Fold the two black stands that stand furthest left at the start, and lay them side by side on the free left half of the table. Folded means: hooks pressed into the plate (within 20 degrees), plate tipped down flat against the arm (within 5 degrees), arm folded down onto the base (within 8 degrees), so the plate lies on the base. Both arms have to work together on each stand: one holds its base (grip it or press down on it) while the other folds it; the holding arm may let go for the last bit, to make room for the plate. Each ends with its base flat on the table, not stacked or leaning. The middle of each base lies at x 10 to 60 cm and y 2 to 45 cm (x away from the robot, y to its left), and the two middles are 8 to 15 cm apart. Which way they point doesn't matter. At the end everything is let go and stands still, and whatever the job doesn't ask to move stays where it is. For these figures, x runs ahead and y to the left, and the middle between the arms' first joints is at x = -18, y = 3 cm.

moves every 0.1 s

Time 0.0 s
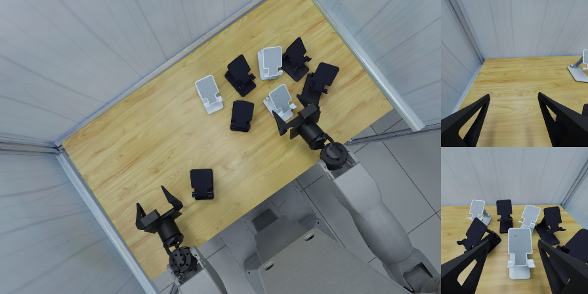C586 R549705298449537578584500555089e634693163 L444706226448537577583502556089e539694098

R496501490500492500500 L515501501498506499500
R493504480500484500500 L530499502497512498500
R498504485500489499500 L524500501497509499500
R499506485500489498496 L522500500497509499500
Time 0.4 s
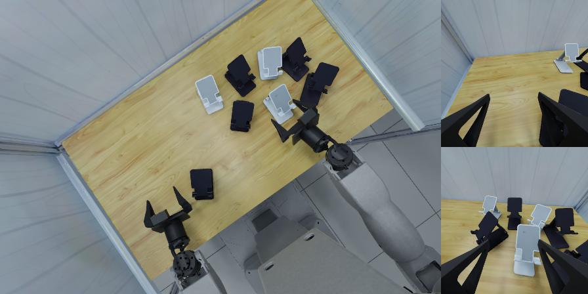C586 R547706292437537568574500568088e642691165 L453707227458541581589501545089e537692093

R493506480500485500496 L530500502496512498500
R495503486501488500500 L523499501497509499500
R498506488501489499500 L522499500497509500500
R494508481500484499500 L530500502496512499500
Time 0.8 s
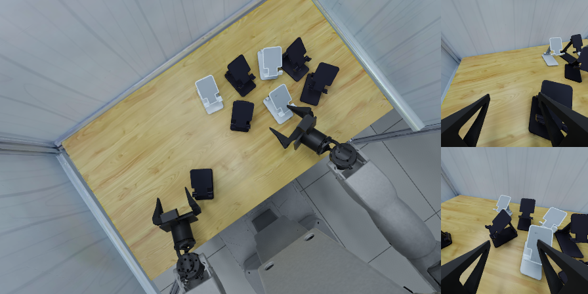C586 R543706286425535555559500581085e650689169 L463708228471545585595500532089e533690088

R497508486499489499500 L523500501497509499500
R498509488500489498494 L521498500497509500500
R493509482500485500494 L529499502496511500500
R496508486500488499500 L523499502497509500500
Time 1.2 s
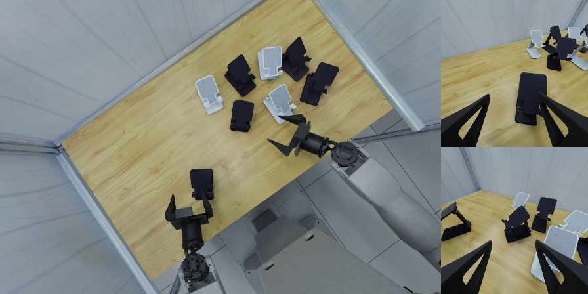C586 R540709278415536539542500591080e659686176 L475708228486549586599499517089e527688083

R498509489500489499500 L522499501497509500500
R494510483500485500500 L528500501496512500500
R496509488500489499500 L522500501497509501500
R497510490500489499495 L505497501499503502500
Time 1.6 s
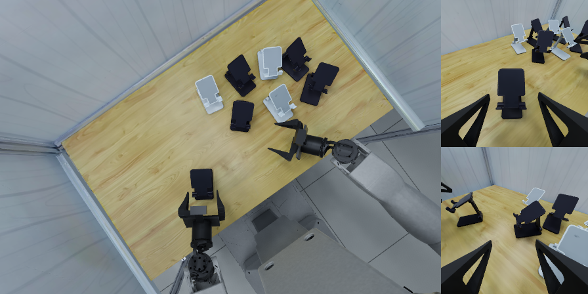C586 R540713272410537524526500596079e665684183 L485709228498553585600498504089e522687080

R493511484500484500495 L496498501
R492514481501480500500 L498497501
R494515485501481499500 L498497501
R493515485501481499500 L498498501
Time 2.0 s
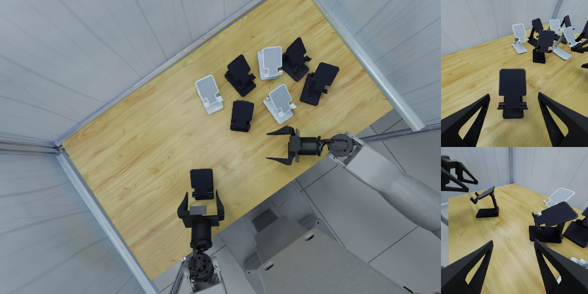C586 R536717264407537499499501600075e668683193 L484709228497553584600499504089e521687080

R491514484501481500500 L499498501
R492515485501482500500
R492516486501482499500
R492516486501481499500
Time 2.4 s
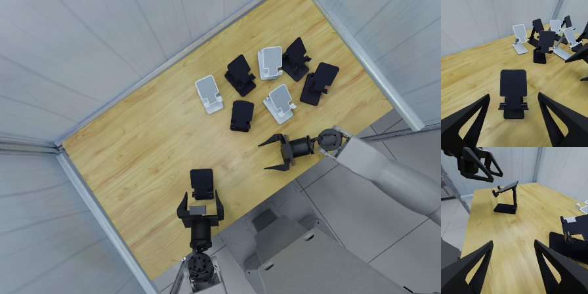C586 R532723255411537473471501596075e667684205 L484709228497553585600499504089e521687080

R492516488501481500500
R493515491501483500500
R493513494501487500500
R494510495501489500500
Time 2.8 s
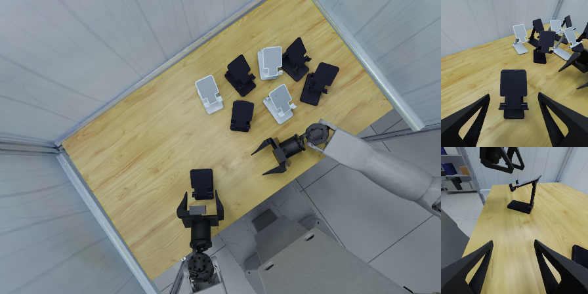C586 R530729249420536453450501587075e662686215 L484709228496553584600499505089e521687080

R496506498501494500500
R497505499501495500500
R498506497501494500500
R498508497501494500500
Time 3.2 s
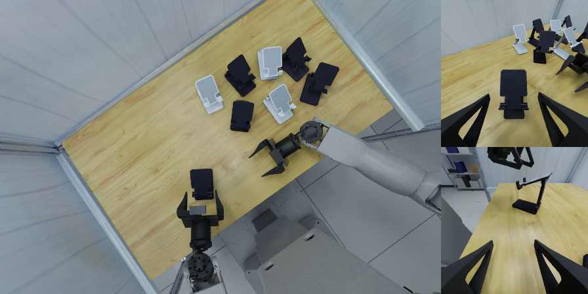C586 R529731247424537446442501582075e659687219 L484709228496553584600499505089e521687080

R497507497500495500500
R497505497500495500500
R496505496500495500500
R497504497501496500500
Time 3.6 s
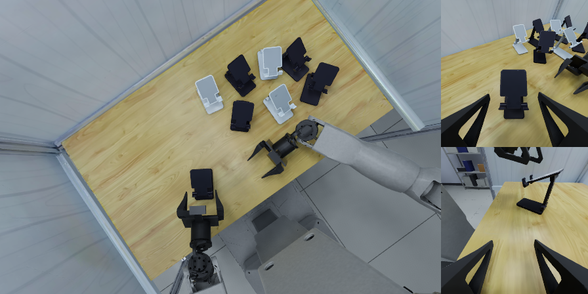C586 R528733246429537441437501577075e657688222 L484709228496553584600499505089e521687080

R498503499
hold
hold
hold
hold
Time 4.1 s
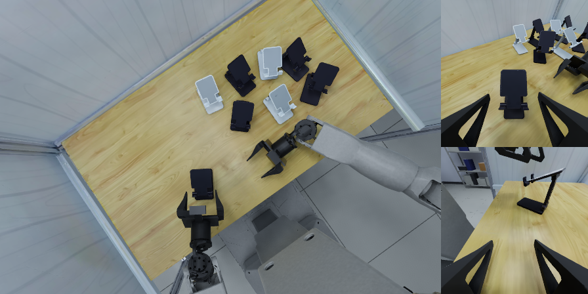C586 R528734246429538440436500577075e657688222 L484709228496553584600499505089e521688081

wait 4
L499508511
L498515523
L498518528
L497516524
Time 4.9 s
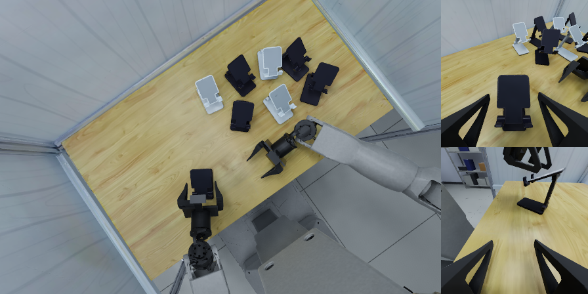C586 R528734246429538440436500577075e656688222 L483713236496553584600500504089e520691086

L498510514
L499505509501500499494
L500505506500500499494
L502504504500500499463
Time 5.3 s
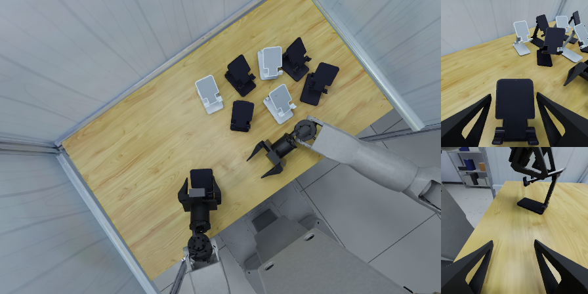C586 R528734246429538440436500577075e656688222 L483716239496553585600500505076e519693090

L502502503501500500466
L501501501501500500481
L501500501500500500483
L501500501500500499483
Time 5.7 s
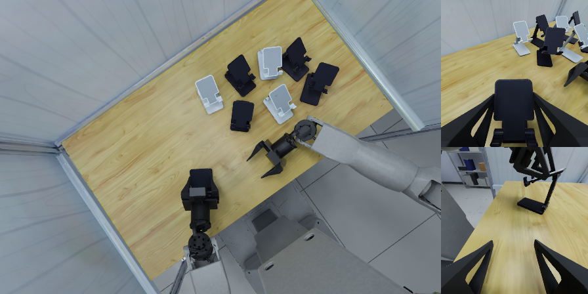C586 R528734246429538440436500577075e656688222 L483716240496553585600500505067e519693091

L501500501500500499483
L501494500
L500489500
L500484500
L500476501
L499481502
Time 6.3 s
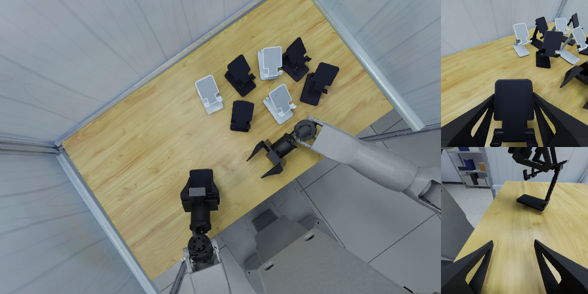C586 R528734246429538440436500577075e656688222 L483711239496554584600499505067e519694091

L499491501
hold
hold
hold
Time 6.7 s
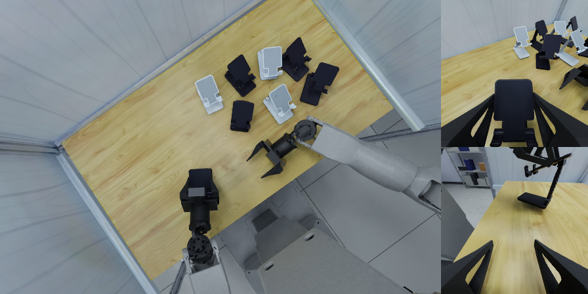C586 R528734246429538440436500577075e656688222 L483710240496554584600499505067e519694091

hold
L502499501501502500490e497500500
L509498505502507500490e494501501
L519497509503513500490e489502504
L525496511503518500490e484503507
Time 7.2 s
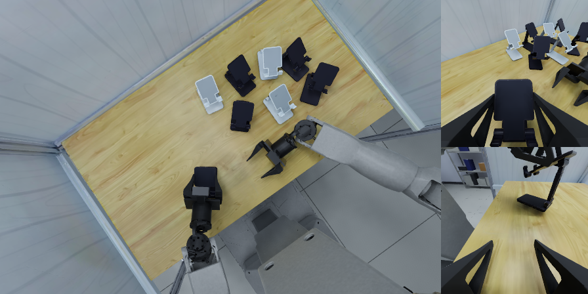C586 R528734246429538440436500577075e656688222 L488709242508551585600498492067e516694092

L532496510503523500490e481504509
L535497506503526501490e479503509
L535500500502528502490e477503510
L533503494501529502490e476502510
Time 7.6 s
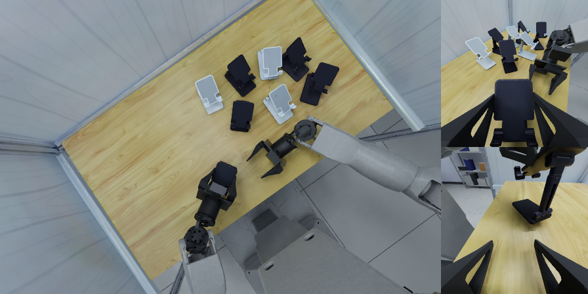C586 R528734246429538440436500577075e656688222 L504709242541548577589498454067e509695096

L528505489499527503490e477502510
L522507486498524503490e479501509
L517507485498521503490e482501508
L511507487498516503490e486501507
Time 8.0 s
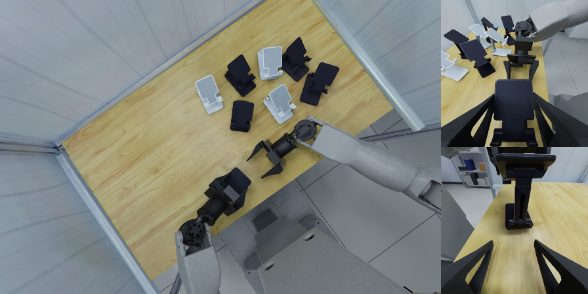C586 R528734246429538440436500577075e656688222 L514711236562552559569499428067e502696098

L505505492498510502490e491500505
L502501497499504501490e496500503
hold
hold
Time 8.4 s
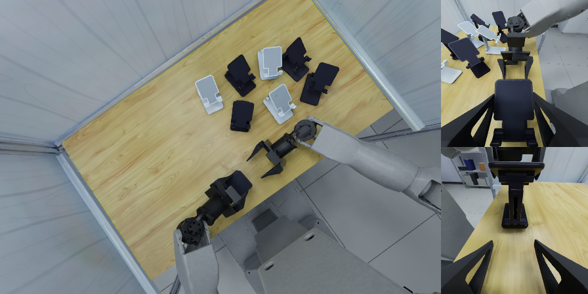C586 R528734246429538440436500577075e656688222 L515712235565553554564499423067e500696099

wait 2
L500507500
L500514500
L500514500
L500511500
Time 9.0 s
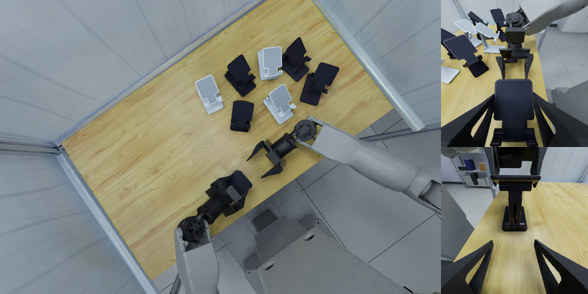C586 R528734246429538440436500577075e656688222 L515716235565554553564499423067e500696099

L500506500500500500523
L500503500500500500523
L499501499500500499518
L499500499
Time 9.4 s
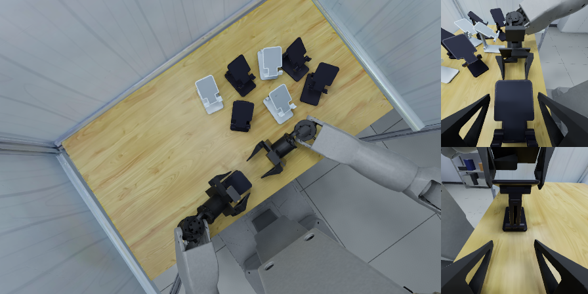C586 R528734246429538440436500577075e656688222 L515716235566553553563499423088e500696099

L490495491500500500500
L481492485499499501500
L480493483
L489498488
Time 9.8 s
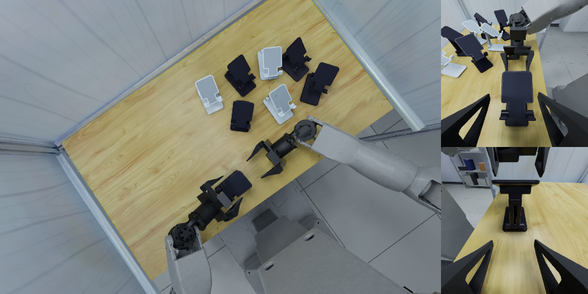C586 R528734246429538440436500577075e656688222 L508713231564554555565500424088e497694096

L493501490497501503495
L492502490496500504495
L489502491496500505500
L490503492496500504500
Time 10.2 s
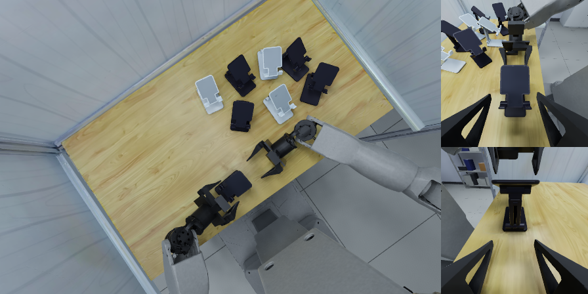C586 R528734246429538440436500577075e656688222 L505713227562558552564500423084e494692094

L492503493497500503500
L492502494498500503500
L493502494497500503500
L493502494497500503500
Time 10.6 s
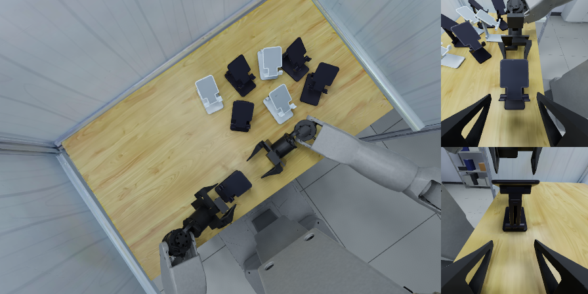C586 R528734246429538440436500577075e656688222 L503713225560562550564499423084e492691092

L494502496498500502500
L496502498
L498502499
L499502499
L499502499
L499501499
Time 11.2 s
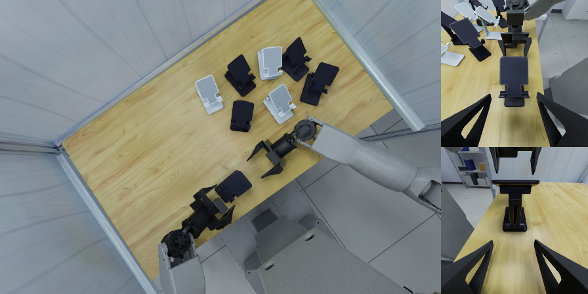C586 R528734246429538440436500577075e656688222 L502713224560564549564499423084e491690092

R488504492499500500495 L493504493500500501483
R476508484500500500495 L486507488500500501483
R475507483 L487507488500500500491
R480503487499500501495 L495510492499500499479
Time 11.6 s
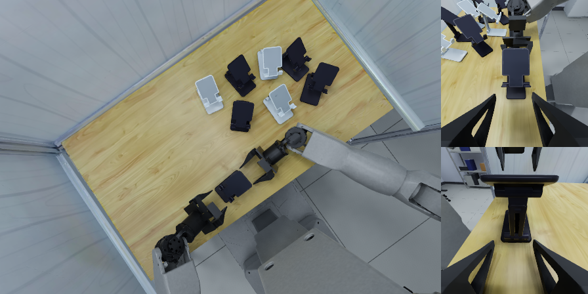C586 R521737239430537439434500575069e651691220 L497715221558564550564501423061e490689089

R485504490500500501495 L498514496499500499479
R491504497501501500493 L502515499500500499490
R496501499500501500495 L505513501
R498500500500500500471 L506509502
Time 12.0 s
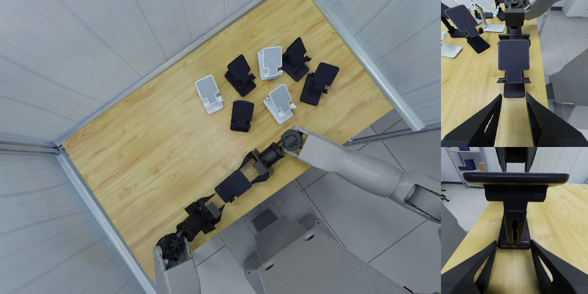C586 R518738238429537440435500576054e649693219 L498720220560564548564499423044e491689089

R499500500500500500474 L505505503
R499500500500500500487 L505501504
R499500500500500500488 L506499505
R499500500500500500488 L508497507
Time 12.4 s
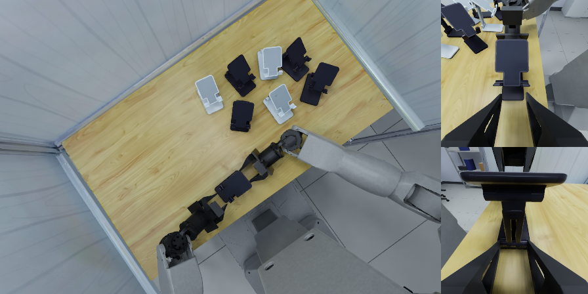C586 R518738238429537440435499576047e649693219 L500721221560564548563499423044e492689089

R499500500500500500488 L508496508
L508495509
L508496509
L508496508
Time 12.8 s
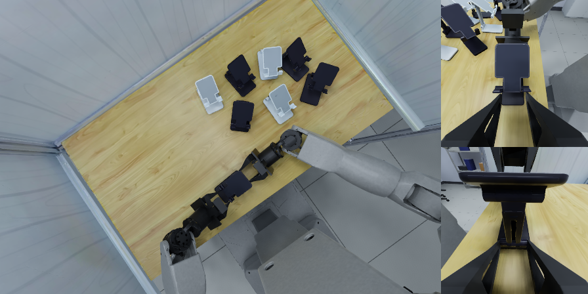C586 R518738238429537440435499576047e649693219 L502721223560565548564498423044e492691091

L508498507
L507501507
L507502506
L507502506
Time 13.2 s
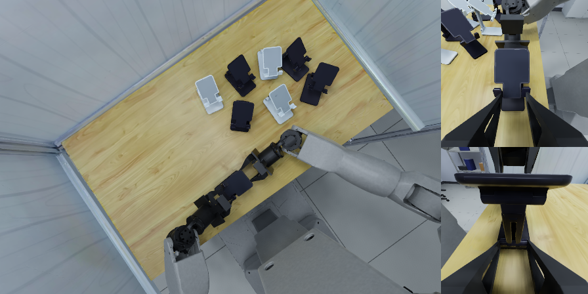C586 R518738238429537440435500576047e649693219 L505720225560564548563499423044e493692093

L504501504
L502501503
L501500502
hold
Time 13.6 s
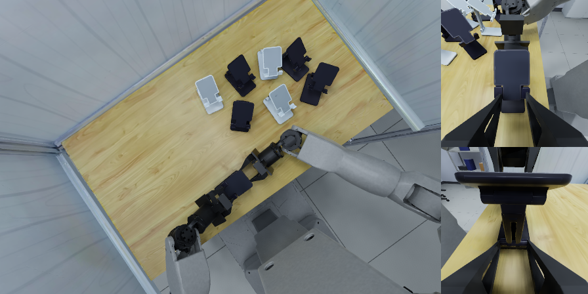C586 R518738238429537440435500576047e649693219 L505721226560564548563499423044e494692093

hold
L501499502
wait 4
L504506505
L507511510
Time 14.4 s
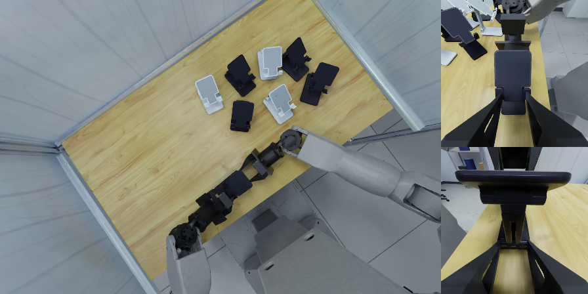C586 R518738238429537440435500576047e649693219 L506722227560564548564499423044e494693094

L509514511
L508514510
L508513508
L509512508
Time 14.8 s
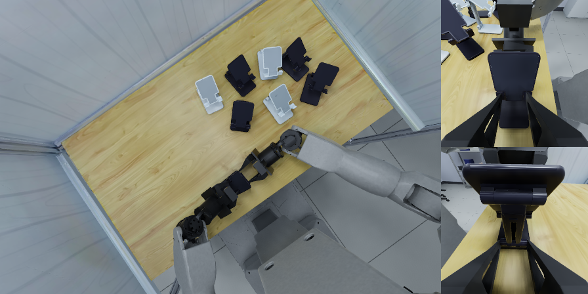C586 R518738238429537440435500576047e649693219 L510728231560564548564499423044e497695098

L510509509
L511508510
L509505508
L507503507
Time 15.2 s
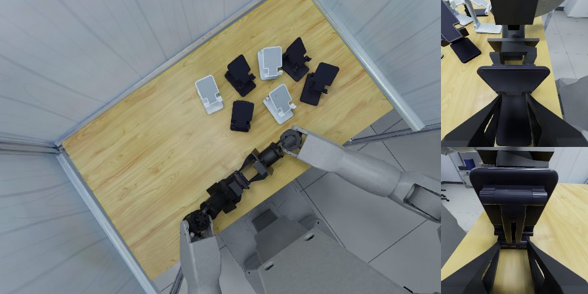C586 R518738238429537440435500576047e649693219 L514731234560564548564499423044e499696100

L500497501
L496492497
L495477496495501506484
L495462497491501511484
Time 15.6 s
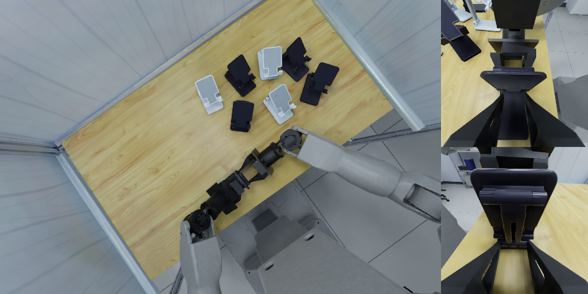C586 R518738238429537440435500576047e649693219 L514727233557570544564497423032e496696102

L495451501492501514477
L493450503492500514486
L500463507493500512489
L508472512494501510500
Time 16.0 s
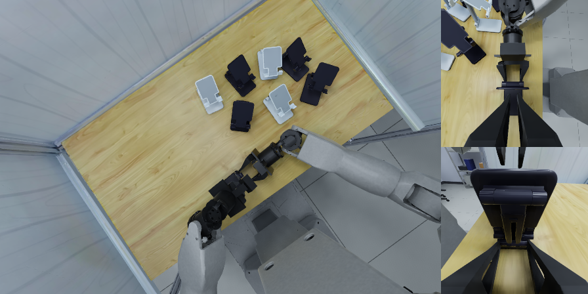C586 R518738238429537440435500576047e649693219 L515710234544583535564498423011e483696111

L512487517497501506500e502508532
L513496518e521512524
L515511515
L517522507
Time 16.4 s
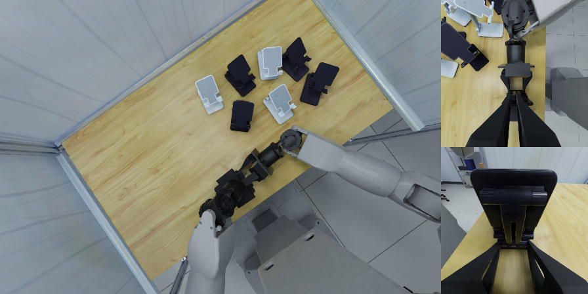C586 R518738238429537440435500576047e649693219 L520710241541585534563500423010e487699120

L501519496
L490510490e517502486
L483506486e515500482
L484509485
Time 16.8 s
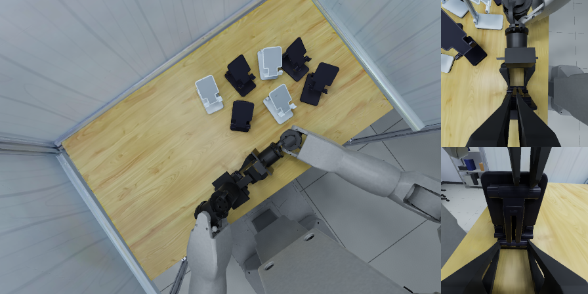C586 R518738238429537440435500576047e649693219 L516714238541585534564500423010e492699116

L489511484
L485514483
L483517483e507496480
L484518482e509496480
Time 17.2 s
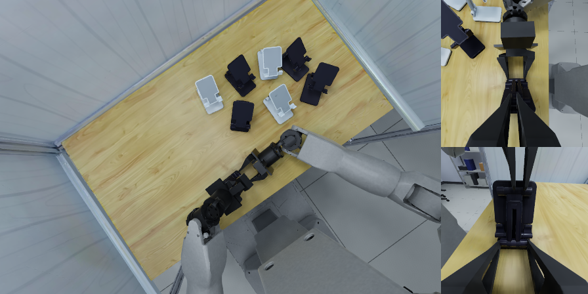C586 R518738238429537440435500576047e649693219 L510718233541584534563500422010e493698110

L486520483
L489520485
L490521487
L490522488
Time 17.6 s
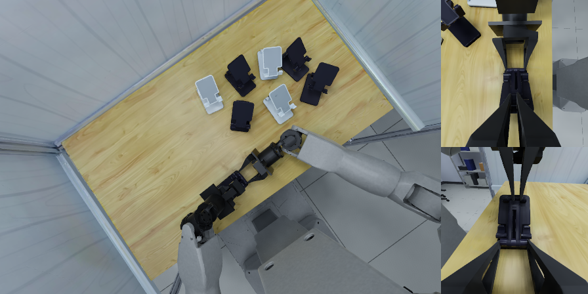C586 R518738238429537440435500576047e649693219 L506726229541585534563500422010e495697104

L492520491
L494519493
L496517495
L497515496
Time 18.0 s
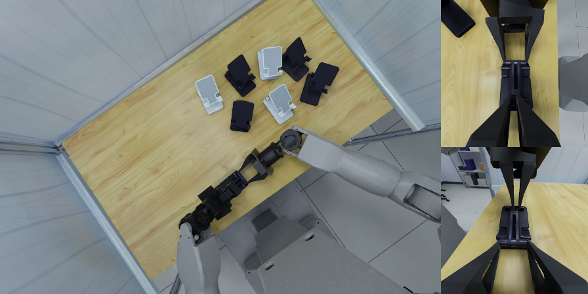C586 R518738238429537440435500576047e649693219 L504732227541585533563500422010e497696102

L499512496
L499510497
L500507498
L500504498
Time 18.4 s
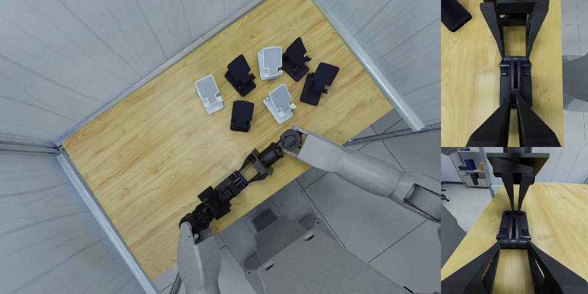C586 R518738238429537440435500576047e649693219 L503735226541585533563500422010e497696101

L500492498
L500482498
L498486499
L498493499
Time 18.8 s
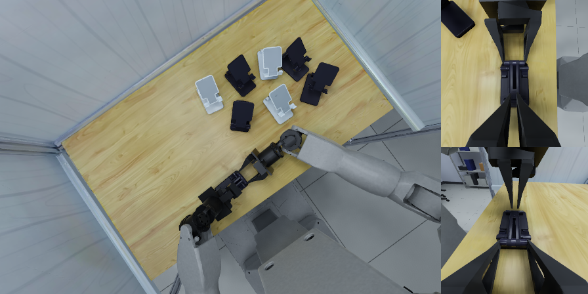C586 R518738238429537440435500576047e649693219 L504731226541585534563500422010e497696101

L498499499
L498501498
L498501498
L498501498
L498501498
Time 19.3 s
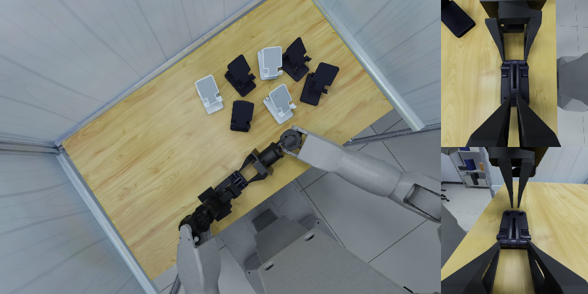C586 R518738238429537440435500576047e649693219 L504731226541585534563500423010e496696101

hold
hold
hold
hold
L500488500500500500513
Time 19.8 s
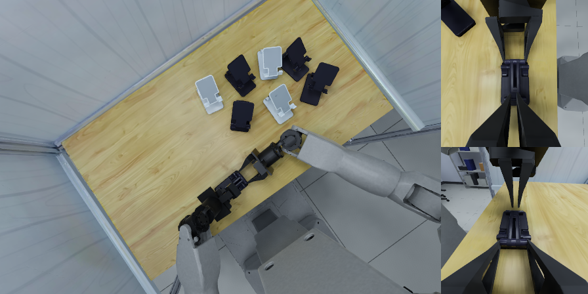C586 R518738238429537440435500576047e649693219 L504731226541585533563499423013e496696101

L500476500500500500513
R500495500 L499470501501500500521
R500490500 L498468504502500501515
R488489508500506500490 L499470502501500501521
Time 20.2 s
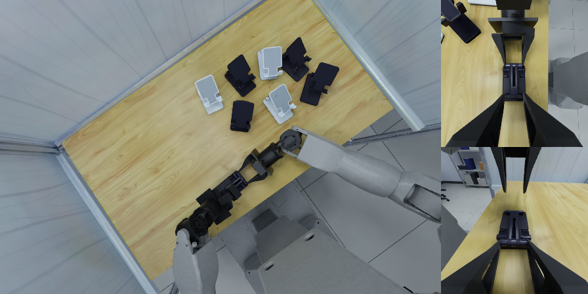C586 R517737238429538440436500577047e648693219 L504721225542585533563498423037e493696102

R474488514499512501490 L499470501501500500515
R467492517499515501490 L499481502501500500508
R468494512499513502490 L498493502
R477495508499509502490
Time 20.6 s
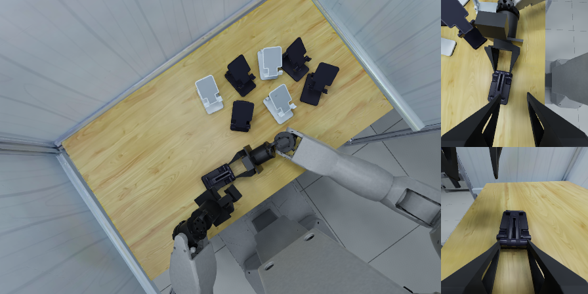C586 R506735243420538454451501587047e643696215 L503713226541584534563500423048e490695104

R483498508499507501490
R485500510500507500490
R486501510500506500490
R487499506500505501490 Le494498499
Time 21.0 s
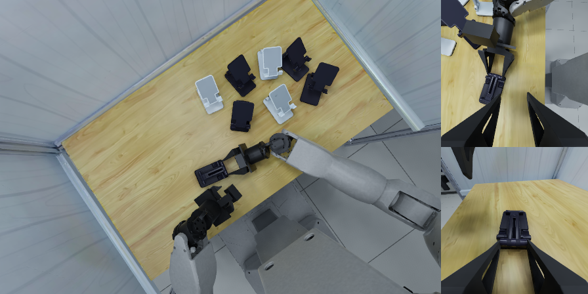C586 R501737247416539462459501591047e639698212 L503713226542584534563500423048e490695104

R490498505500504501490 Le494498499
R492498505500503501490
R495499503
R497501503
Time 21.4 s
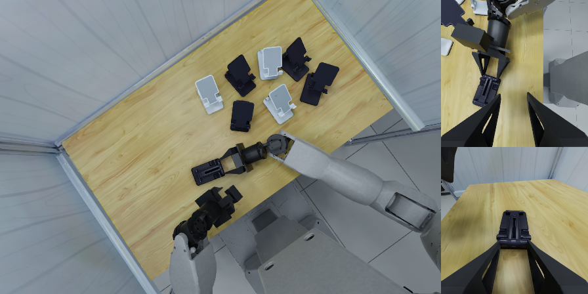C586 R498737248415539465462501593047e637699211 L504714225542584533563499422048e489695103

R499503502
R499503501
R499502501
R499503502
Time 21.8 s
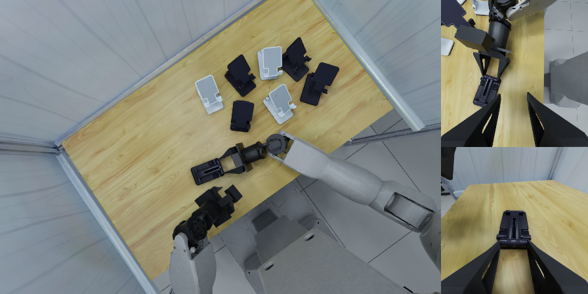C586 R498738248414537465462500592047e636699211 L503714226542584533563499422048e489695103

R500502502
R500501502
hold
hold
hold
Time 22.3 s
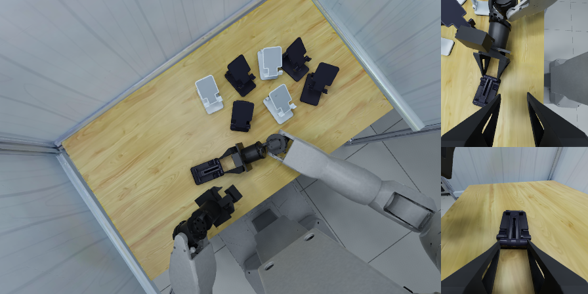C586 R498738248414537465462500592047e636699211 L503714226542584533563499422048e489695104

R500500501500500500528 L490499511500499500508
R500500501500500500528 L481498522501498499508
R500500501500500500520 L473497530502497499505
L482496520
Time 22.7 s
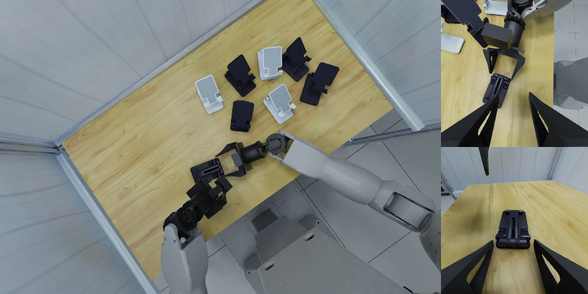C586 R498738248414537465462500593073e636699211 L496714233541584535566499425055e486696110

R501499500 L485497519501498499508
R502499500 L481498523501498499508e487501521
R502499500 L477498528501498498500e485501526
R502500500 L480496521
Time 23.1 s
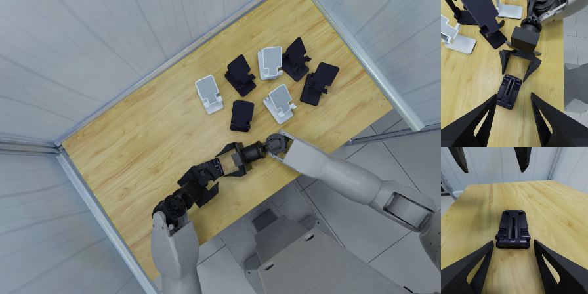C586 R498738248414537465462500593073e636699211 L489713242542583537567498426062e482697118

R506496502 L481497520502498500507
R510493503 L481499523502498498507
R512491505 L479498529502497497505
R509496501 L483496521501497499500
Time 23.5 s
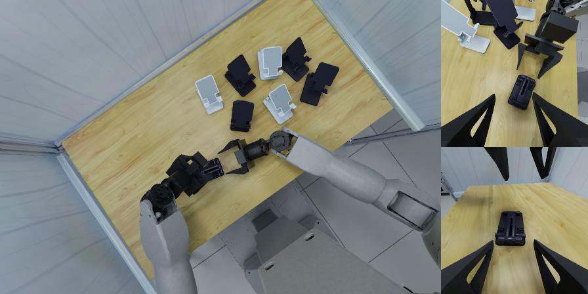C586 R500735251414537466463499593073e639698212 L481713250542582540570499429068e480697126

R517499496499498500500 L483495521502497499508e489498517
R526498494499496500500 L480496525503497499507e489497520
R534500495500494499500 L475499528502497499500
R524501498500496499500 L481498519
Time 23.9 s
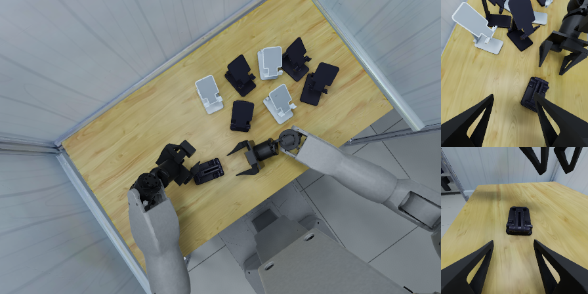C586 R510735249416537461458500591073e646695213 L473713259542580543573499432074e477697134

R522500497500497499500 L485496522502497498508
R525497494500495500500 L483497526503496497508
R531496492500494501500 L480499531503495497505
R524501497500497499500 L486497521503496498500
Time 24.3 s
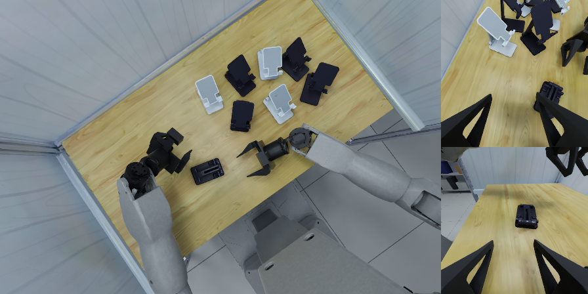C586 R519733248418537456453499588073e653692214 L466712268541578548577498436082e477697142

R526501496500496499500 L490495523504494497508
R529498494500495500500 L492496528506492496508
R530497494500495500500 L494500529506492496505
R521501497500497499500 L500501517503495497500
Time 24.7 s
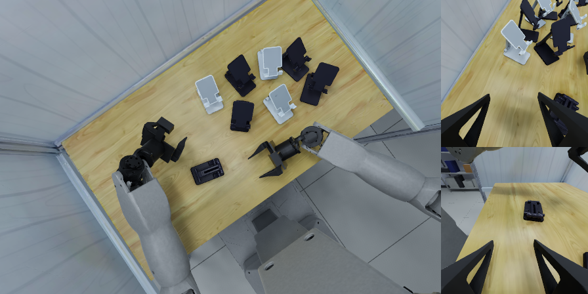C586 R529732247421537452448499585073e660687214 L462712277539572557583499444088e481698148

R516501496500497499500 L502499507
R515499496500497500500 L500499502
R515499496499497500500
R514500497
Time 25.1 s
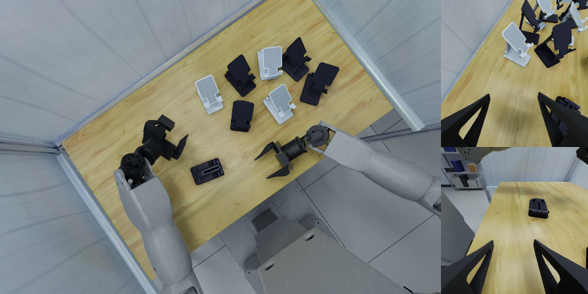C586 R534732246422537449445500584073e664685215 L463712278539572557583499445088e482698150

R511500498500498500500
R509499497
R509499498500498500500 Le506502504
R509499498 Le507502504
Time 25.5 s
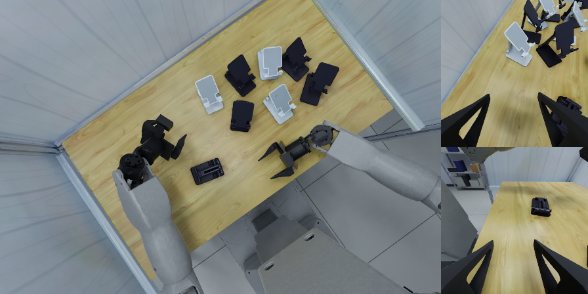C586 R538732245423537448444500583073e666683215 L461711279537572558584500446088e482698150

R509499498500498500500 L502500500
R506499498 L503500500
R503499498
hold
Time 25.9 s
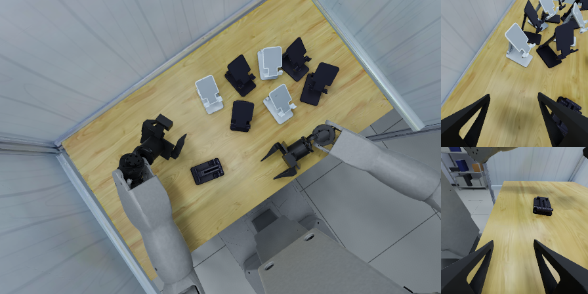C586 R539732245424537447443500582073e668682215 L461711279538572558584500446088e483698151

hold
hold
hold
L503501501e502501500
L511502504502499500500e506502497
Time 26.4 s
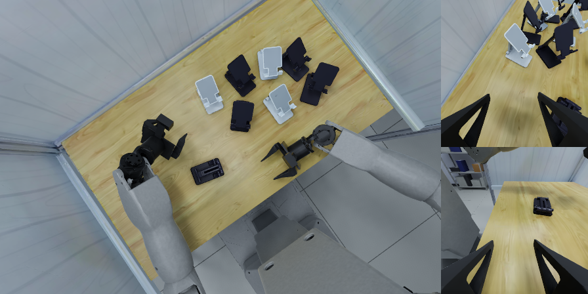C586 R540732245424537447442500582073e668682215 L462711279538572559584500446088e484698151

L522504508504497499500e512504494
L537507510505496498500e519507490
L547509510506495498500e525508487
L553507509507494498500e529509485
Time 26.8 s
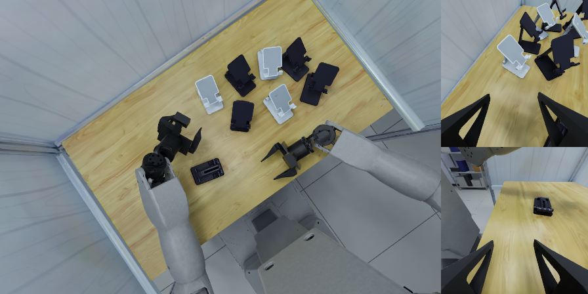C586 R540732245424537447442500582073e668682215 L475713284534566567588505452088e491701147

L556505507507493497500e531508483
L557503505506492496500e532507483
L557501502505492495500e532506483
L553499498505492495500e532505482
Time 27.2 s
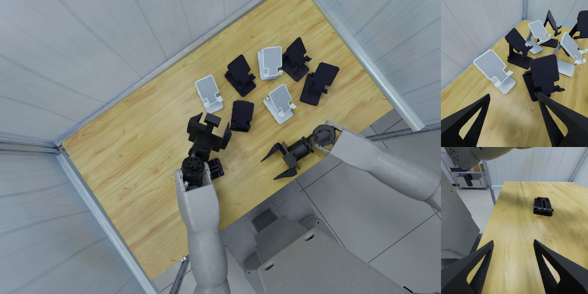C586 R540732245424537447442500582073e668682215 L497713287527558577593505463088e503703141

L549497496504492495500e530503483
L542497494502492495500e527502484
L535497494501493496500e522501487
L525497494501495497500e517500490
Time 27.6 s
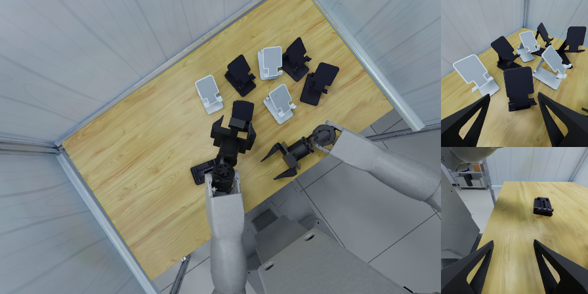C586 R540732245424537447442500582073e668682215 L514712285522553582596501473088e513704135

L515498496500497498500e510500493
L505500498e504500497
hold
hold
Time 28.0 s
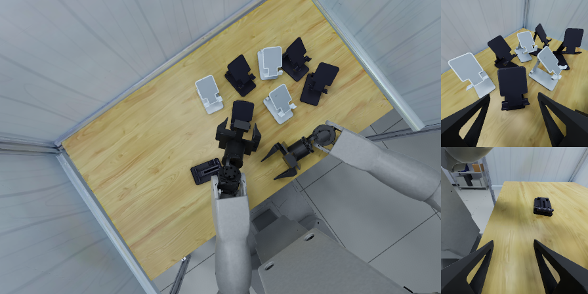C586 R540732245424537447442500582073e668682215 L516712284521554582597499475088e515704134

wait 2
L502503511
L505506522
L506510527
L506514525
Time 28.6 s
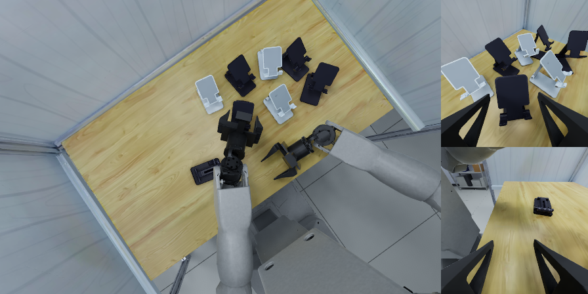C586 R540732245424537447442500582073e668682215 L518714292521553582597499476088e516704140

L502513516
L501509509
L500504504500500500461
L500501502501500500461
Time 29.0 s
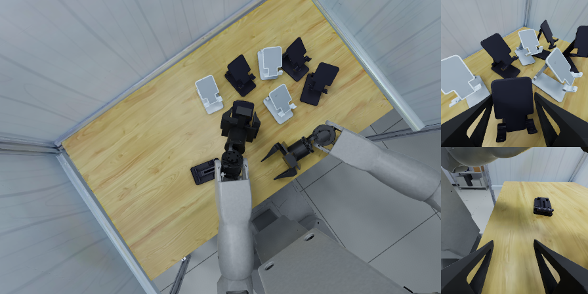C586 R540732245424537447442500582073e668682215 L518719295521554582597498476072e517704143

L500500502501500501475
L500499501500500501481
L500499501500500500482
L500499501500500500482
L500494501
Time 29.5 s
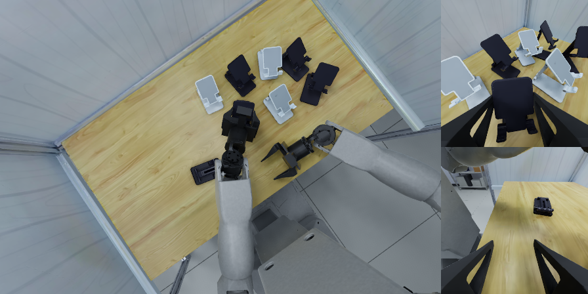C586 R540732245424537447442500582073e668682215 L518718295521554582597498476069e517704144

L500488500
L500465501
L500445502
L500456504503500500490
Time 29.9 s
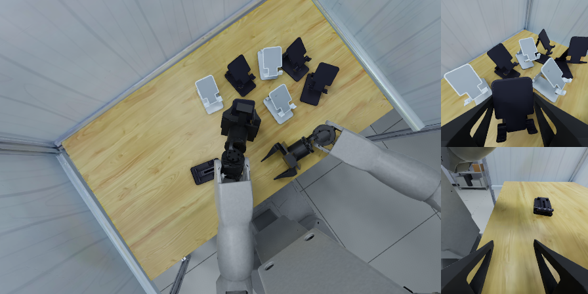C586 R540732245424537447442500582073e668682215 L517706295520554581597499477069e516704145

L500479504503500500490
hold
L501505497
L501502498
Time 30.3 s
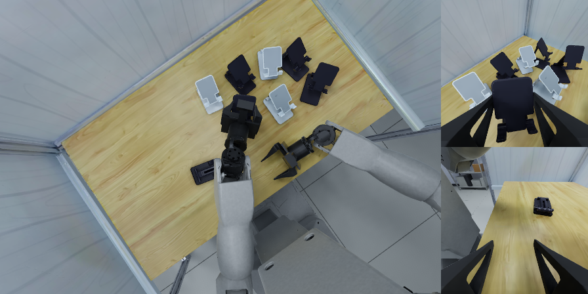C586 R540732245424537447442500582073e668682215 L518703296520553582597499477069e516704147

hold
hold
hold
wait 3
L499501498500501500490e498500498
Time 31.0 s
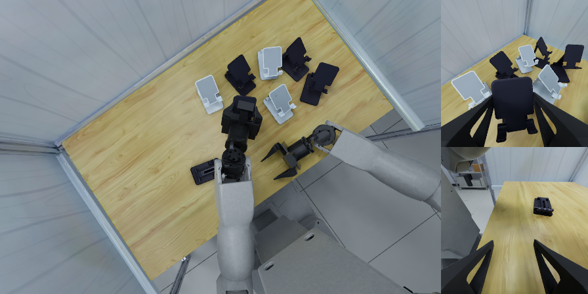C586 R540732245424537447442500582073e668682215 L518704295521554582597499477069e516704146

L497502492501503499490e496501491
L493504482502506498490e493501482
L488506471502508498490e490501472
L485511461502510498490e487500463
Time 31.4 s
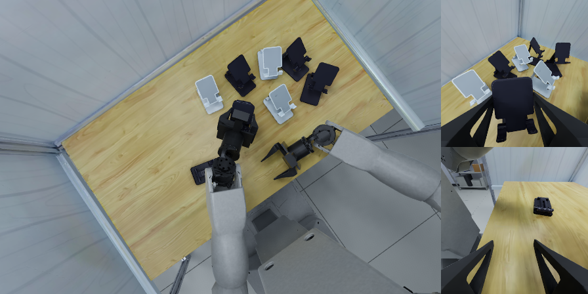C586 R540732245424537447442500582073e668682215 L516703288531549581594497466069e513704139

L487511452502512498490e485499457
L488508445502514499490e484497453
L490507438501517500490e482494451
L492506434500519501490e482491451
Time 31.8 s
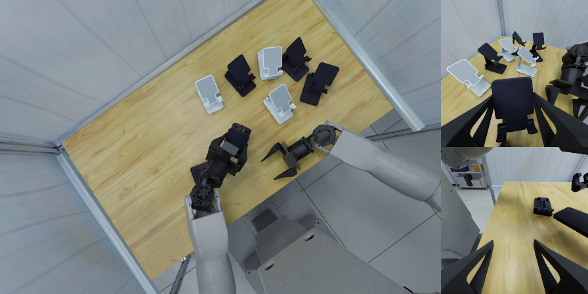C586 R540732245424537447442500582073e668682215 L511705266550546574584497445069e506702122

L493505432500519502490e482489452
L495503432499519503490e482487454
L497503434498519503490e483486458
L497503441497517504490e485486464
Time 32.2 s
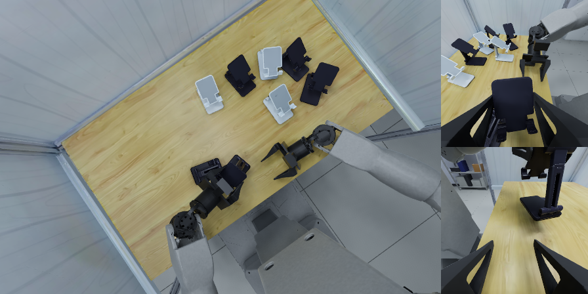C586 R540732245424537447442500582073e668682215 L510706239566549557565499424069e499698105

L496502450497514504490e488488471
L497500462498511503490e491490478
L498501477499507502490e494494487
L500501490e498497494
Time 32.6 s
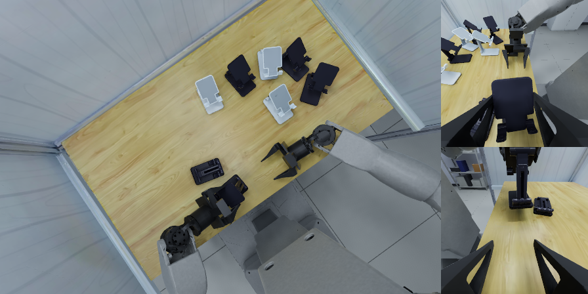C586 R540732245424537447442500582073e668682215 L508706226571553546554500416069e496694097

L500500498
hold
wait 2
R486501496500497499500 L500515500
R473501493500495500500 L500530500
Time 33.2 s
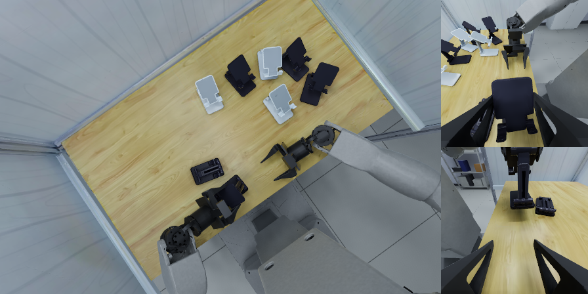C586 R538733243426537444440501580073e666683216 L508708226571553546553501415069e496694097

R462499493500494501500 L501531499
R460497495500495501500 L501525499
R476499498 L502514499
R490499502 L502508500
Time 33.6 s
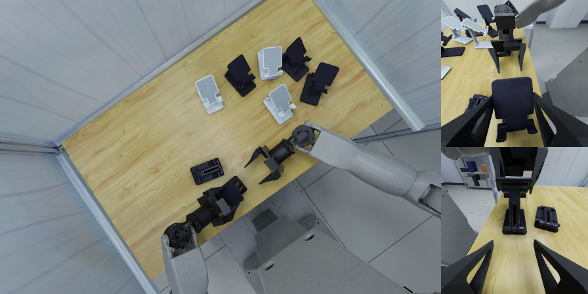C586 R526731240429536439435499576073e656689219 L508718225572554545553499415069e498694096

R499501502 L500504501500499499522
R502503500 L500502501500499499522
R501502500 L500500500500500499517
L499500499
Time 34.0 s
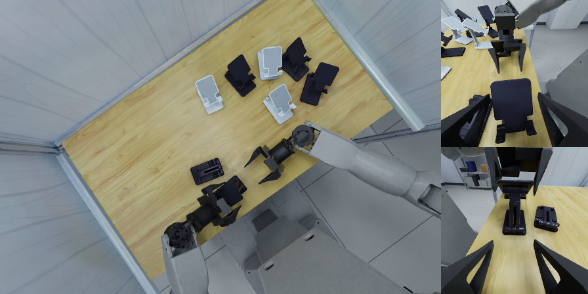C586 R526732240429536440435500576073e656689219 L509718225572553545554499416088e498694096

L489499490
L481497484
L481499485
L487504486497497503500
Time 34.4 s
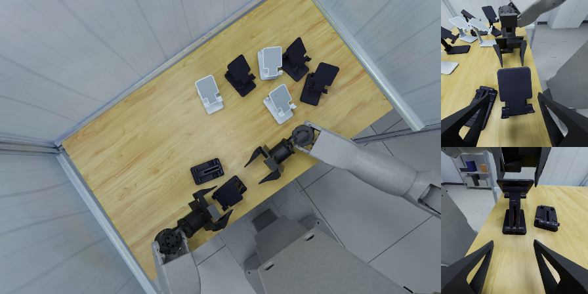C586 R526732241429536440435500576073e656689219 L502716222571553546555500416088e496692093

L491504488496496504500
L491505488496496504500
L492504492497497503500
L493504494497497503495
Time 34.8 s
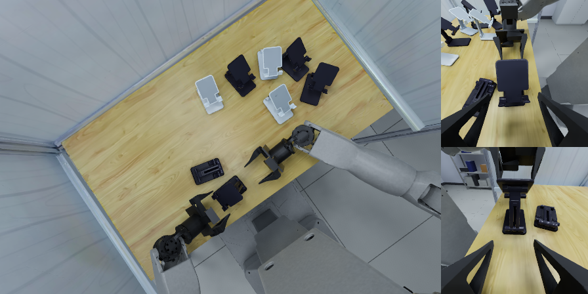C586 R526732241429536440435500576073e656689219 L499717218566558547558499419088e496690089

L494503494498497503495
L494504493498497503500
L494505493497497503500
L494504494497497503500
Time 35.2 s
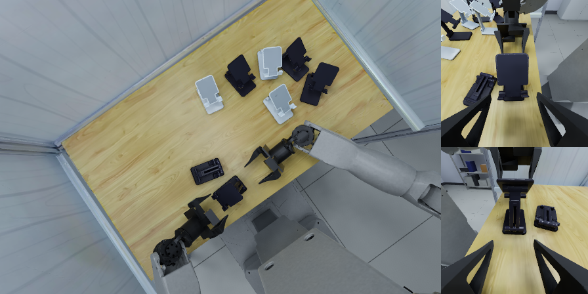C586 R526732241429536440435500576073e656689219 L497718216562562548562499421084e496689087

L493503494498497503500
L495503496498498502500
L498503497
L499501499
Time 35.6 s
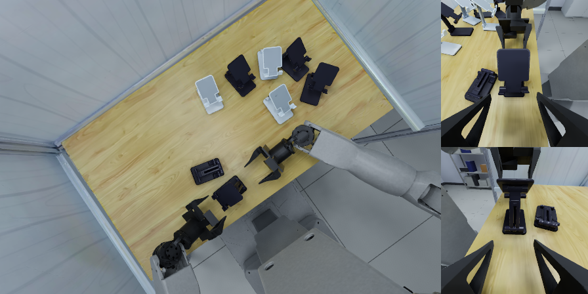C586 R526732241429536440435500576073e656689219 L496719215560564548563499423084e496689086

hold
hold
hold
R490507492500501500496 L494504495500500500483
R479515484500502500500 L490507492500500500483
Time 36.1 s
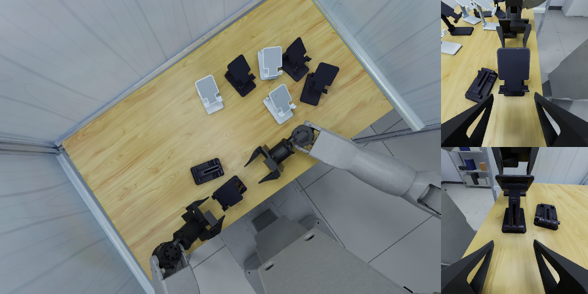C586 R525734240429538441436500577071e655690219 L494719215559564549563500423071e496688085

R478514484 L490507492500500500491
R480507484 L496512495500500499479
R484504489 L500515498500500499479
R489502497501501501491 L502513500500500499490
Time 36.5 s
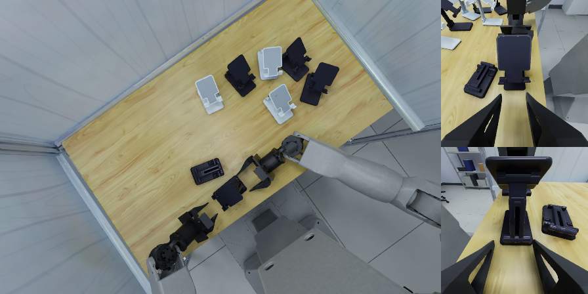C586 R518738233429537440436501577068e650693215 L492723213559564548563500423044e496688084

R494500499500501501491 L504509502
R497499499500501501469 L505506504
R498500499500500500474 L505504505
R498500499500500500487 L505500505
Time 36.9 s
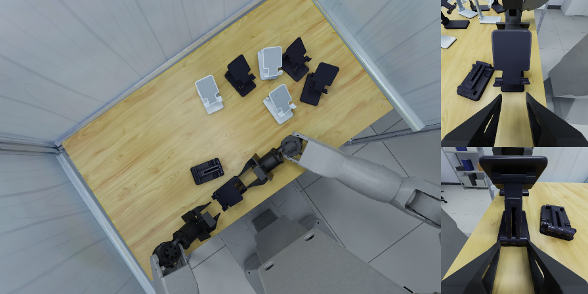C586 R518738234428537441437500577047e650693215 L494726213560564548563499422044e497688084

R498499500500500501488 L505497505
R499499499500500501488 L505495506
R499500499500500500488 L507494507
L509492508
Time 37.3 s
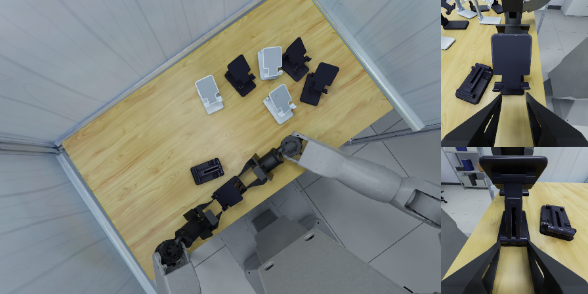C586 R517738234428537441437500577047e650693215 L496725214560564548563499422044e497689085

L509492509
L507494507
L506497507
L506500506
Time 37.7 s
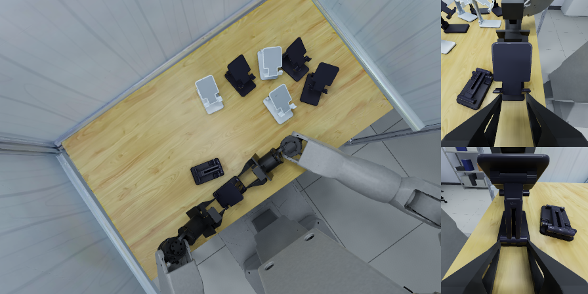C586 R517738234428537441437500577047e649693215 L498724217560564548563499422044e498690087

L506502506
L507502506
L506502506
L504501505
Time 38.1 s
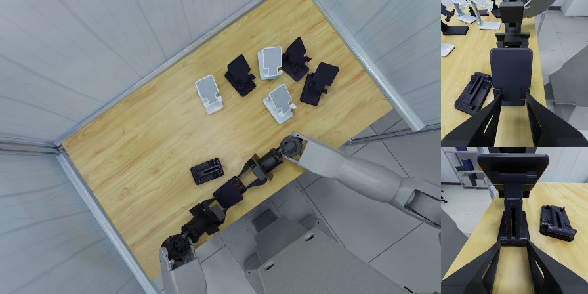C586 R517738233428537441437500577047e649693215 L501724218560564548563500422044e499691088

L501500503
hold
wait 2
L504505505
L507510509500501500500
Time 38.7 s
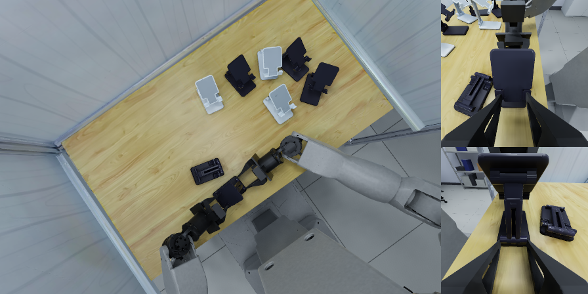C586 R517738233428537441437500577047e649693215 L501725220560564548563499422044e499691089

L510511511
L510510511
L511508511
L513508511
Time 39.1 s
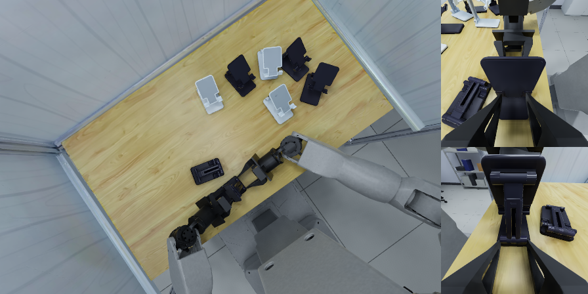C586 R517738233428537441437500577047e649693215 L506730223560564547562499422044e501693093

L514506511
L514504512
L511501510
L509500508
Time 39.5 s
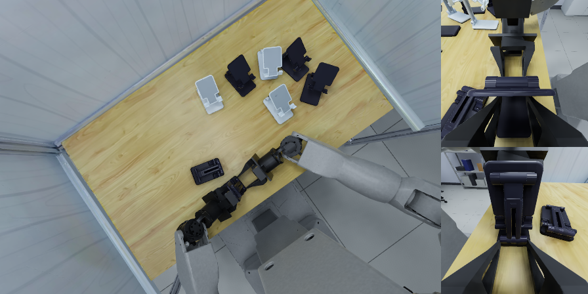C586 R517738233428537441437500577047e649693215 L510731227561564547562499421044e503695096

L501497502
L495494497
L490479492495500505484
L487465490491500511484
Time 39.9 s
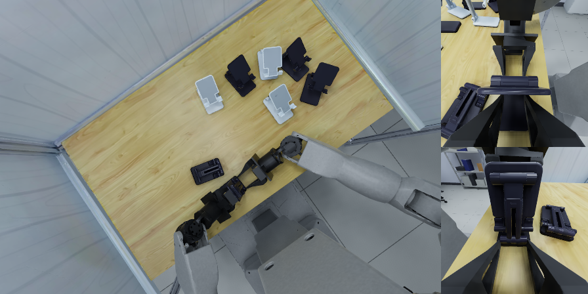C586 R517738233428537441437500577047e649693215 L508727225557569544563497423032e500694096

L488455492491501514477
L487454494491501514486
L497463501493501512489
L505469510495501510500
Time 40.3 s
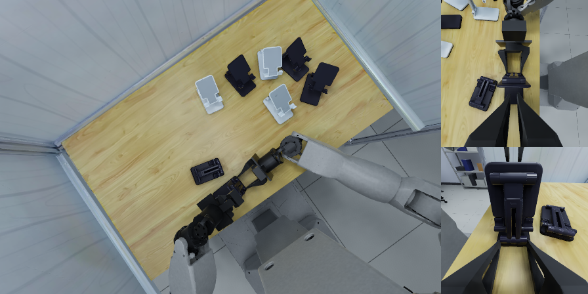C586 R517738233428537441437500577047e649693215 L507711224544583534563499422011e486693100

L519479519498501505500
L523486524e505512533
L516492518e513511522
L514509511
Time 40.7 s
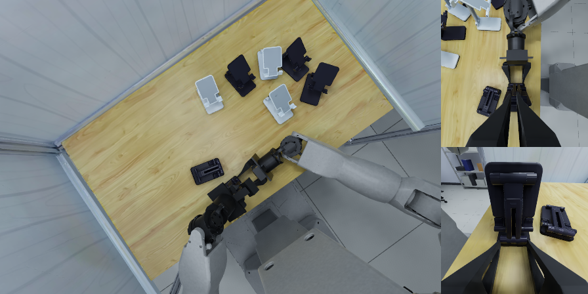C586 R517738233428537441437500577047e649693215 L514707232541585534563501422010e486696111

L510524506
L498526496
L489518486e514499482
L483514483e511497480
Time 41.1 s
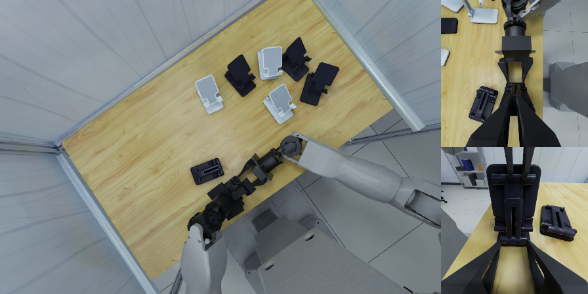C586 R517738233428537441437500577047e649693215 L511715230542585533563500422010e490696107

L485514485
L490514486
L488515485
L486518485
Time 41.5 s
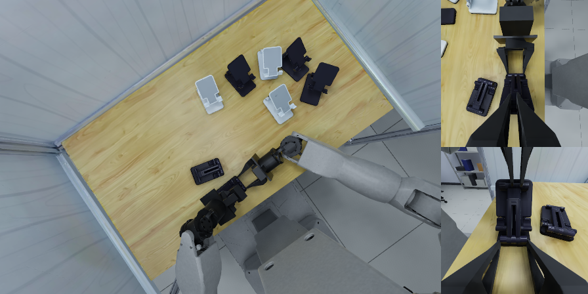C586 R517738233428537441437500577047e649693215 L506719225542584534562500422010e492695101

L488519487
L490521488
L491522490
L494522491
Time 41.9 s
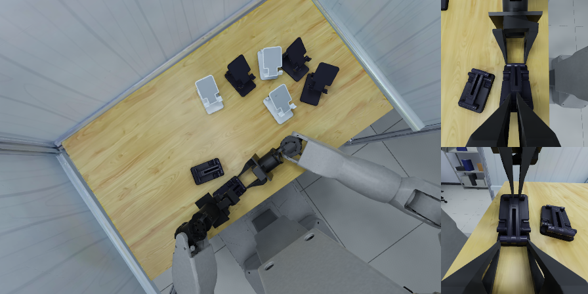C586 R517738233428537441437500577047e649693215 L502727222542585533562500422010e493693097

L496520493
L498517495
L498515496
L499512497
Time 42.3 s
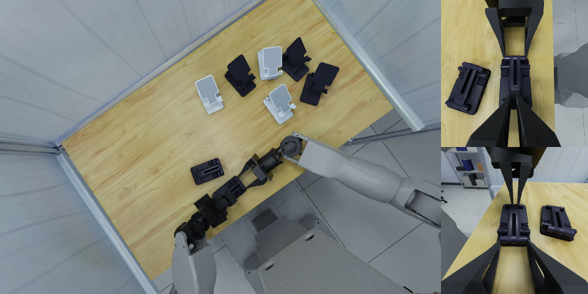C586 R517738233428537441437500577047e649693215 L501733220541585533562500422010e494693095

L500510498
L500507499
L501504499
L501492499
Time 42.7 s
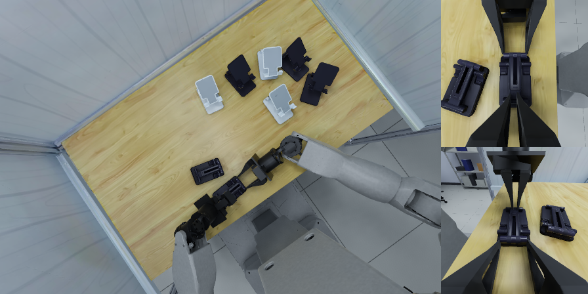C586 R517738233428537441437500577047e649693215 L500735220541585533562500422010e494693095

L501481500
L500485500
L499494500
hold
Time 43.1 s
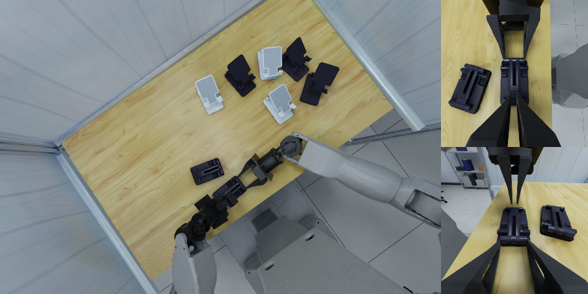C586 R517738233428537441437500577047e649693215 L501731220542585533562500422010e494693095

L499501499
hold
hold
R500499500500500500528 L498488498500500500518
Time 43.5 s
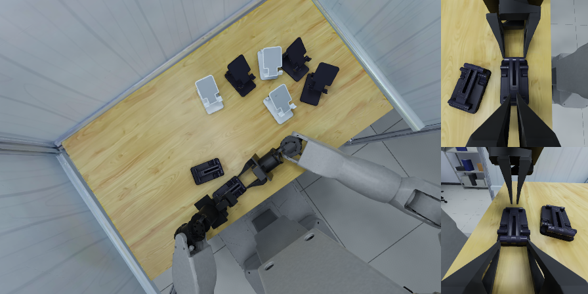C586 R517738233428537441437500577051e649693215 L501731220542585533563499422014e493693095

R500499500500500500528 L496476497500500500518
R501499501500500500520 L495470497500500500530
R503500502 L496469499501500500521
R507493506 L497470499501500500530
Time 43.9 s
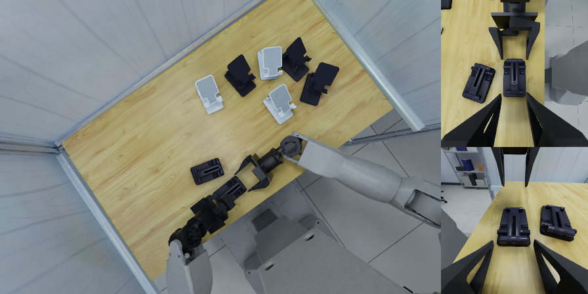C586 R517738234428537441437500577073e650693215 L499720219542585533563499422050e490692095

R510487509 L497470498500500500521
R509481508501500500516 L499482498500500500512
R506482505501500500516 L499494500
R504485499500500500509
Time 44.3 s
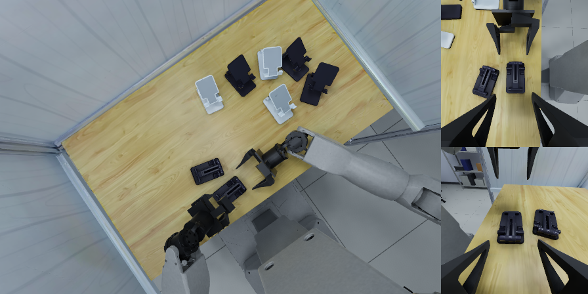C586 R519731237427537442437498578088e653691217 L498713219541585534563500422065e487691095

R503488499 Le494498499
R503490500 Le493498499
R502492500
R502492501
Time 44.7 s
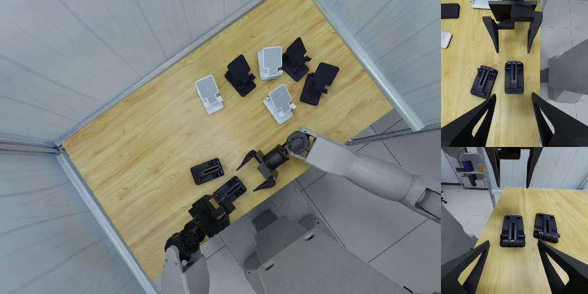C586 R520728236427537442437499578088e654691217 L499713218542585533562499422065e486690095

R502492501
R502492501
R502494501
R502497500
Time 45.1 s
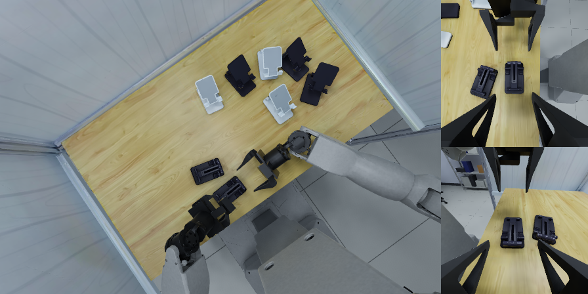C586 R520725236427537442437499578088e654690217 L499713218542585533563499422065e486690095

R502499500
hold
hold
hold
hold
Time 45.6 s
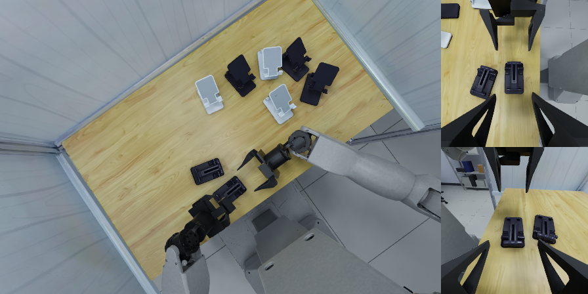C586 R520725236428537442437499578088e655690217 L499713218542585533563499422065e486690095

hold
hold
hold
hold
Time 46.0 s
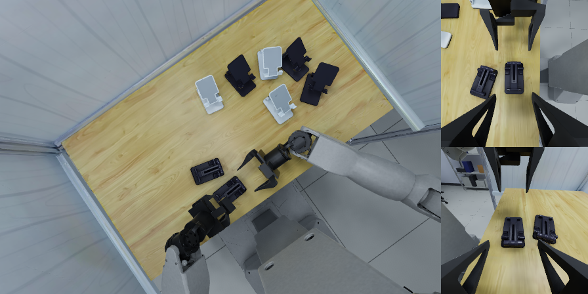C586 R520725236428537442437499578088e655690217 L499714218542585533563499422065e486690095

hold
hold
hold
hold
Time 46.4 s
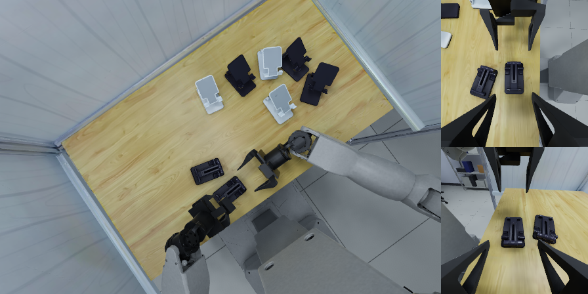C586 R520725236428537442437499578088e655690217 L499714218542585533563499422065e486690095

hold
hold
hold
hold
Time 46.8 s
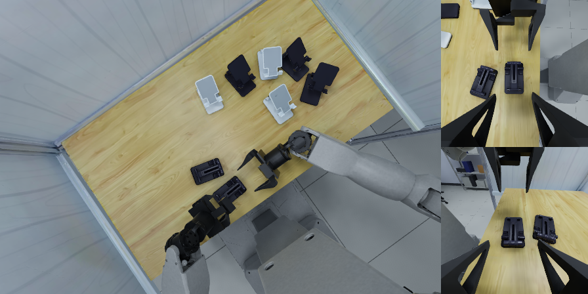C586 R520725236428537442437499578088e655690217 L499714218542585533563499422065e486690095

done
